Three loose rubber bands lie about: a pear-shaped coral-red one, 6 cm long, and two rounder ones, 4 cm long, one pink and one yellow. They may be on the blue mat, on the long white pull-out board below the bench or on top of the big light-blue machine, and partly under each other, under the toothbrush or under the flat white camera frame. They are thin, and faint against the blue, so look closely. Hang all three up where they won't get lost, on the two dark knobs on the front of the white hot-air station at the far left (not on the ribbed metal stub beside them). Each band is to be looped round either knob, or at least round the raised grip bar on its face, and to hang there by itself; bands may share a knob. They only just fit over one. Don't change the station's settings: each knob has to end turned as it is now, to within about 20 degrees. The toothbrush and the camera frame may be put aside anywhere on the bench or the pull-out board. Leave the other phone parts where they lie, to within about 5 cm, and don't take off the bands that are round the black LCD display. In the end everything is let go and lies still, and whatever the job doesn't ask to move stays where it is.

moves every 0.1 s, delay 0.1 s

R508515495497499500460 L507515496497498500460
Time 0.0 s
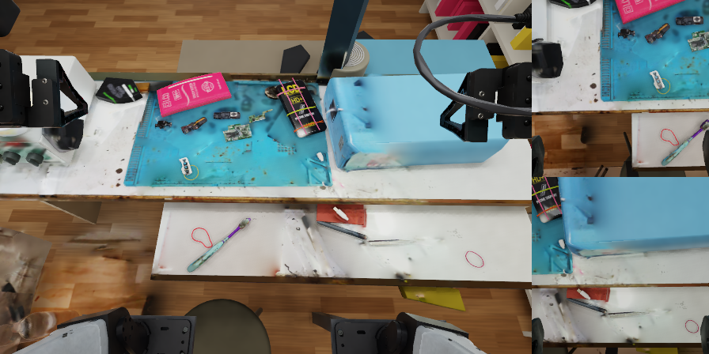C566 R570570302500589545600502498098 L433569308501589546600499499098

R515530490495499500460 L513531493494495500460
R526550482492497500460 L522550487491491499460
R530558477491494499460 L526558483491487500460
R532563474491492499470 L528564479490484499468
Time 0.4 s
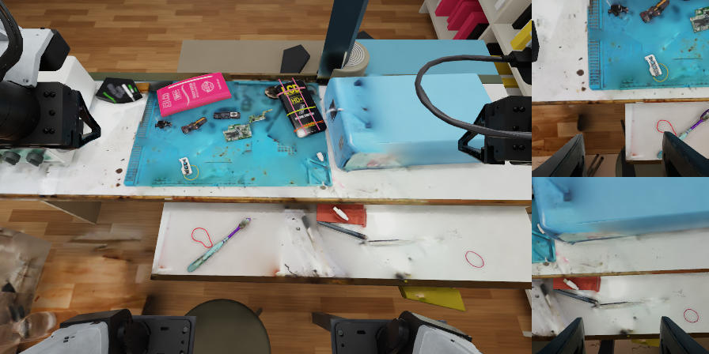C566 R577583298500593536600502494038 L439583306501593537600499499038

R531565475490490499490 L527566480489481499487
R531566474490489499500 L526567481489480499500
R532567475490489499500 L526567481490479498500
R533570475488489499500 L527568482489479498500
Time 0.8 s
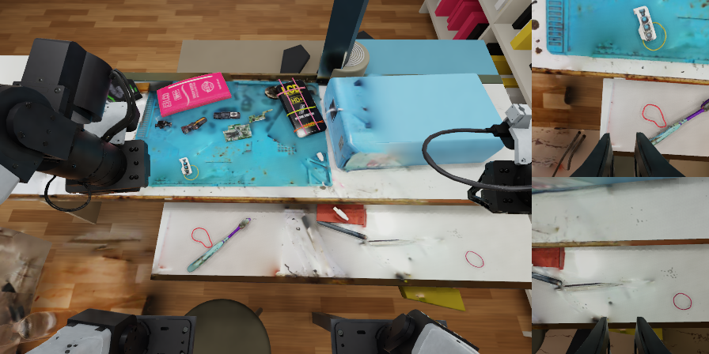C566 R589607289499597524600502497018 L450607298498597523600500509016

R534571474487490499500 L528571481487479497500
R534569473487490498500 L528570482487480497500
R533566473486491498500 L528567481488480496500
R528556475488491499500 L525555483490482496500
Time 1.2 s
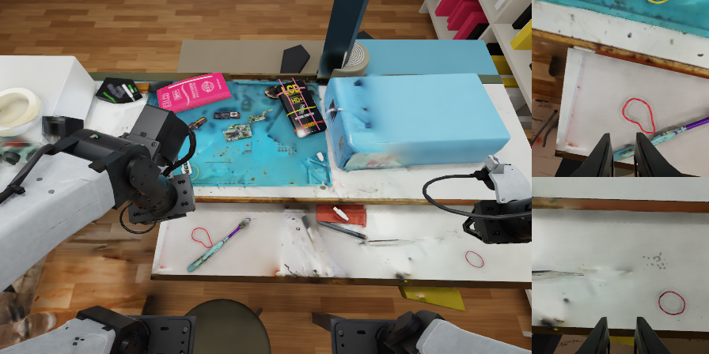C566 R600632282498599511600502502018 L459632292495599509597502524016

R524547478489492499500 L522546484490484495500
R517531484492494499500 L517531489493488496500
R512521488494495499500 L514522492495491496500
R506510493497496499500 L509511495497493497500
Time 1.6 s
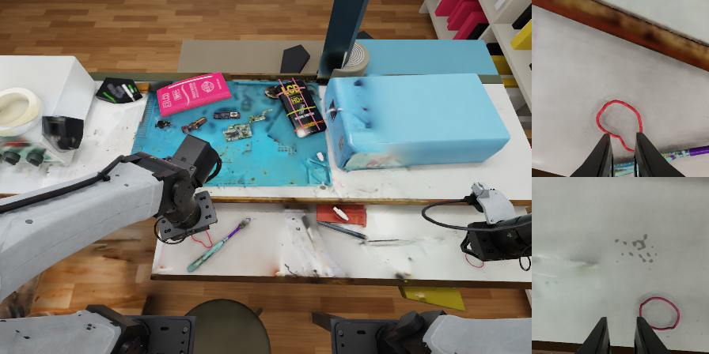C566 R608647276498600501600502507018 L465647288497600500594503535016

R504505495498497499500 L506505497498495497500
R502502497 L505502498499497498500
R502502498 L504501499
R502502498 L504501499
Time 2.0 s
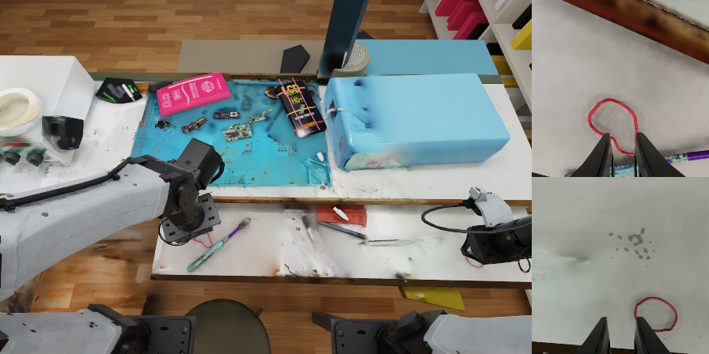C566 R608648275499600499600501509018 L466648287498600498592503538016

R501502498 L504501499
R501502499 L503501499
L502501499
hold
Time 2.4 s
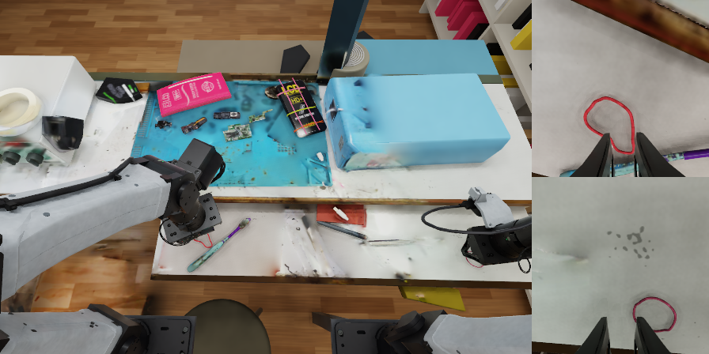C566 R609649274499600499600501510018 L467649287499600498592502539016

hold
hold
hold
R503504496 L502503497
R505508493 L505506494500501500500
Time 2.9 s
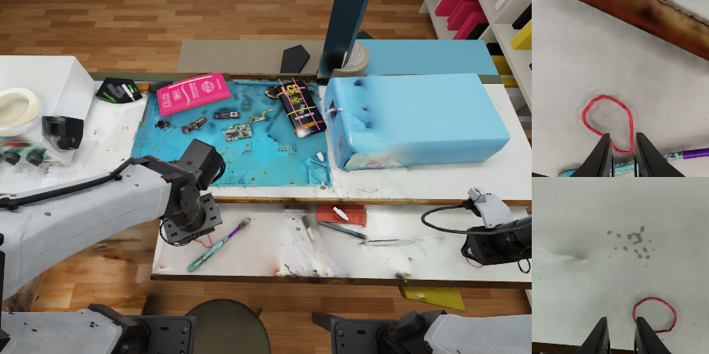C566 R609649274499600499600501510018 L467649287499600498592502539016

R505510489500499501500 L506508492500502500500
R503510490 L506507493
R503508492 L505505494
R500508496 L503506497
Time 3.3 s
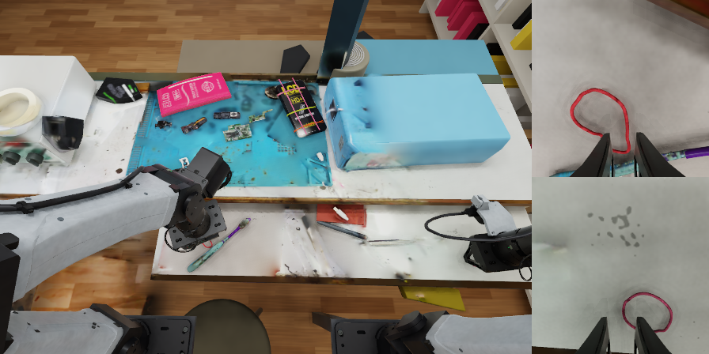C566 R611652271499600499600501509018 L469651285499600498593501537016

R499508499 L501507499
R498507500 L499507499
R498507500 L499507499
R498508500 L499507500
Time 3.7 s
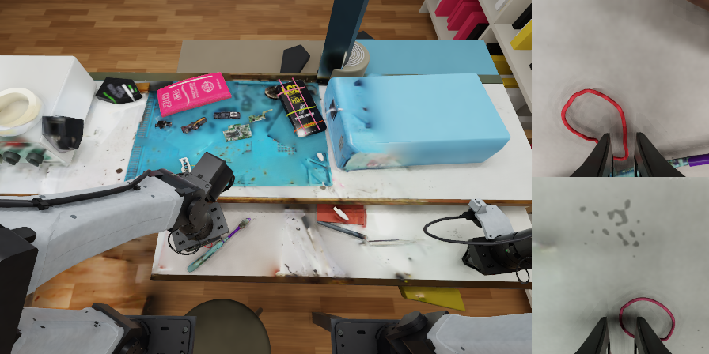C566 R612654270499600499599501510018 L470654284499600498593501538016

R498506500 L499505500
R497504500 L499502499
R497504500
R497504499
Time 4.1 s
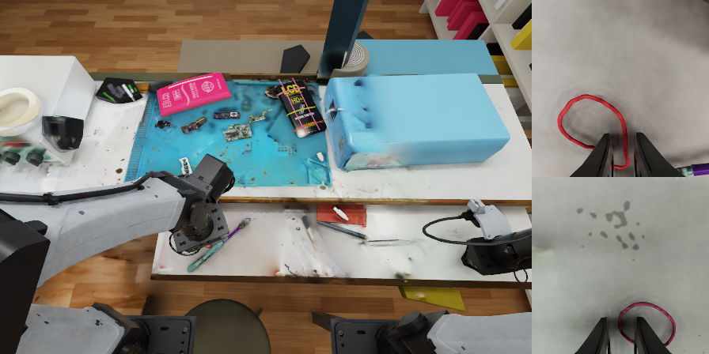C566 R612655271499600499599501510018 L470655284499600498593501538016

R497504500
R497504500
R497504499
R497504499
R497504500
R497504500500499501495 L499501500500501501495
R497504500500499501495 L499501500500501501495
R496504499500499501494 L499501499500501501495
R496504499500500501495 L498501499499500501495
R496504499499500501495 L498501499499500501495
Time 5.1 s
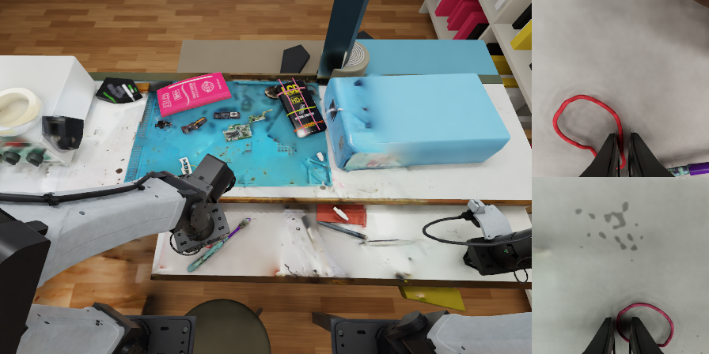C566 R612655271500600499599500511012 L470655284500600499593500537007

R496504499499500501495 L498501500499500501495
R497504499499500501495 L497501499
R496503499 L497501500
R496503499 L498501500
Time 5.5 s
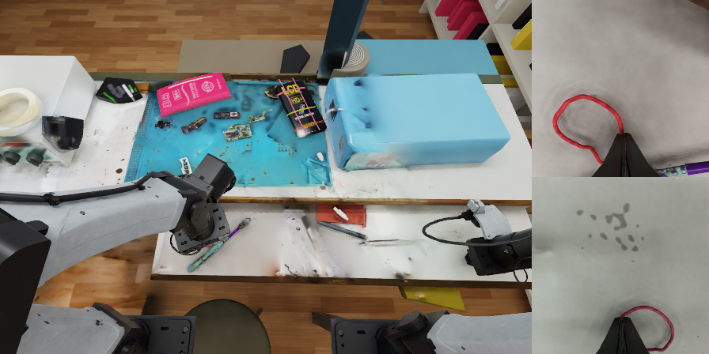C566 R612655271500600500599500511002 L471655284501600499593500537001

R497503499 L498501499500500501507
R496503499 L498501499
R497497499 L498494499
R497490498 L498488499
R498480499 L498478500
R501471501 L503468508503500499500
R508473506503500497500 L507471515506500497500
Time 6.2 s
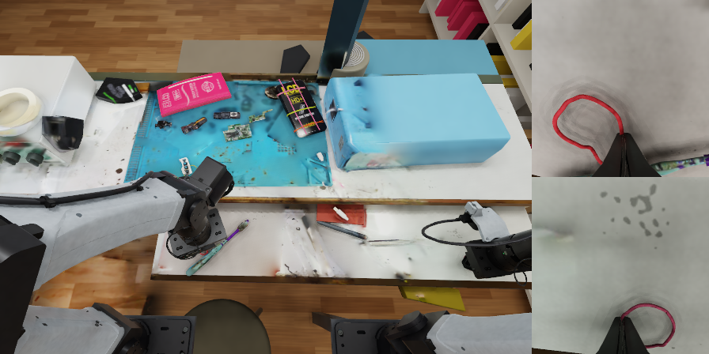C566 R609654268495600496599505511002 L468653280497600492593506537001

R515478511505500494500 L509479520508500496500
R512485509504500495500 L506487515506500497500
R509487508503500496500 L505488513506500498500
R509487507503500496500 L506488513506500498500
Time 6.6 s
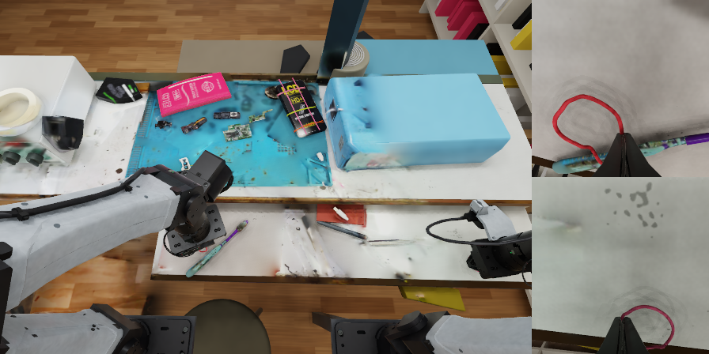C566 R609651269496600496599504511002 L469650281497600494593505537001

R509487508503500496500 L505489513506500498500
R508489507503500497500 L504490511505500498500
R505493504 L502494507
R501497502 L501497504
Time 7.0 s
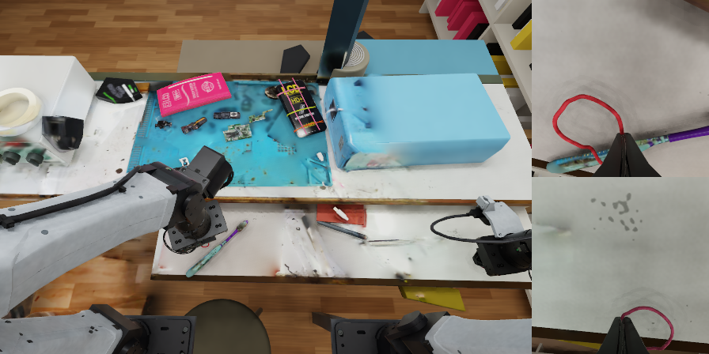C566 R612648270499600498599501511002 L470647284500600498593501537001

L500499502
hold
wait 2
R482498503501503500500 L486494505502504503500
R464496505501505500500 L472488511504508506500
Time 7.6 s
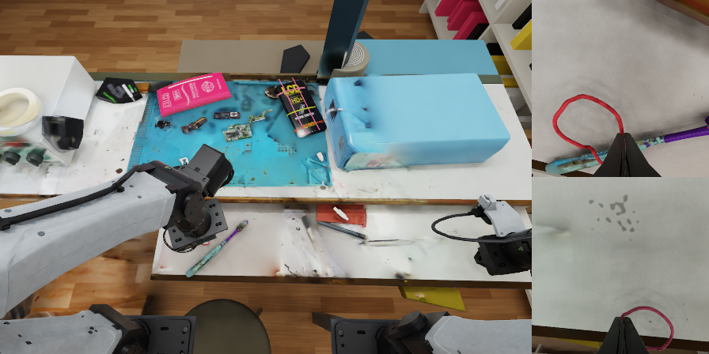C566 R612648270500600499599500511002 L470647284499600498593501537001

R435499506500510501500 L452479520508515510500
R416505505498515503500 L440474527511521513500
R407508503498519504500 L432471529512525515500
R408508502498523503500 L430470529512528517500
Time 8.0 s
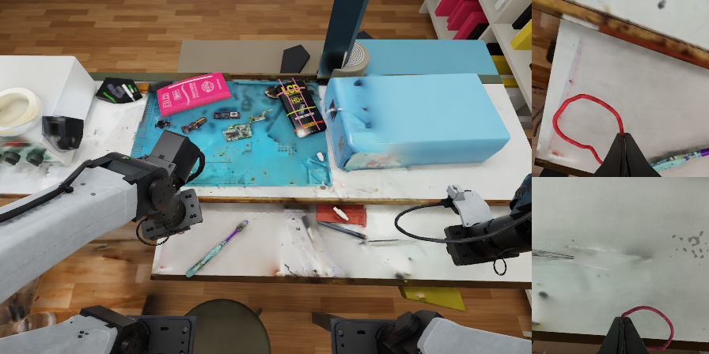C566 R593645275502600501599498510002 L455640291492599508595505529001

R410508501497526503500 L429470527512529517500
R411508500497529503500 L430471527512530516500
R413509498496531502500 L430471526513531515500
R415509497496532501500 L432473525512532514500
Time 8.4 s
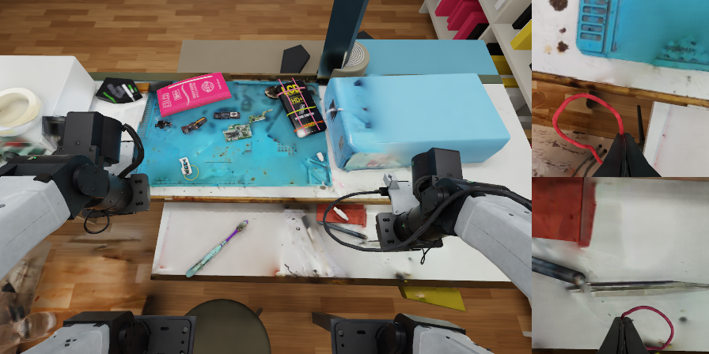C566 R562644281500600503600500501002 L431630300481594527598516513001

R417508498496533501500 L434478521512534512500
R418506504497533500500 L436483519513535509500
R417505510499532499500 L438491514514536507500
R416506511499531499500 L440499513515537505500
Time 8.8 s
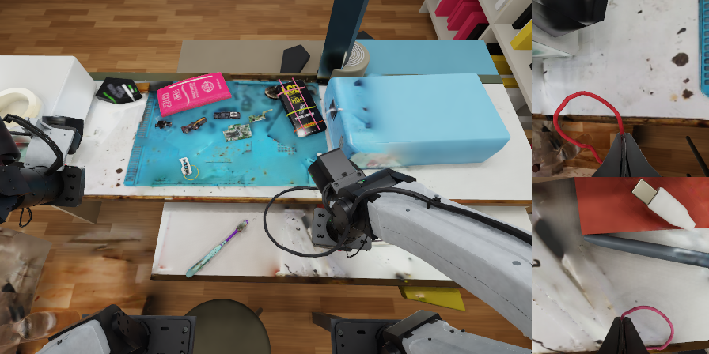C566 R533645282500600500599500483002 L404622306476585546596529497001

R417507510499529499500 L447505513516537502500
R417507509499528499500 L451505516518536501500
R418508508499526498500 L464504522518531500500
R419509507498525497500 L472502525517526501500
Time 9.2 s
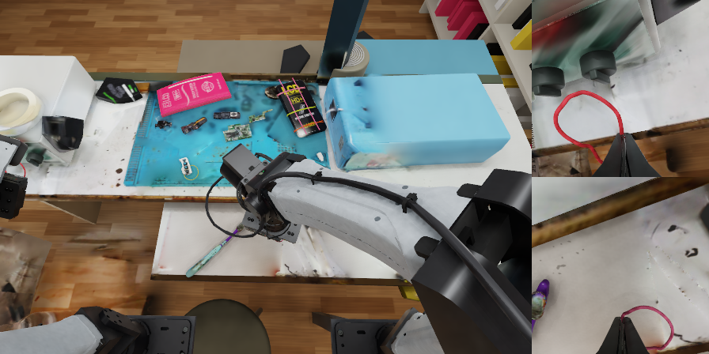C566 R502645287497600500593503463002 L381624308487578561592532478001

R422511506498523497500 L487501523513519500500
R425512507499522497500 L492501517509513499500
R437515505499519497500 L499501511506509498500
R448518504500516497500 L501501507505506498500
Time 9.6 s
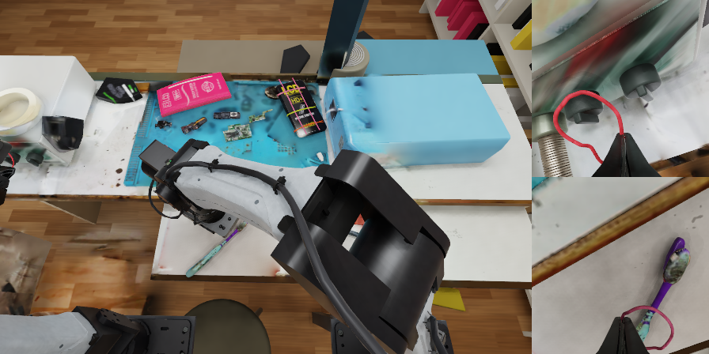C566 R474644291498600500585502447002 L374624314496572570587537467001

R466520501499511497500 L503503503504504497500
R478521500499507497500 L503505502503503497500
R491519498499504496500 L503505502503503497500
R497518496499503496500 L503505502503503496500
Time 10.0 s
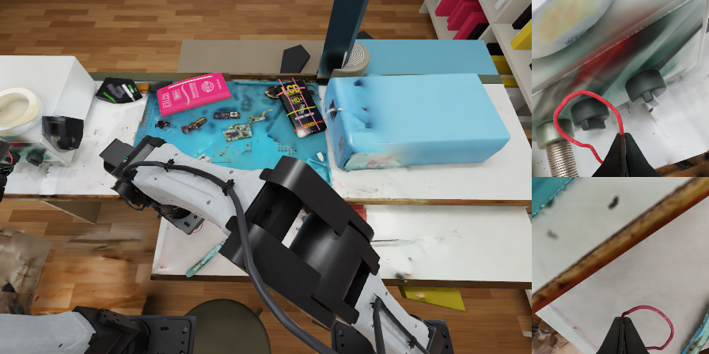C566 R462645293497600500579503439002 L374623315497571571586538466001

R501517495499502496500 L502505501502502497500
R502517495499501495500 L501502501
R502517495499501495500
R502517495499501496500
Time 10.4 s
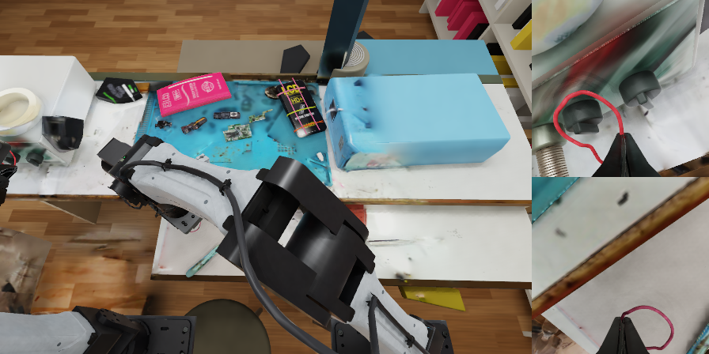C566 R461645294497600500578502438002 L375624315501569572587536465001

R503515495499501496500
R503509498
R502505500
R502502501
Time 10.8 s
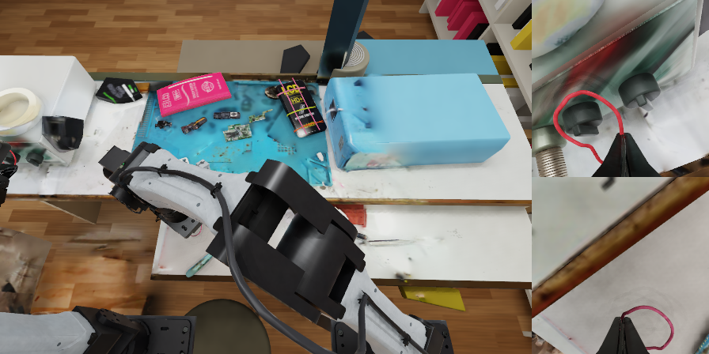C566 R461649292500600498578499437002 L375624315501569572586536465001

R502501501
hold
hold
hold
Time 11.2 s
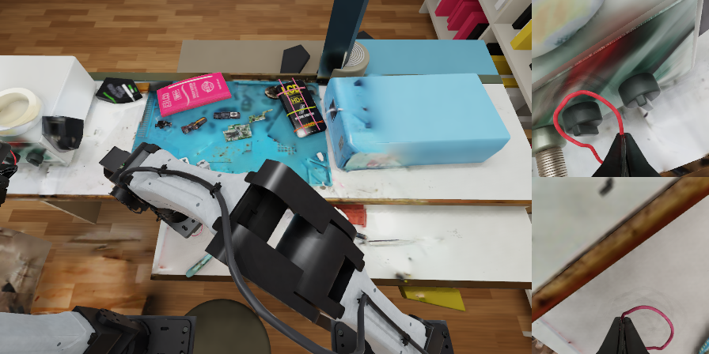C566 R461649292500600499578499437002 L375624315501569572586536465001

hold
R501506499 L497500501
R501512499 L495500502
R503515498 L494500502
R505517497 L494500501500499501500
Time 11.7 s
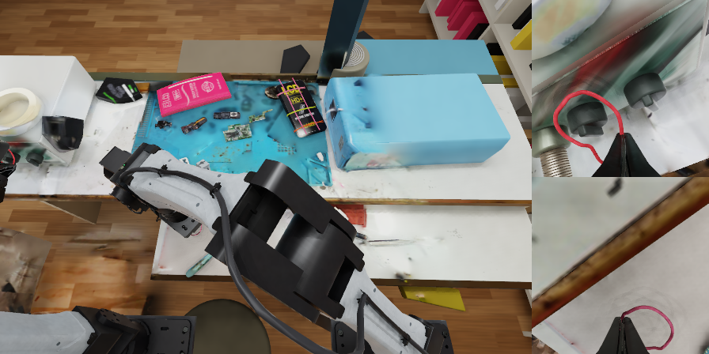C566 R461650293500600499578500437002 L374624316501569573586536465001

R505514497 L491503502
R503511498 L488506503499499499500
R503508498 L491506502
R503506498 L496504500
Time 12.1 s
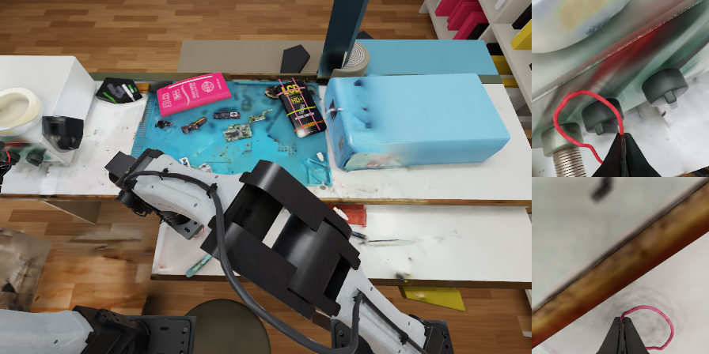C566 R461653292500600499578499437002 L370625317500569573587536466001

R503505498 L501501499
R503505498
R503504498 L502501499
R503504498 L502501499
R502502499 L501501499
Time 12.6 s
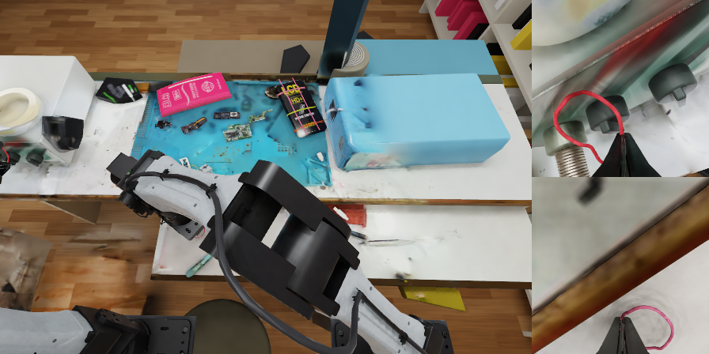C566 R462654292501600499578499437002 L370625317500569572587536466001

hold
hold
hold
L501509499499500498500
L502517499498500496500
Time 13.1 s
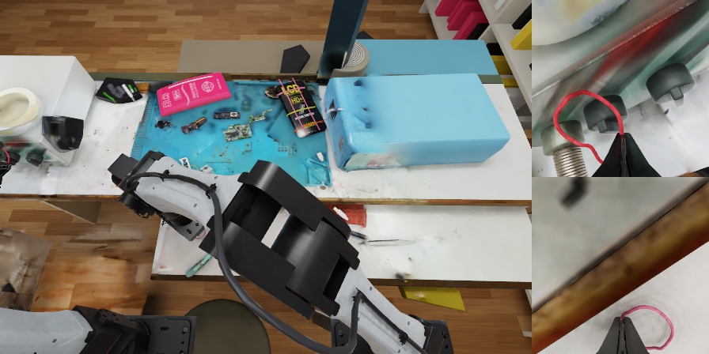C566 R462655292501600498578498437002 L370626317501569572587535465001

L502516499498500496500
L501509499
hold
hold
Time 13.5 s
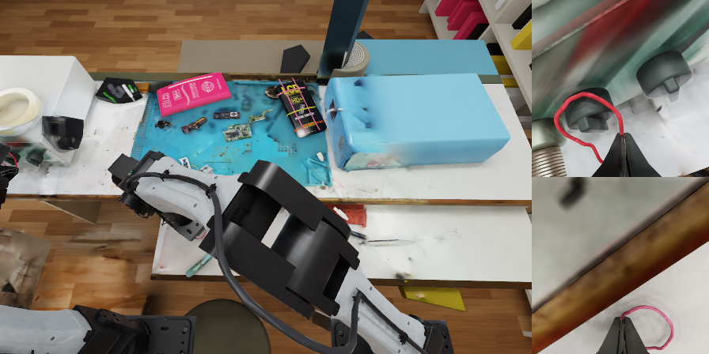C566 R462655292501600498578498437002 L370630316503571571588532465001

hold
hold
hold
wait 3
R500500500501500500510 L501500500500500500514
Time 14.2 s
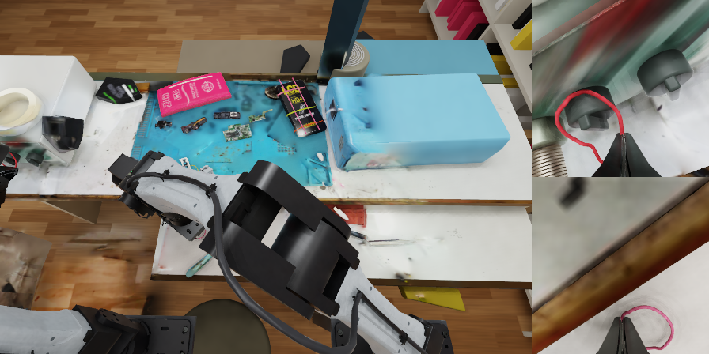C566 R462655292501600498578498437002 L370630316503571571588532465001

R500500500501500500510 L501500500500500500513
R500499500500500500507 L501500500500500500507
hold
R499498501
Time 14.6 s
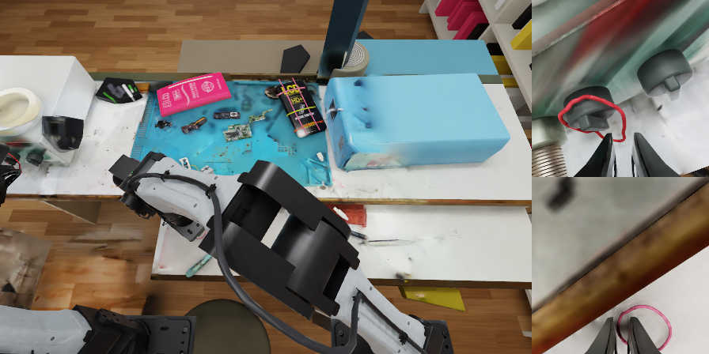C566 R462655292501600498578498437011 L370630316503571571588532465013

R498498501
R499488501 L502494493
R499478501 L502488486
R514461504501500501540 L520480479496502501505
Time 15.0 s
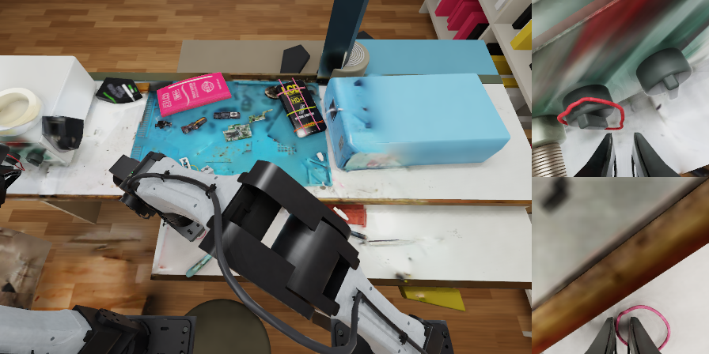C566 R463655291503600498578496437011 L370630315504571570589530465013

R524445509503500504540 L537470478494505504505
R544435512504500505540 L559471486490508506500
R561435517504501505540 L571482494485510507500
R573443517503501503536 L580496497481510505500
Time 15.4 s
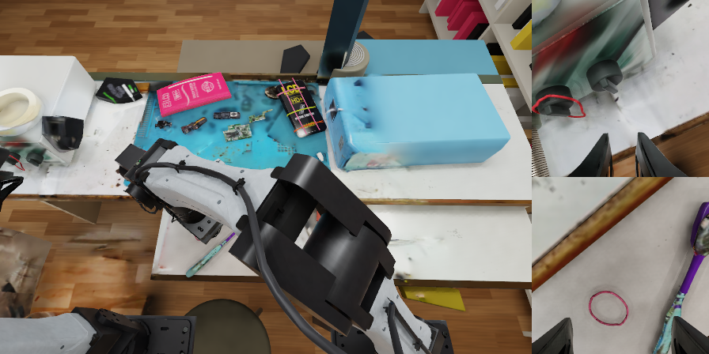C566 R473643291503600497577496437072 L383622309507576564587528458017

R577450514502500502516 L579503493478508505500
R576453511 L575511487478505506500
R575453511502498502500 L572516483478504507500
R574453511502497502500 L568524477477503507500
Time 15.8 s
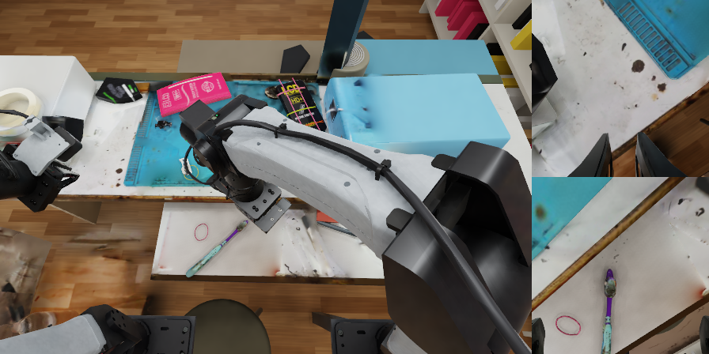C566 R499628295502600497574496433097 L412621309513588546576521438017

R574454510502497502500 L565530474477502508500
R574455509503496502500 L561536472478501509500
R575456509503495502500 L559538470479501510500
R572458508503495502500 L552541471480500510500
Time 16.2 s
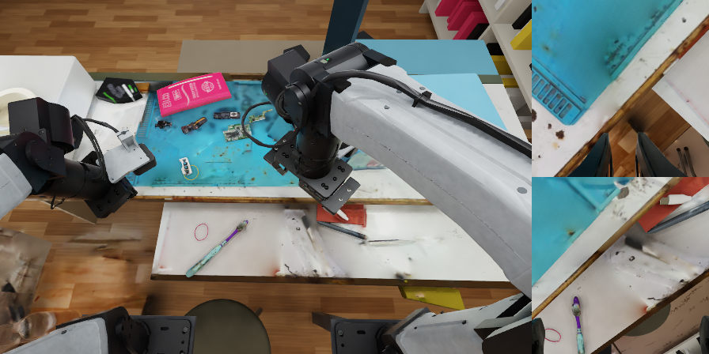C566 R524614298502600496571496430097 L438630303512596524565510425017

R568458510503494502500 L547546473481499510500
R556459512506493503500 L537544476484497509500
R547462512507493502500 L529537479487497509500
R532470507506493502500 L518526484491496507500
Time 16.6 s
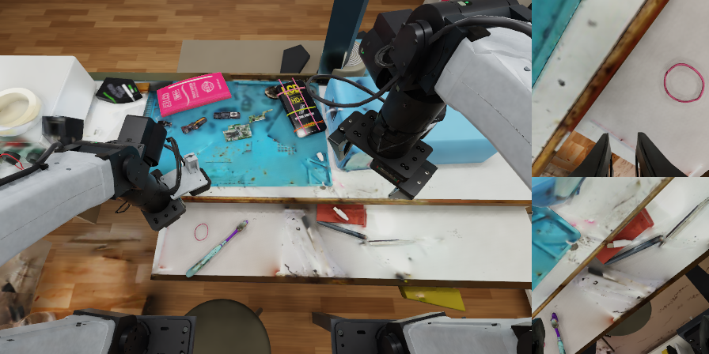C566 R547604300501600494570495429097 L455643296506600504559500419017

R522475506506494501500 L511519488494496506500
R512482504505495501500 L503511492497496505500
R507486503505496501500 L498507493498497505500
R504488502504498501500 L496505495499498504500
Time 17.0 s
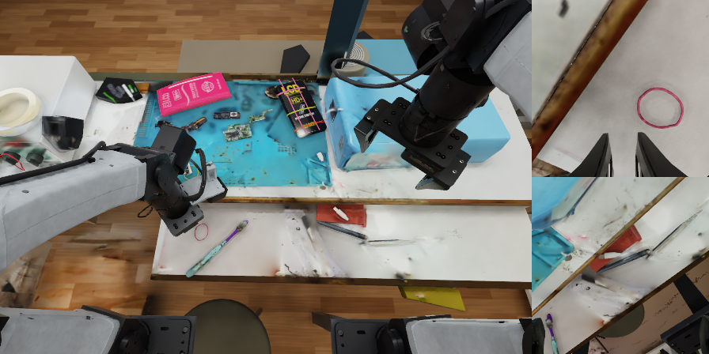C566 R553600301500600495573497432097 L460648293503600498560497420017

R503488502504499501500 L496504495499499504500
R502488502504499501500 L496504495499499504500
R502489502504500501500 L496504495499499504500
R502491501504500501500 L497504495499499503500
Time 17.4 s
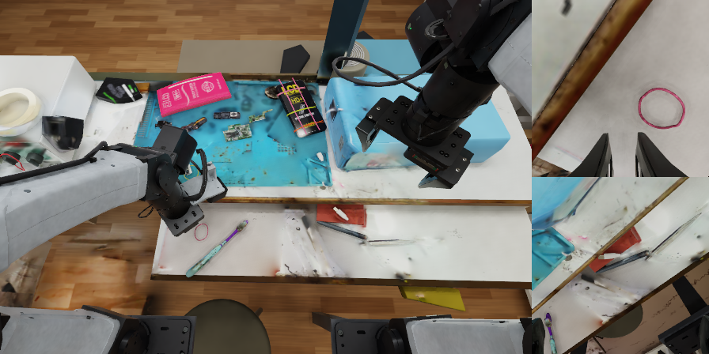C566 R554599302500600496574497433097 L460648293502600499561498421017

R501493500503500501500 L497503495
R500494500 L498501497
R499497500
hold
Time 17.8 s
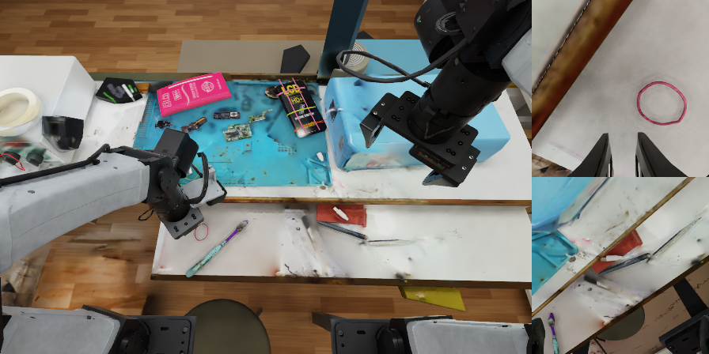C566 R555597302500600499574499433097 L459649292499600498562499421017

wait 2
L507504500500504500500
L511507499500506500500
L513509498500507500500
L510508497499506500500
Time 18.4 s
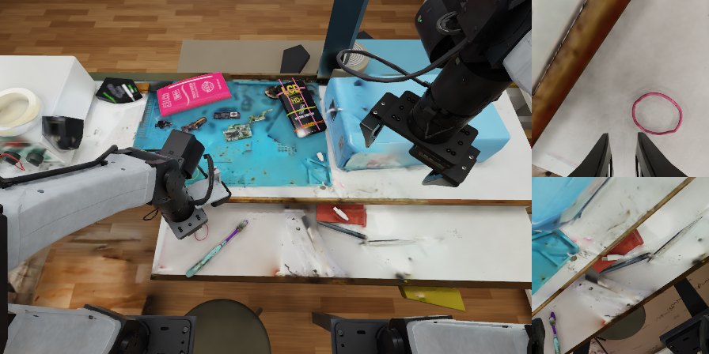C566 R554597302499600499574500433097 L462650292499600499558499419017

L506505498499504500500
L502506499
L501508500
L500508499
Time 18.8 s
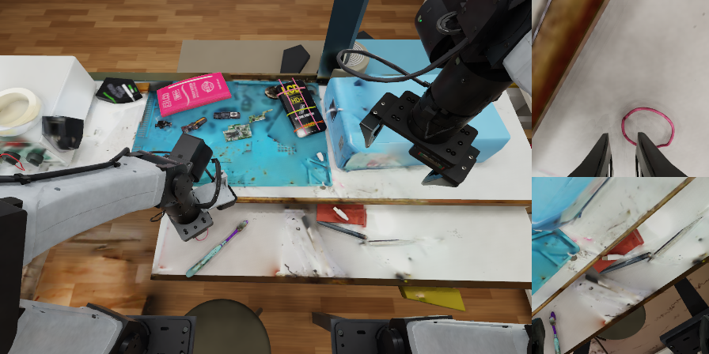C566 R554597302499600499574500433097 L464652292499600499556499417017

L500509498
L500509499
L500507499
L500504498
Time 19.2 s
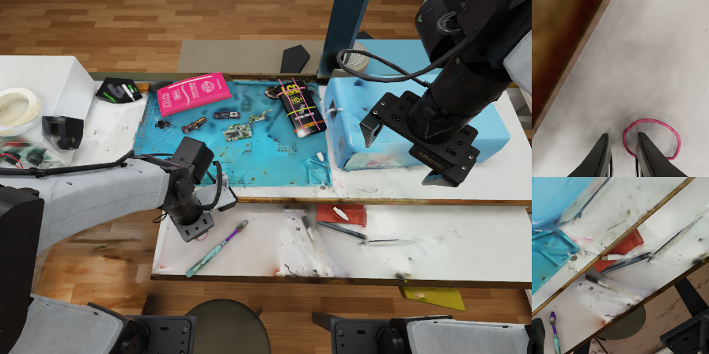C566 R554597302499600499574500433097 L464655292499600499556499417017

L500502499
L500502499
L500502499
L500502499
L500502499
L500502499
L500502499
L500502499499502500495
L500502499499502500495
L500502499499502500494
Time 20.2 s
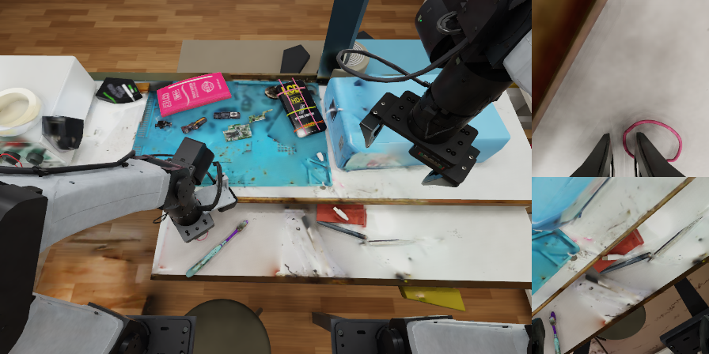C566 R554597302499600499574500433097 L463655292499600499556500417015

L501502498499501500495
L501502498499501499495
L501502498499501499495
L501502498499501499495
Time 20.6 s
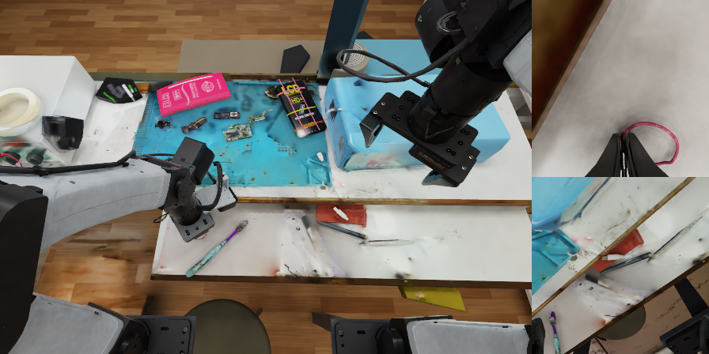C566 R554597302499600499574500433097 L463655292499600499555500417004

L500502498
L500502498
L500502498
L500495498499500500507
L500489498
L501479499
L502469505
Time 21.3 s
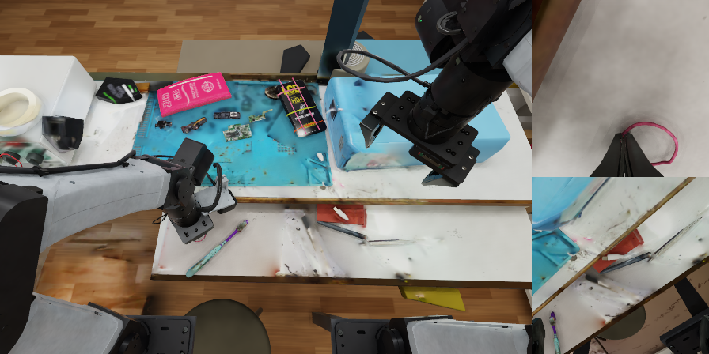C566 R554597302499600499574500433097 L462655289497600495555497416002

L506471514506500497500
L507478519508500496500
L506486514505500497500
L505488511504500498500
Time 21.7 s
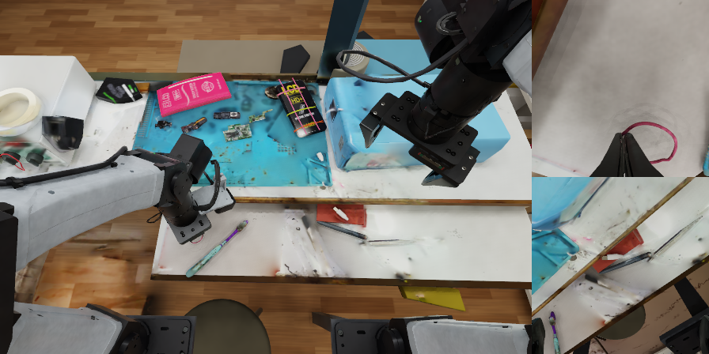C566 R554597302499600499574500433097 L462650289497600494555497416002

L505488512505500497500
L505489512505500497500
L504490510504500498500
L503493507503500498500
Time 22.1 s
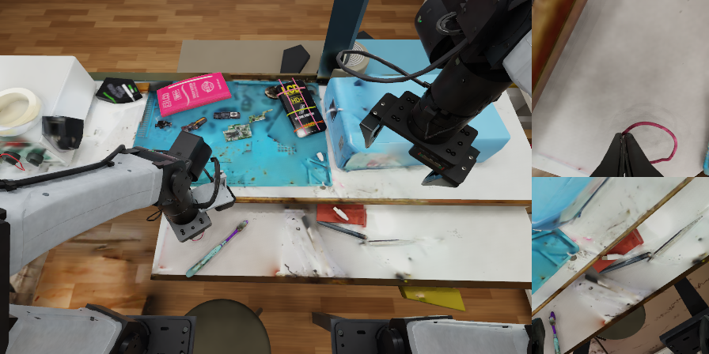C566 R554597302499600499574500433097 L463648291498600497555498416002

L501497503
hold
hold
hold
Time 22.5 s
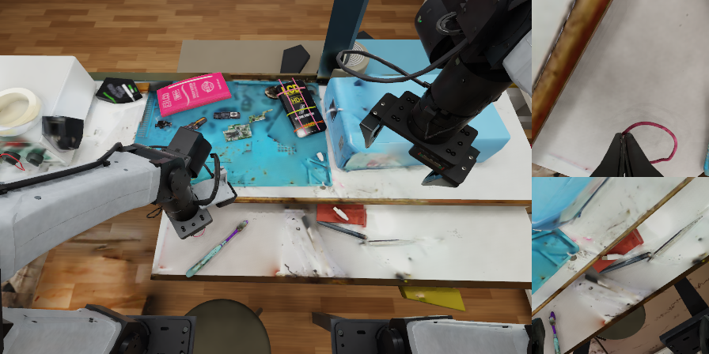C566 R554597302499600499574500433097 L464647292499600499554499416002

hold
L491495502498491499500
L481490504496483497500
L467482510495469494500
L460476515495460491500
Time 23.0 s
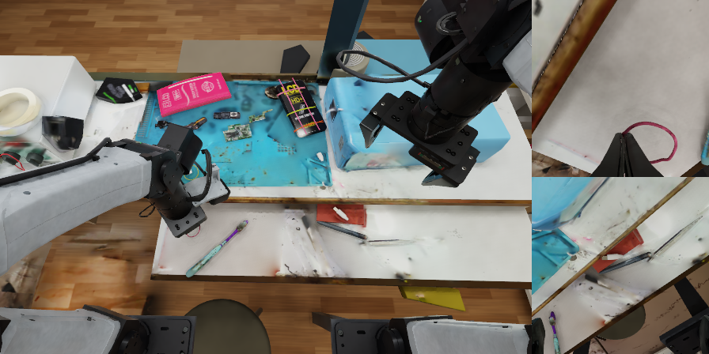C566 R554597302499600499574500433097 L460645292501600494562495422002

L458474516495455489500
L459474517496454488500
L459475516497454487500
L459476516498453486500
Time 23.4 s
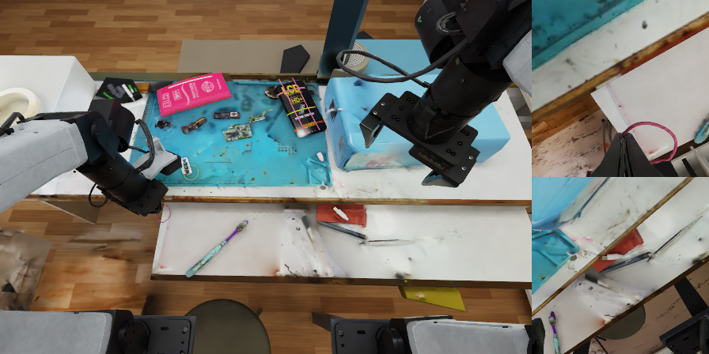C566 R554597302499600499574500433097 L444636297514599492590484459002

L459478515499453485500
L459479515499453484500
L459482515500453483500
L458483516501453483500
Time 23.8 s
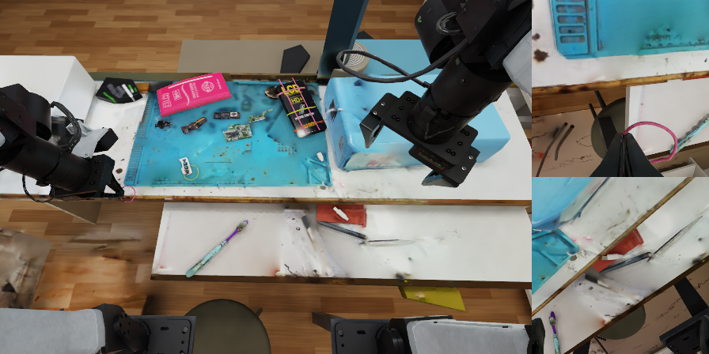C566 R554597302499600499574500433097 L428627302528596505596472506002

L457487515503452483500
L455490514504452483500
L453496513506451483500
L450499513507451484500
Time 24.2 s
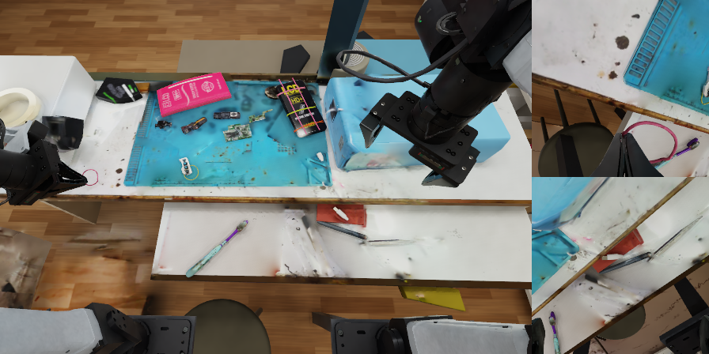C566 R554597302499600499574500433097 L412621306532591527578458547002

L450504510508451484500
L452509507508451484500
L458516504507453483500
L464519503507455482500
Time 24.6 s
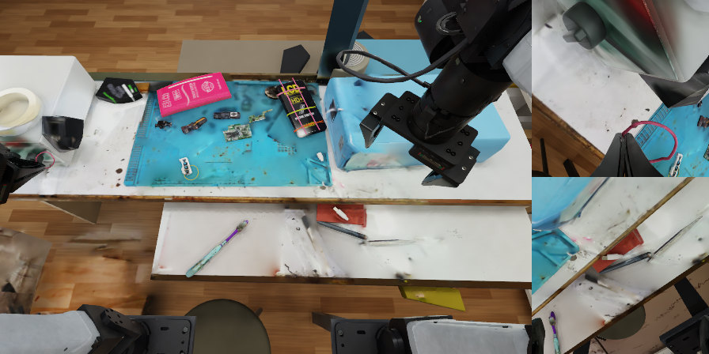C566 R554597302499600499574500433097 L392619313516582555546444569002

L471519504505462484500
L477520504504468484500
L485521502500478486500
L489525498497486488500
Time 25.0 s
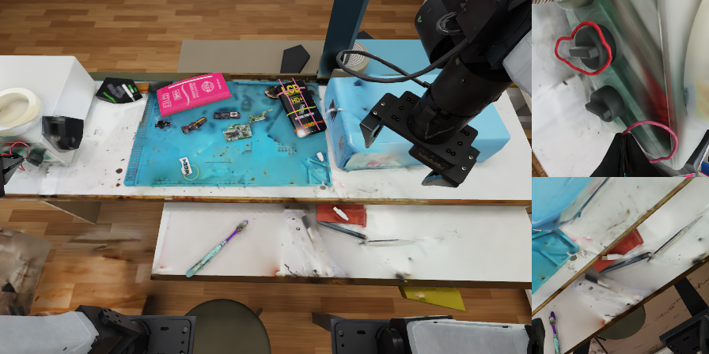C566 R554597302499600499574500433097 L380619317500573568517433572002

L494525495495491491500
L494519495496494494500
L495514496497495496500
L495514496497496497500
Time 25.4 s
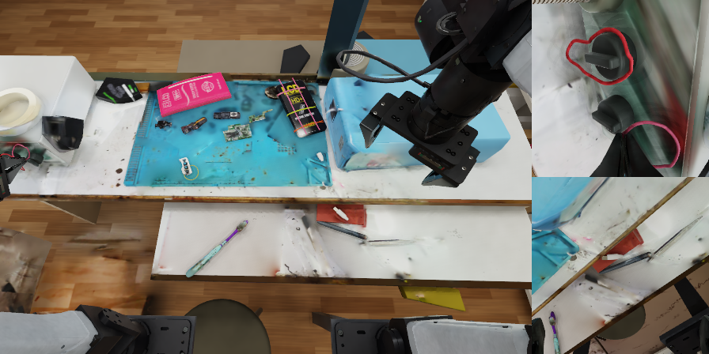C566 R554597302499600499574500433097 L380621318501574567508433574002

L495514496497496497500
L495514496497496497500
L496512496497497498500
L498507497498498499500
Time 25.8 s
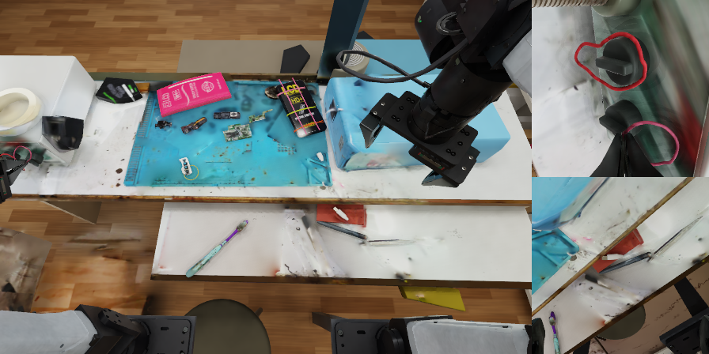C566 R554597302499600499574500433097 L379624317501575566505434575002

L499504498
L500503498
L501502499
L501502499
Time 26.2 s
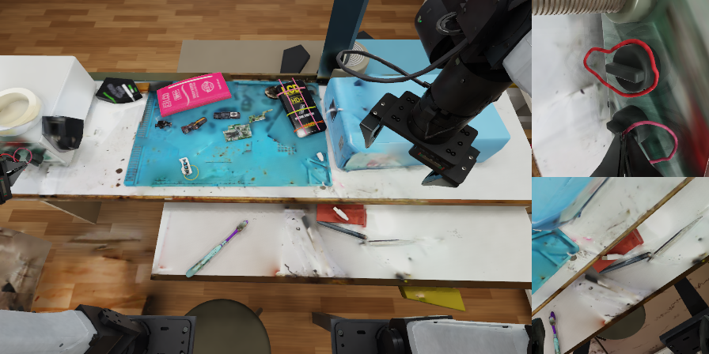C566 R554597302499600499574500433097 L378625317500576565504435576002

L502502499
L502502499
L502501499
L502501499
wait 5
L501508500499500498500
L502517499497500496500
L502516499497500496500
L502510499498500497500
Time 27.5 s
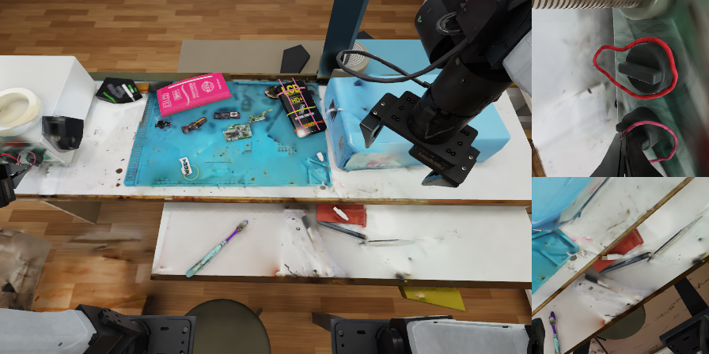C566 R554597302499600499574500433097 L379628316502577564502436577002

L500502500
hold
hold
L500501501500500500514
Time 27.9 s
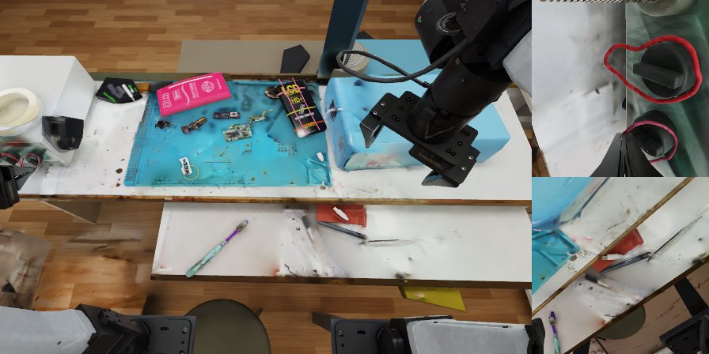C566 R554597302499600499574500433097 L379629316503578563501437578002

L500501501500500500512
L500501501500500500506
hold
hold
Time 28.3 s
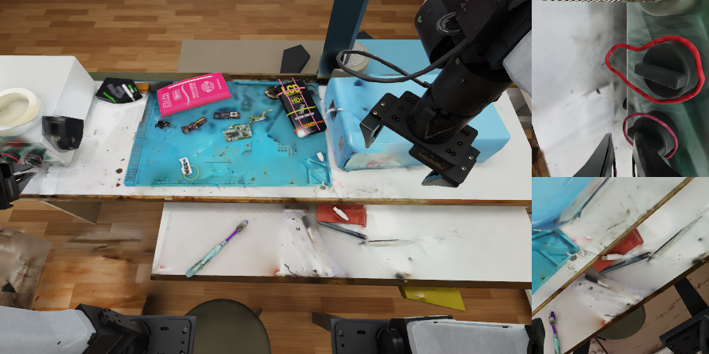C566 R554597302499600499574500433097 L379629316503578563501437578014

hold
L500493494
L501487488
L518480481497507501520
L533470479495514503520
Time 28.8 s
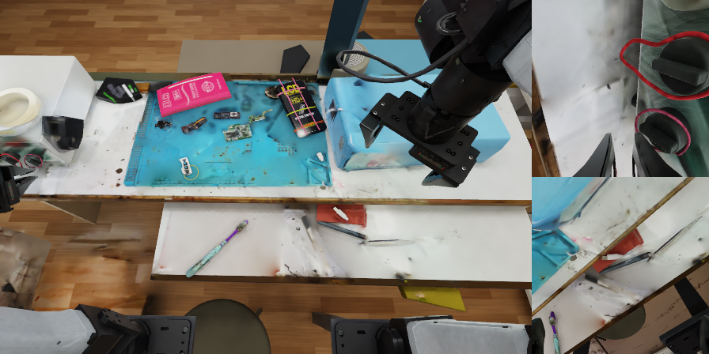C566 R554597302499600499574500433097 L380630313506580560498440580019

L552470488492524507510
L562477498490531511500
L570488507488535513500
L569494509487535514500
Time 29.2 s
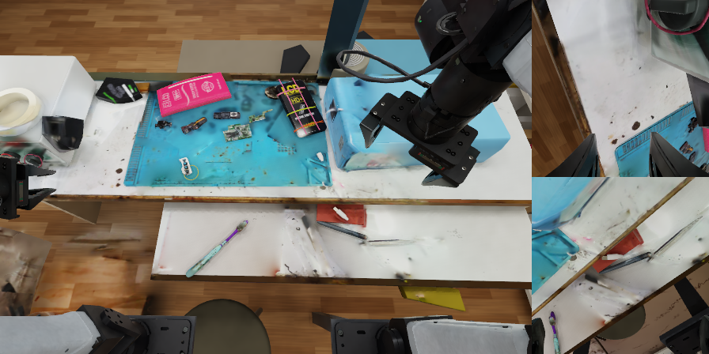C566 R554597302499600499574500433097 L399625308520587546516451586033

L566499512487534515500
L564503515487533516500
L559505523488532517500
L555508529488531518500
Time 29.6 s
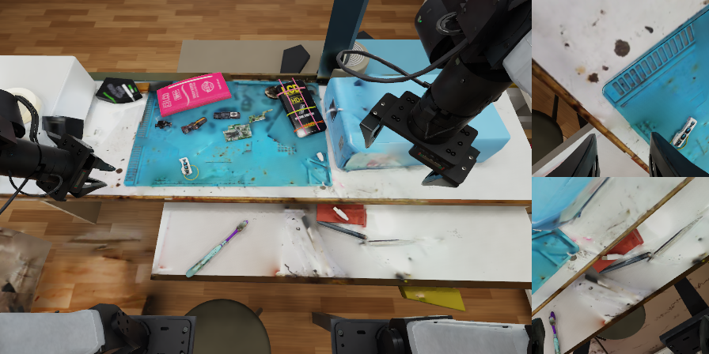C566 R554597302499600499574500433097 L425627311524595522555468578033

L551512531489528518500
L549513530491527519500
L540509527495522517500
L533507525497518515500
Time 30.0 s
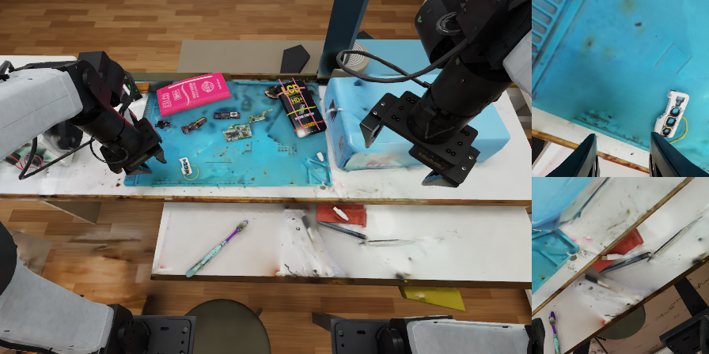C566 R554597302499600499574500433097 L446633320514599502582488555033

L520502519499512512500
L513500516500509510500
L505496510501505507500
L501495508502503504500
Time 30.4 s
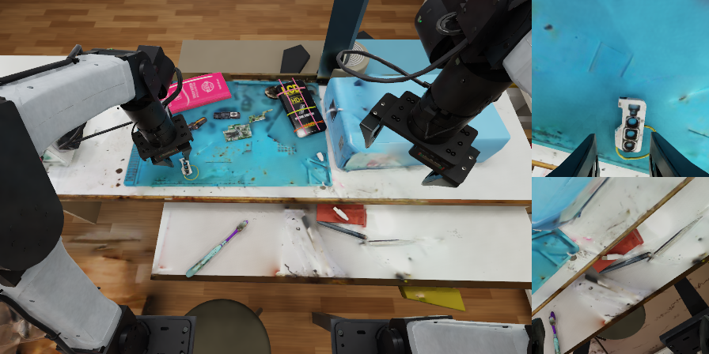C566 R554597302499600499574500433097 L454636324503600496590499543033

L499494506502501503500
L500494506502501502500
L500494506502501502500
L500494506
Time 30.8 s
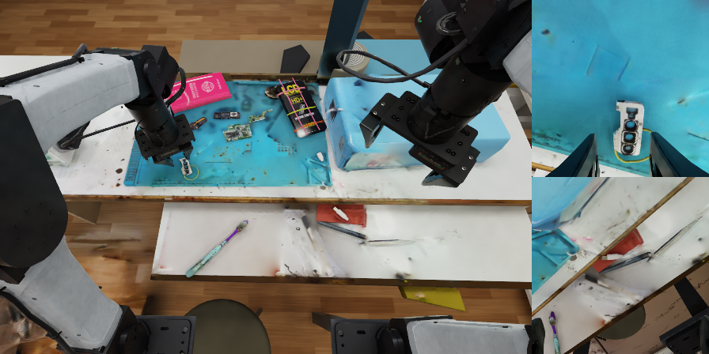C566 R554597302499600499574500433097 L454636324502600496591500542033

L501495505
L501497502
hold
hold
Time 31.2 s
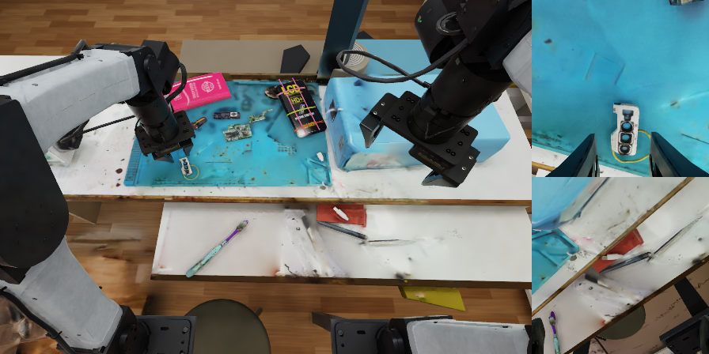C566 R554597302499600499574500433097 L454634326500600498591501542033

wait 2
L502505500500502500500
L504509500500504500500
L504511498500504500500
L502513497499503500500
L500514494
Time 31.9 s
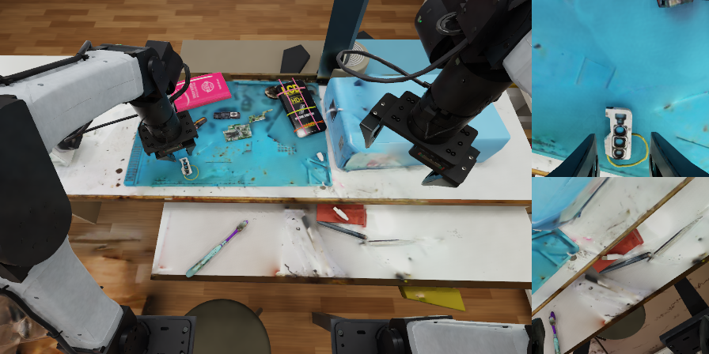C566 R554597302499600499574500433097 L456635327500600500592500540033

L499517492497502500500
L499518492497501500500
L499518492
L499515492
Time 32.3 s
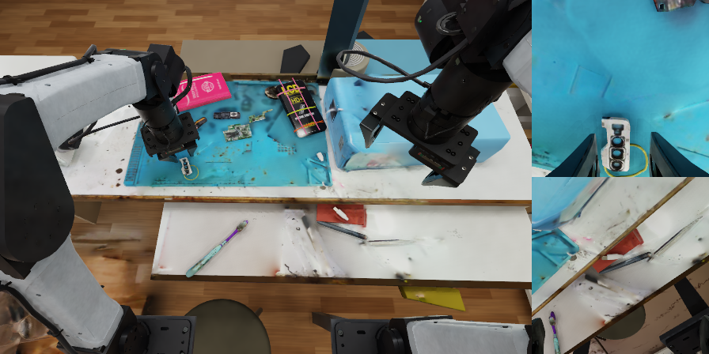C566 R554597302499600499574500433097 L456638327500600500592500539033

L499512491
L499510492
L499509492
L499509492
L499509492
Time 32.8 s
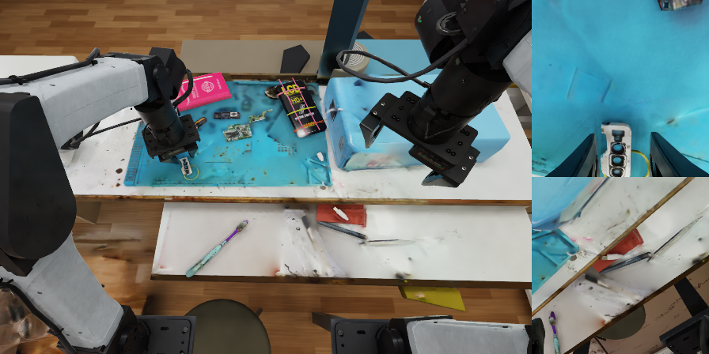C566 R554597302499600499574500433097 L456639327500600499592500539033

L499506493
L500503497
hold
hold
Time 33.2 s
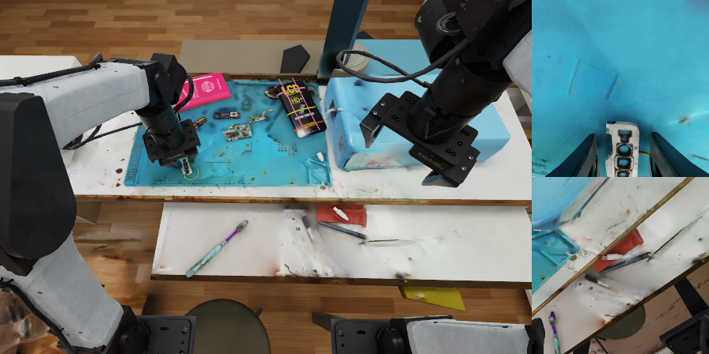C566 R554597302499600499574500433097 L455641325500600497592501539033

hold
L500501499500500500495
L500501499500500500495
L500500500500500500494
L500499500500500500494
L500499501500500500494
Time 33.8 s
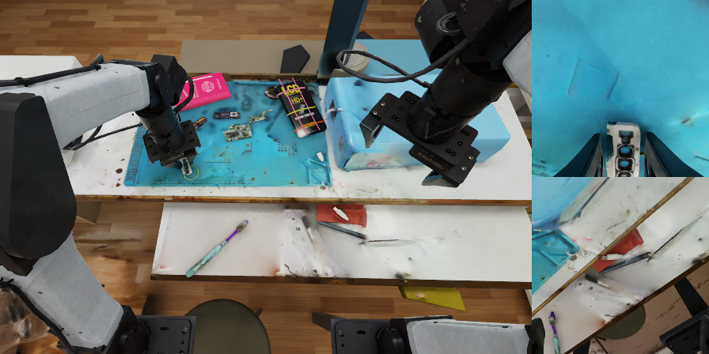C566 R554597302499600499574500433097 L455641325500600497592501539026

L500499501500500500494
L500499501500500500494
L500499501500500500494
L500499501501500500494
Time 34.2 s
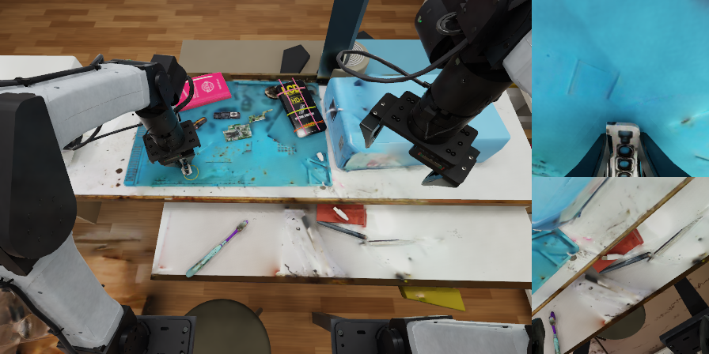C566 R554597302499600499574500433097 L455641325500600497592501539019

L500499501501500500495
L500499501500500500495
L500493501500500500507
L500486501
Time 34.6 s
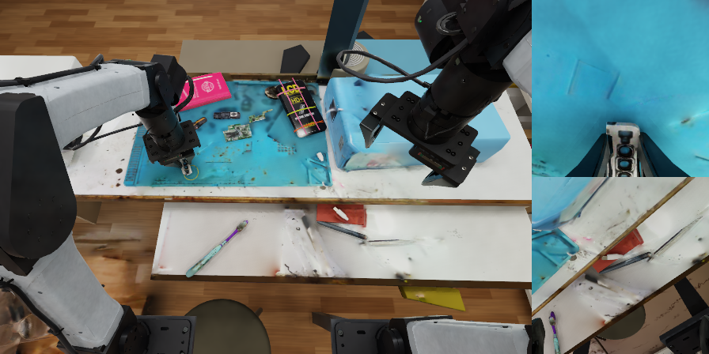C566 R554597302499600499574500433097 L455641325500600497592501539019

L501476503
L501468507503500499500
L501472509505500499500
L501479509506500499500
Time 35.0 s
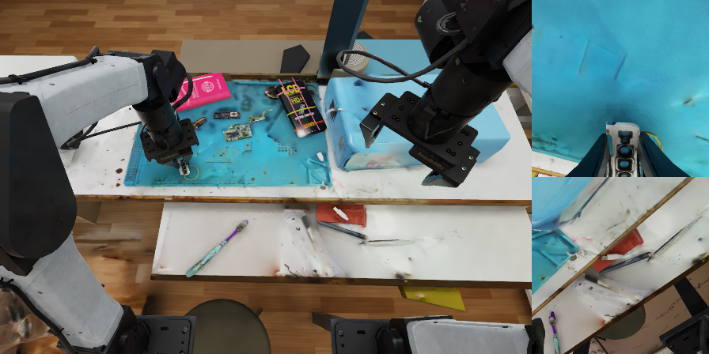C566 R554597302499600499574500433097 L455638323499600493592504538019

L501482507506500499500
L501482507506500499500
L501482507506500499500
L501482507506500499500
L501485506505500499500
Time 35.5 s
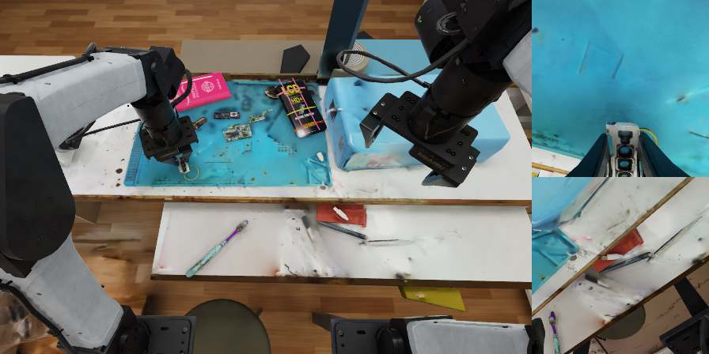C566 R554597302499600499574500433097 L455636324499600495592503538019

L501491504
L500497501
hold
hold
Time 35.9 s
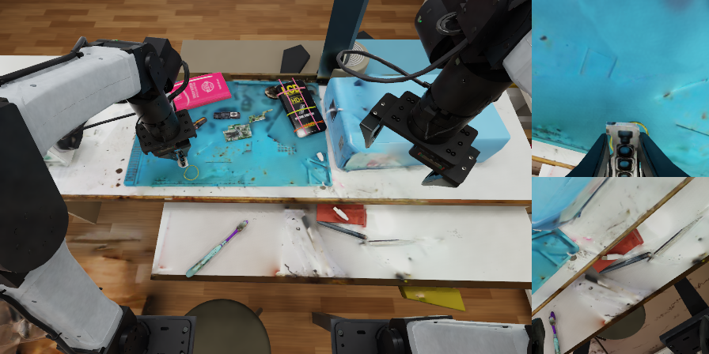C566 R554597302499600499574500433097 L455633325500600498592501538019

hold
L490499506
L480498512
L470506518
L463518519
L473532510495501501500
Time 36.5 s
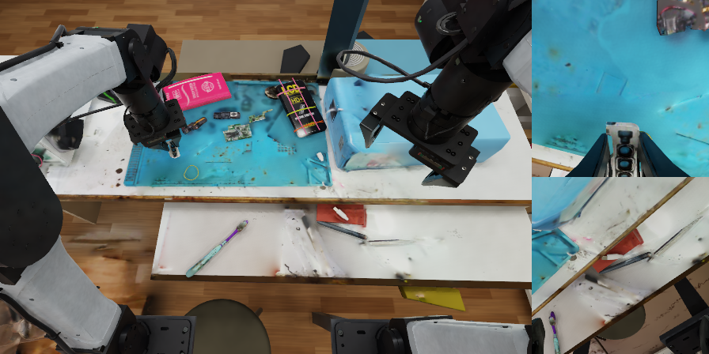C566 R554597302499600499574500433097 L450630330500600502592499539019

L484539503495502500500
L494533500496502500500
L496529495495501500500
L496526489493499500500
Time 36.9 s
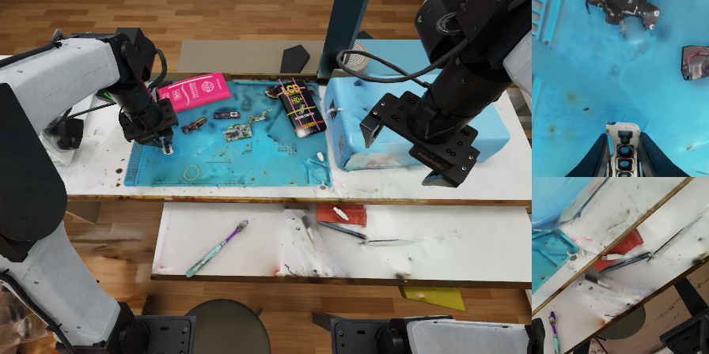C566 R554597302499600499574500433097 L445634335500600503593498537019

L496525489493499500500
L496523489493499500500
L496523489494499500500
L496523489494499500500
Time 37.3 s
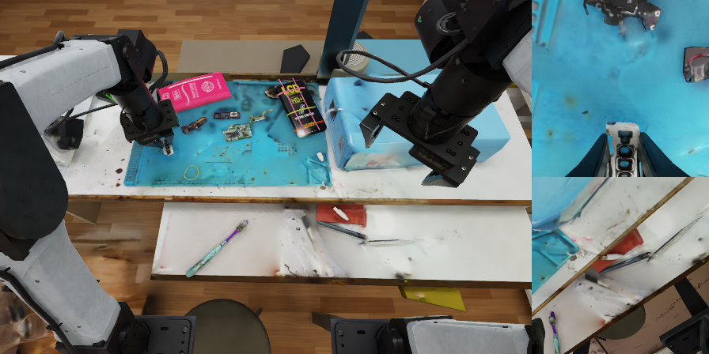C566 R554597302499600499574500433097 L445635335500600503593499537019

L496522489493499500500
L497517491494499500500
L498510495497499500500
L499504497
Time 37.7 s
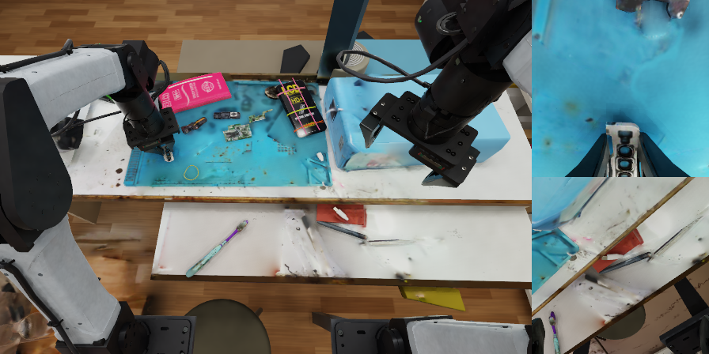C566 R554597302499600499574500433097 L445640332500600498593501538019

hold
hold
hold
L500500500500500500514
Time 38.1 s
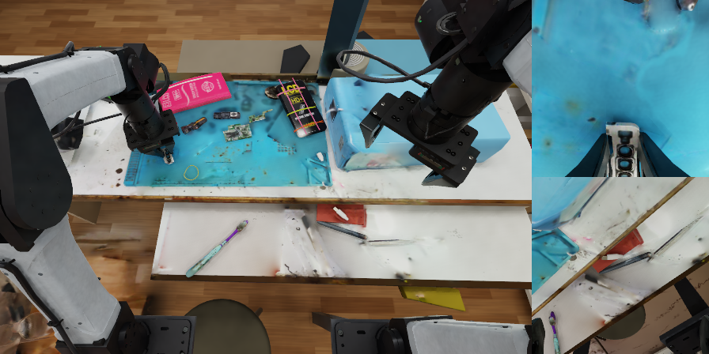C566 R554597302499600499574500433097 L444641332500600497593501538019

L500500500500500500514
L500500500500500500508
hold
hold
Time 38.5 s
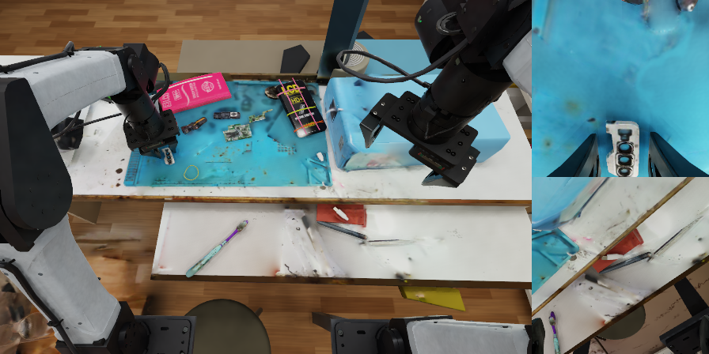C566 R554597302499600499574500433097 L444641332500600497593501538032

hold
L501490500
L502480499
L506474498501511500495
L510468503504523500495
L514469504506536499494
L517470504508545499494
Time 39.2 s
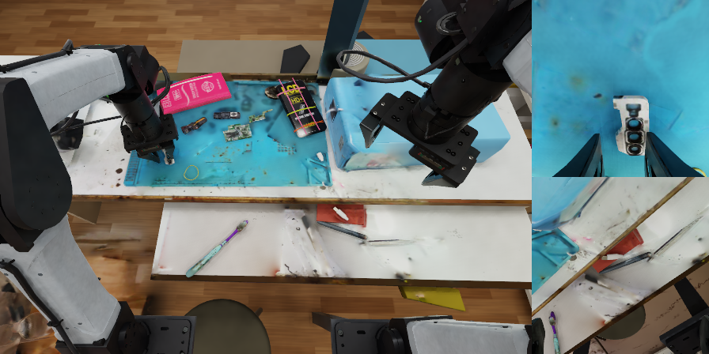C566 R554597302499600499574500433097 L445639328500600491596503528027

L519476503508551499494
L519482498506553499495
L518489493504554499500
L518492493504555499500
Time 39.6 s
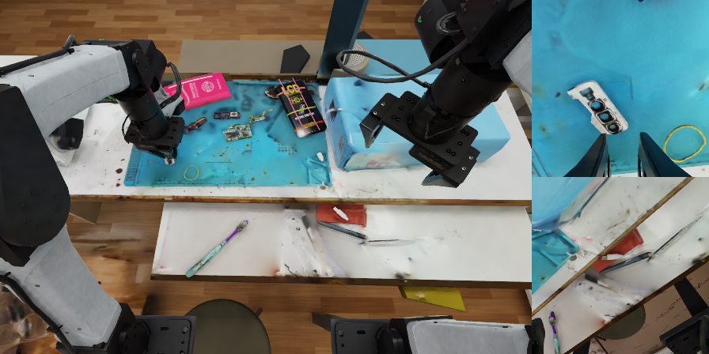C566 R554597302499600499574500433097 L449636327500600494598499482020

L518492494504553499500
L518491495504552499500
L516491496504546499500
L514490497505540499500
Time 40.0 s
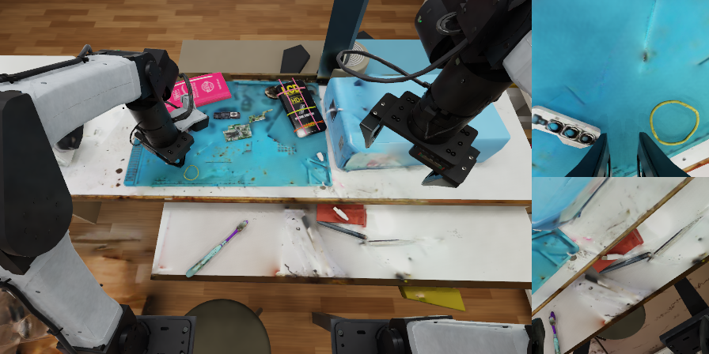C566 R554597302499600499574500433097 L453638324499600493578496437019

L511489499505530499500
L509488500505523499500
L507487502504515500500
L507487502504509500500
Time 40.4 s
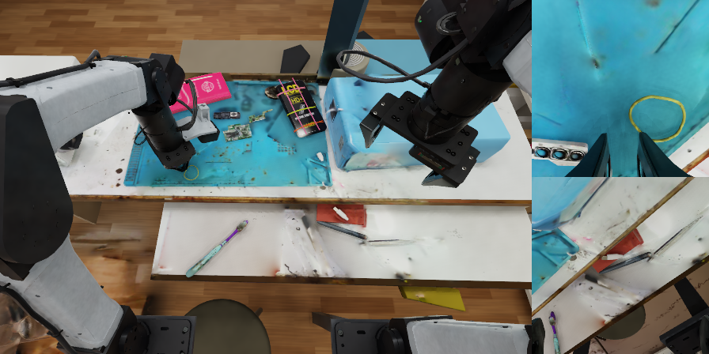C566 R554597302499600499574500433097 L455639322499600494557495418019

L506486503504505500500
L506487503504504500500
L506486503504503500500
L506487503504503500500
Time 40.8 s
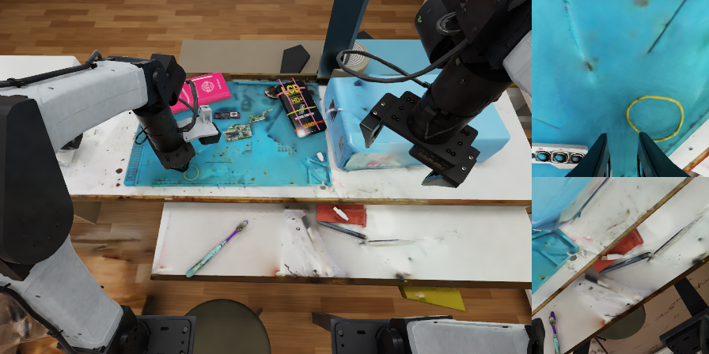C566 R554597302499600499574500433097 L455639322499600494554495416019

L505488504504502499500
L502491503503501499500
L501496502
L501498501
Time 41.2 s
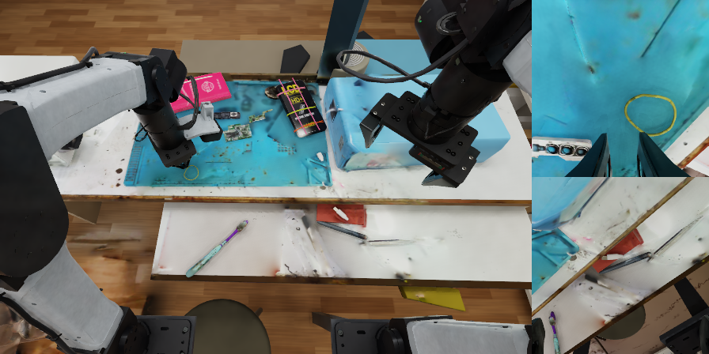C566 R554597302499600499574500433097 L456636323499600497552498414019

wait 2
L503504501
L506508500500502500500
L507511499
L505511497
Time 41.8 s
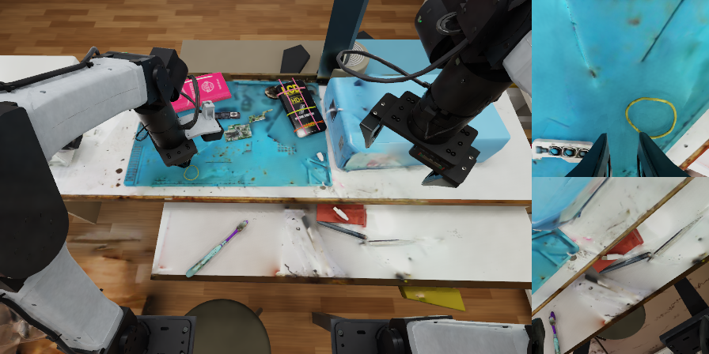C566 R554597302499600499574500433097 L458636324499600499551499414019

L501514495
L500517494
L499517493497500500500
L499519493496500500500
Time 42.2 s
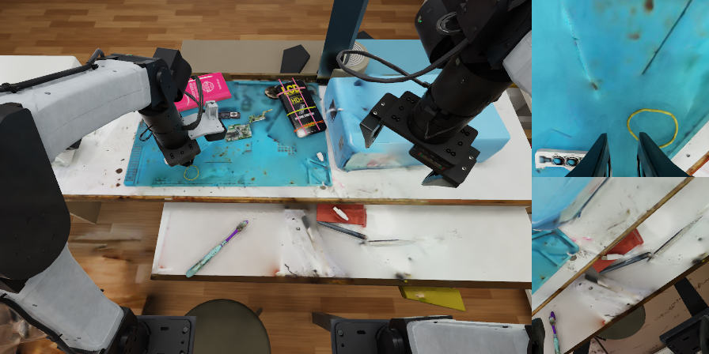C566 R554597302499600499574500433097 L459637324500600501550501413019

L499520492496500500500
L499519493496500500500
L499517492495500501500
L499515492495500501500
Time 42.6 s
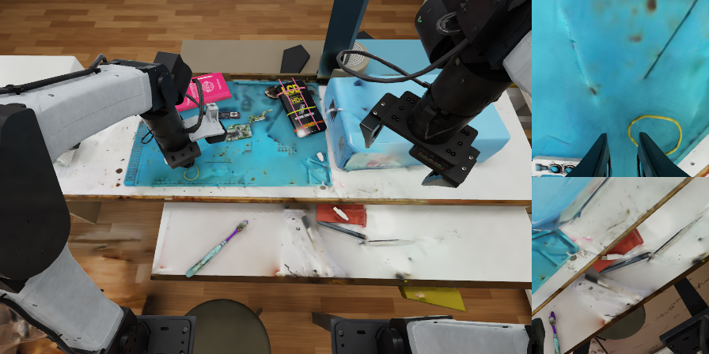C566 R554597302499600499574500433097 L459638324500600502550502413019

L499515493495500501500
L499515493495500501500
L499515493495500501500
L499514493496500500500
L500509495
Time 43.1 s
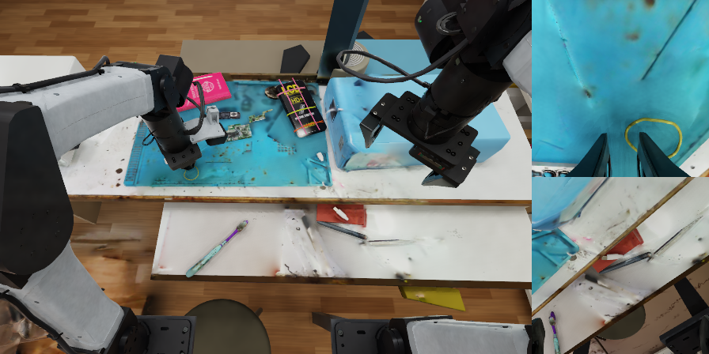C566 R554597302499600499574500433097 L458640323500600499550500413019

L500504498
L500502499
L500502499
L500502499
L500502499
L500502499
L500502499
L500502499
L500502499
L500502499
L501502499499500500495
L501502499499500500495
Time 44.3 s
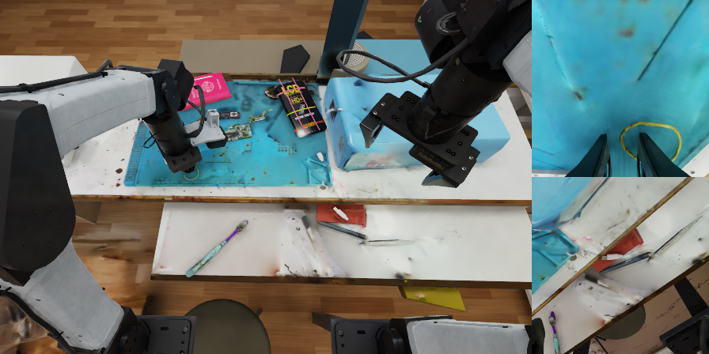C566 R554597302499600499574500433097 L458642323499600499550499413018

L501502498499500500494
L501502498499499500495
L501502498499500500495
L500502498499500500495
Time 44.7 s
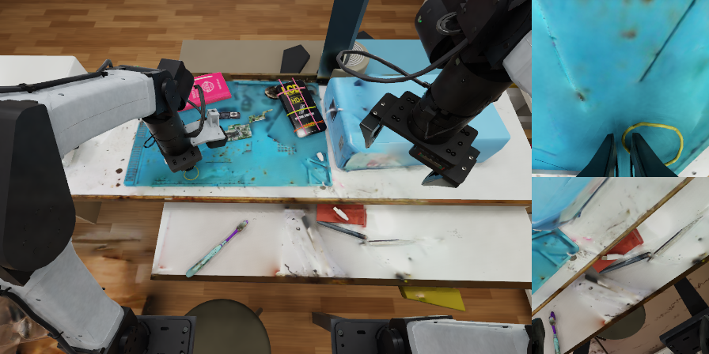C566 R554597302499600499574500433097 L458642323499600499550499413010

L500502498499500500495
L500502498499500500496
L500502498
L500502498
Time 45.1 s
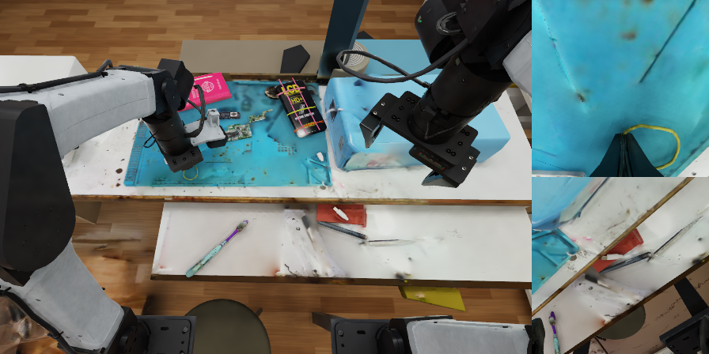C566 R554597302499600499574500433097 L458642323500600499550499413002

L500502497
L500496498499499500507
L499489498
L500479499
L500470500
L501470510504500499500
L502473516507500499500
L502477514507500499500
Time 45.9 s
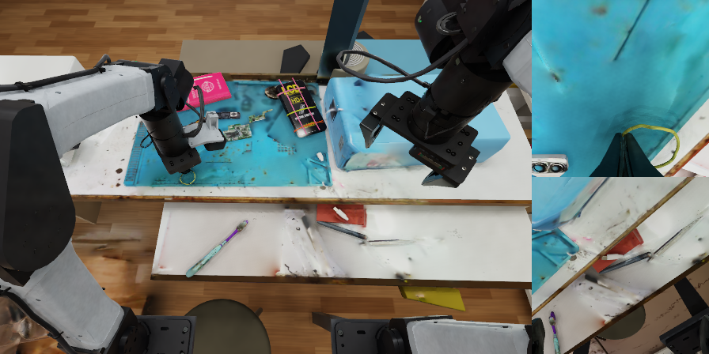C566 R554597302499600499574500433097 L458639320498600492550494413002

L502479512507500499500
L502479512507500499500
L502479512507499499500
L501481511506499499500
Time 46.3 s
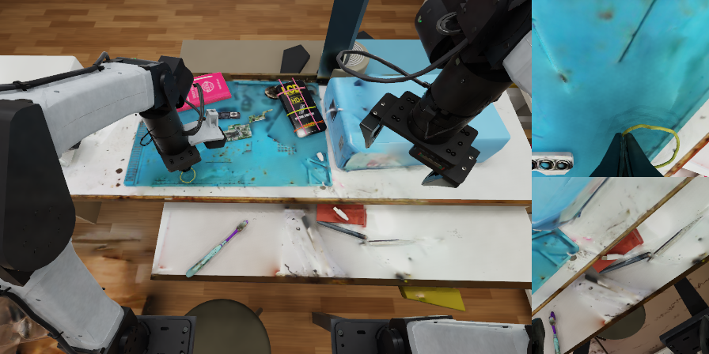C566 R554597302499600499574500433097 L458638320499600493550495413002

L501484508505500499500
L501491504503500500500
L500497501
hold
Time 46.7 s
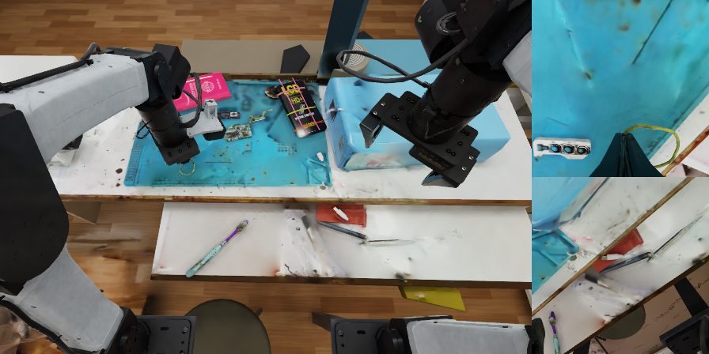C566 R554597302499600499574500433097 L458634323499600498550499413002

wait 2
L491498496498491498500
L482495493496482497500
L469491489494468494500
L460487488494458492500
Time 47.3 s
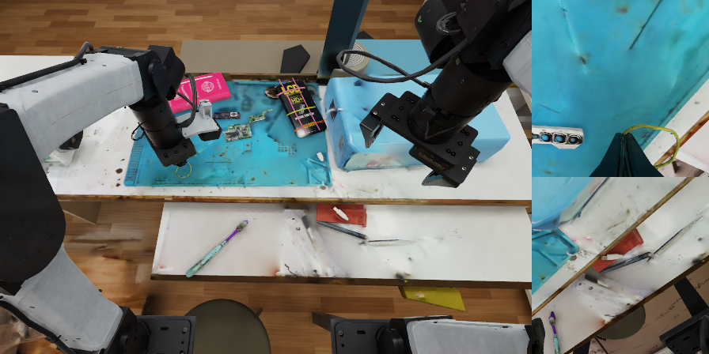C566 R554597302499600499574500433097 L455633320501600494557494418002

L458485487495452489500
L460485487496451488500
L461486486497450486500
L462489484497450485500
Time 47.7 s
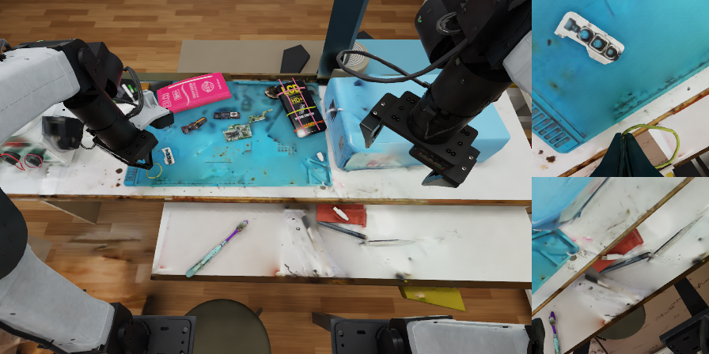C566 R554597302499600499574500433097 L439628317513599492587485454002

L463491481497450484500
L465493479497451483500
L465495480499451482500
L465496482501451482500
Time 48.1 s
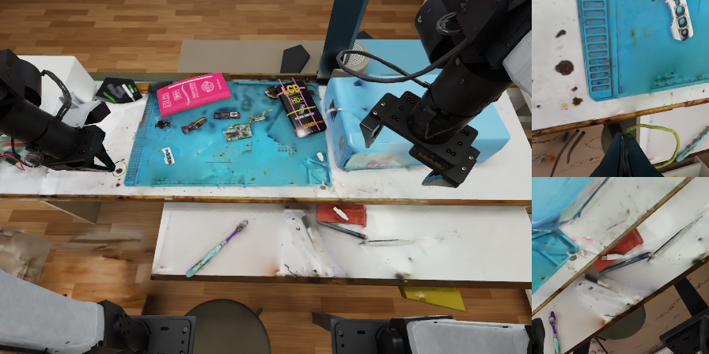C566 R554597302499600499574500433097 L423623313528596504596472503002

L463498486503451482500
L462500492505451483500
L462503496506452483500
L462505498507452483500
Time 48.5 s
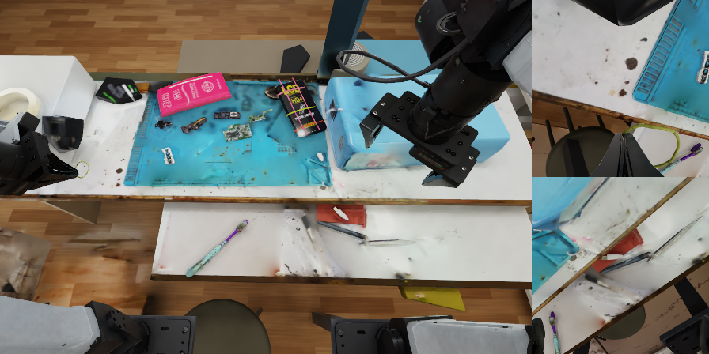C566 R554597302499600499574500433097 L407621310532591527578459546002

L462506500509451484500
L462507501510451484500
L466508502510453484500
L469510503509454484500
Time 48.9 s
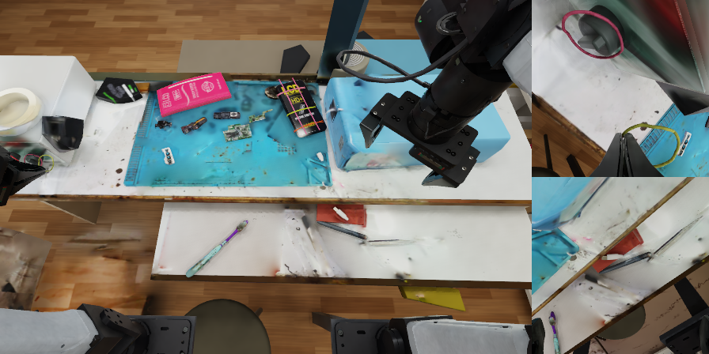C566 R554597302499600499574500433097 L390621312518583553546445570002

L476512504507461485500
L481513504505467486500
L487514501502478488500
L490516498499486490500
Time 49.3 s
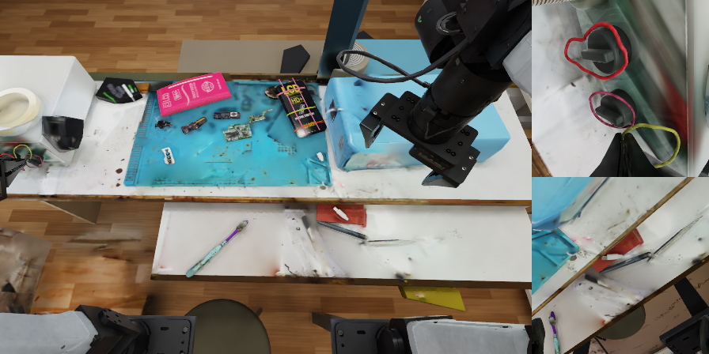C566 R554597302499600499574500433097 L380621317502575567516434573002

L495518495497491492500
L496518495497494494500
L496517495497496495500
L496517495497497496500
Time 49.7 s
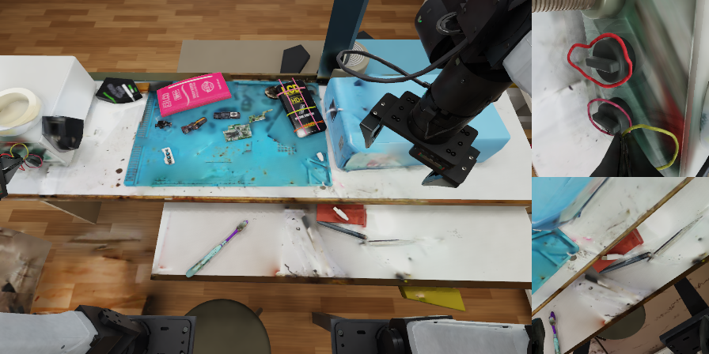C566 R554597302499600499574500433097 L379621317500574567508433574002

L496517495497497497500
L497516496497497497500
L498513496497497497500
L500509497498498498500
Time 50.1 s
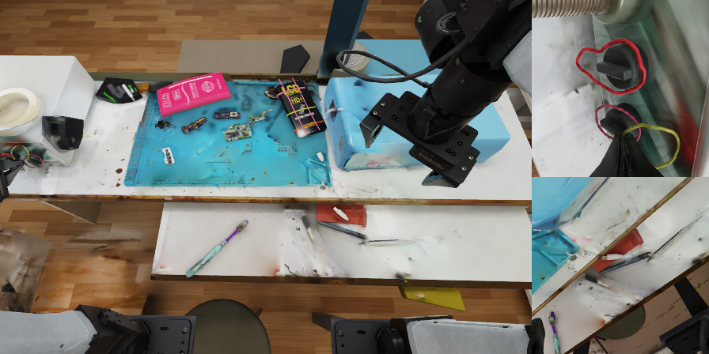C566 R554597302499600499574500433097 L378623317500575566505434575002

L500506497
L501504498
L502505498
L502504498
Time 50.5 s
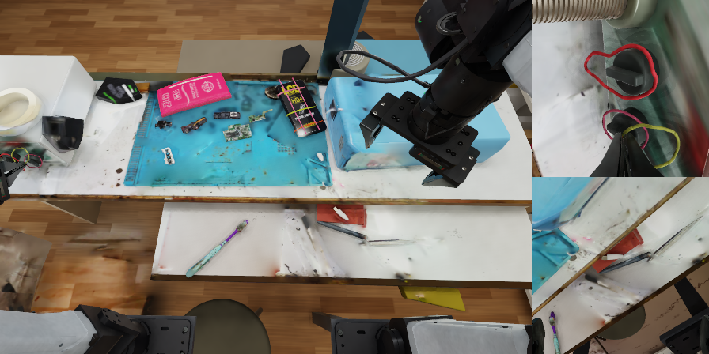C566 R554597302499600499574500433097 L378624316500575566504434575002

L502503499
hold
hold
hold
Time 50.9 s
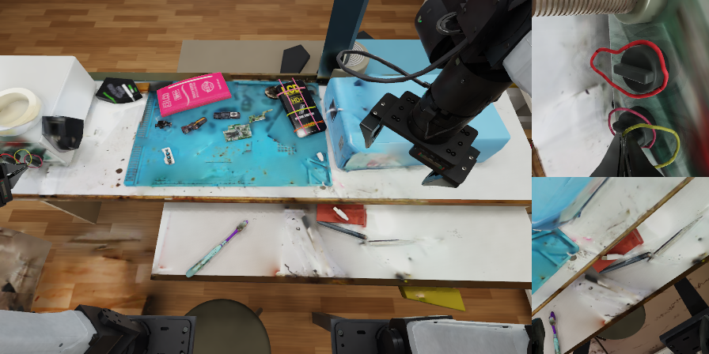C566 R554597302499600499574500433097 L378625316500576565503435576002

hold
L501507500498500498500
L502515499497500496500
L501514499497500497500
L501507500
hold
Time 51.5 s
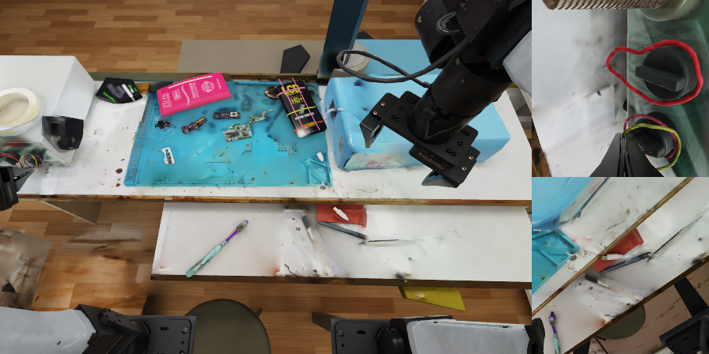C566 R554597302499600499574500433097 L378629316503577563501437577002

hold
hold
hold
hold
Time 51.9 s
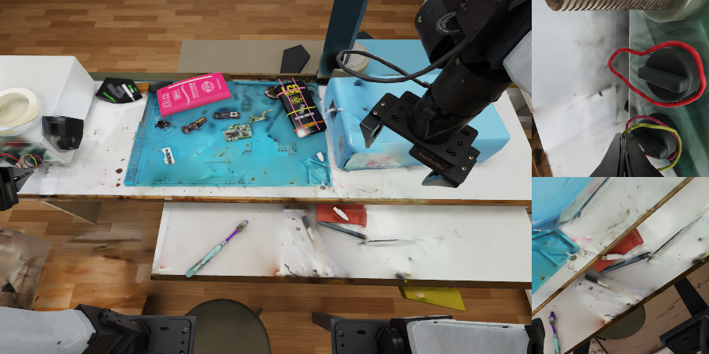C566 R554597302499600499574500433097 L378629315502578563501437578002

hold
L500499501500501500514
L501499501500501500512
L500499501500501500506
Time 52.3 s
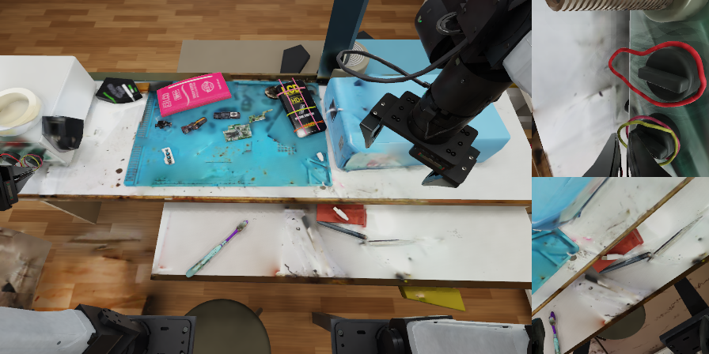C566 R554597302499600499574500433097 L378629315502578563501437578011

hold
hold
L499498502
L499491495
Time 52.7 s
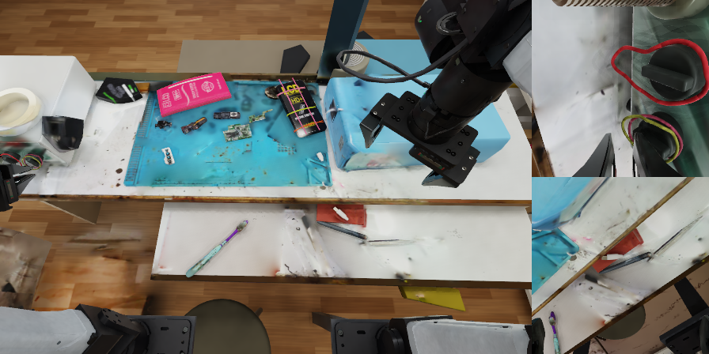C566 R554597302499600499574500433097 L379630315503578563501437578014

L499485487
L501468474502500502540
L503450463504500504540
L506442465506501507540
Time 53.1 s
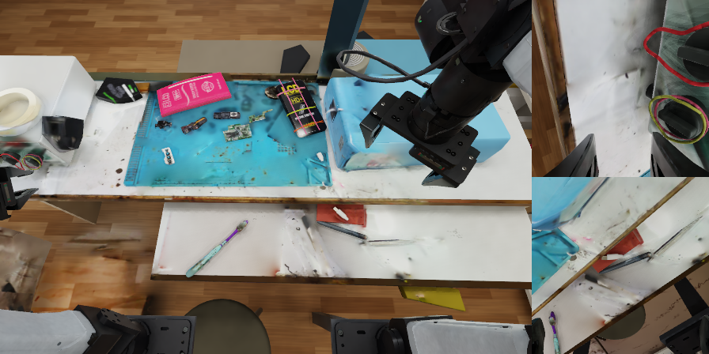C566 R554597302499600499574500433097 L381628308507581558496442581044

L509448471507503508540
L508464481506504506534
L506474486505503505515
L503482494504503504500
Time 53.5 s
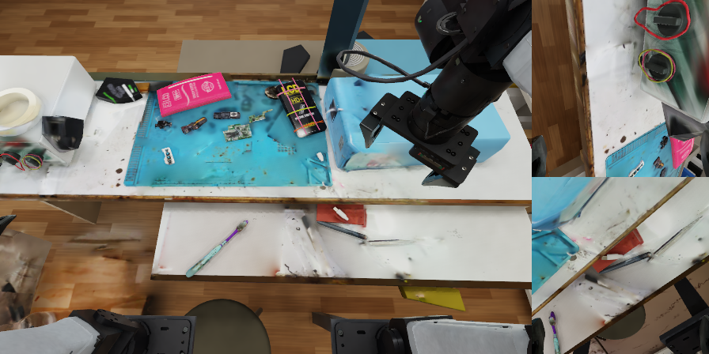C566 R554597302499600499574500433097 L383616298505580560497440580096

L501485498504502504500
L500487500504502504500
L499487500504501504500
L499488500504501503500
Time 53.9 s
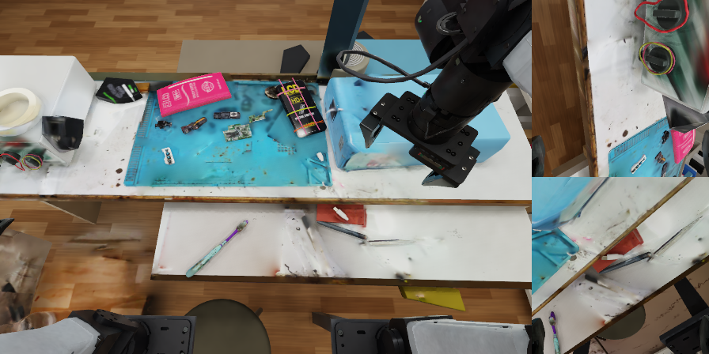C566 R554597302499600499574500433097 L384615297505579560499439580097

L499488500504501503500
L499490501503501503500
L500493501
L500496501
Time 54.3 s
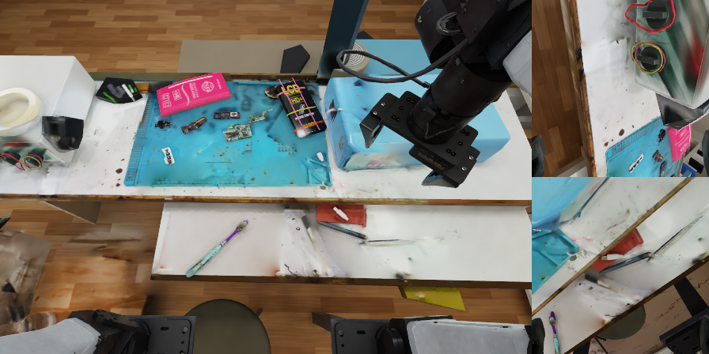C566 R554597302499600499574500433097 L384612297504578563501437578097

L499498500
hold
hold
hold
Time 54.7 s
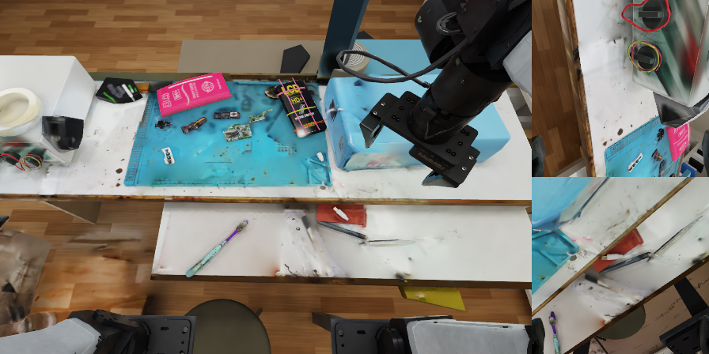C566 R554597302499600499574500433097 L384612297504577563502437577097

hold
hold
hold
hold
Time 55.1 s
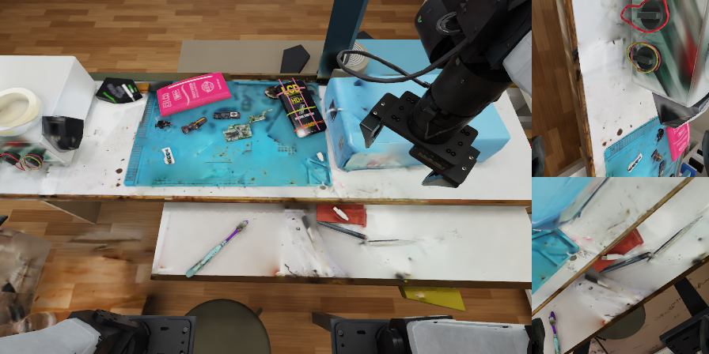C566 R554597302499600499574500433097 L384611297503577563502437577097

hold
hold
hold
hold
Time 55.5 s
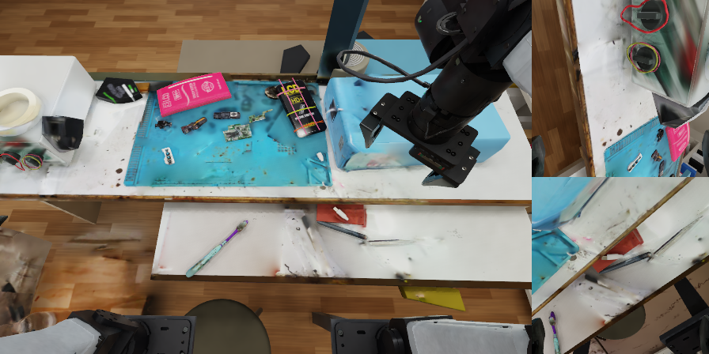C566 R554597302499600499574500433097 L384611297503577563502437577097

hold
hold
hold
hold
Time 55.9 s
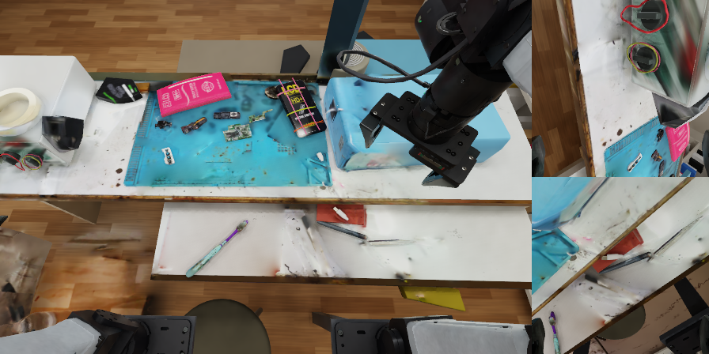C566 R554597302499600499574500433097 L384611297503577563502437577097

done
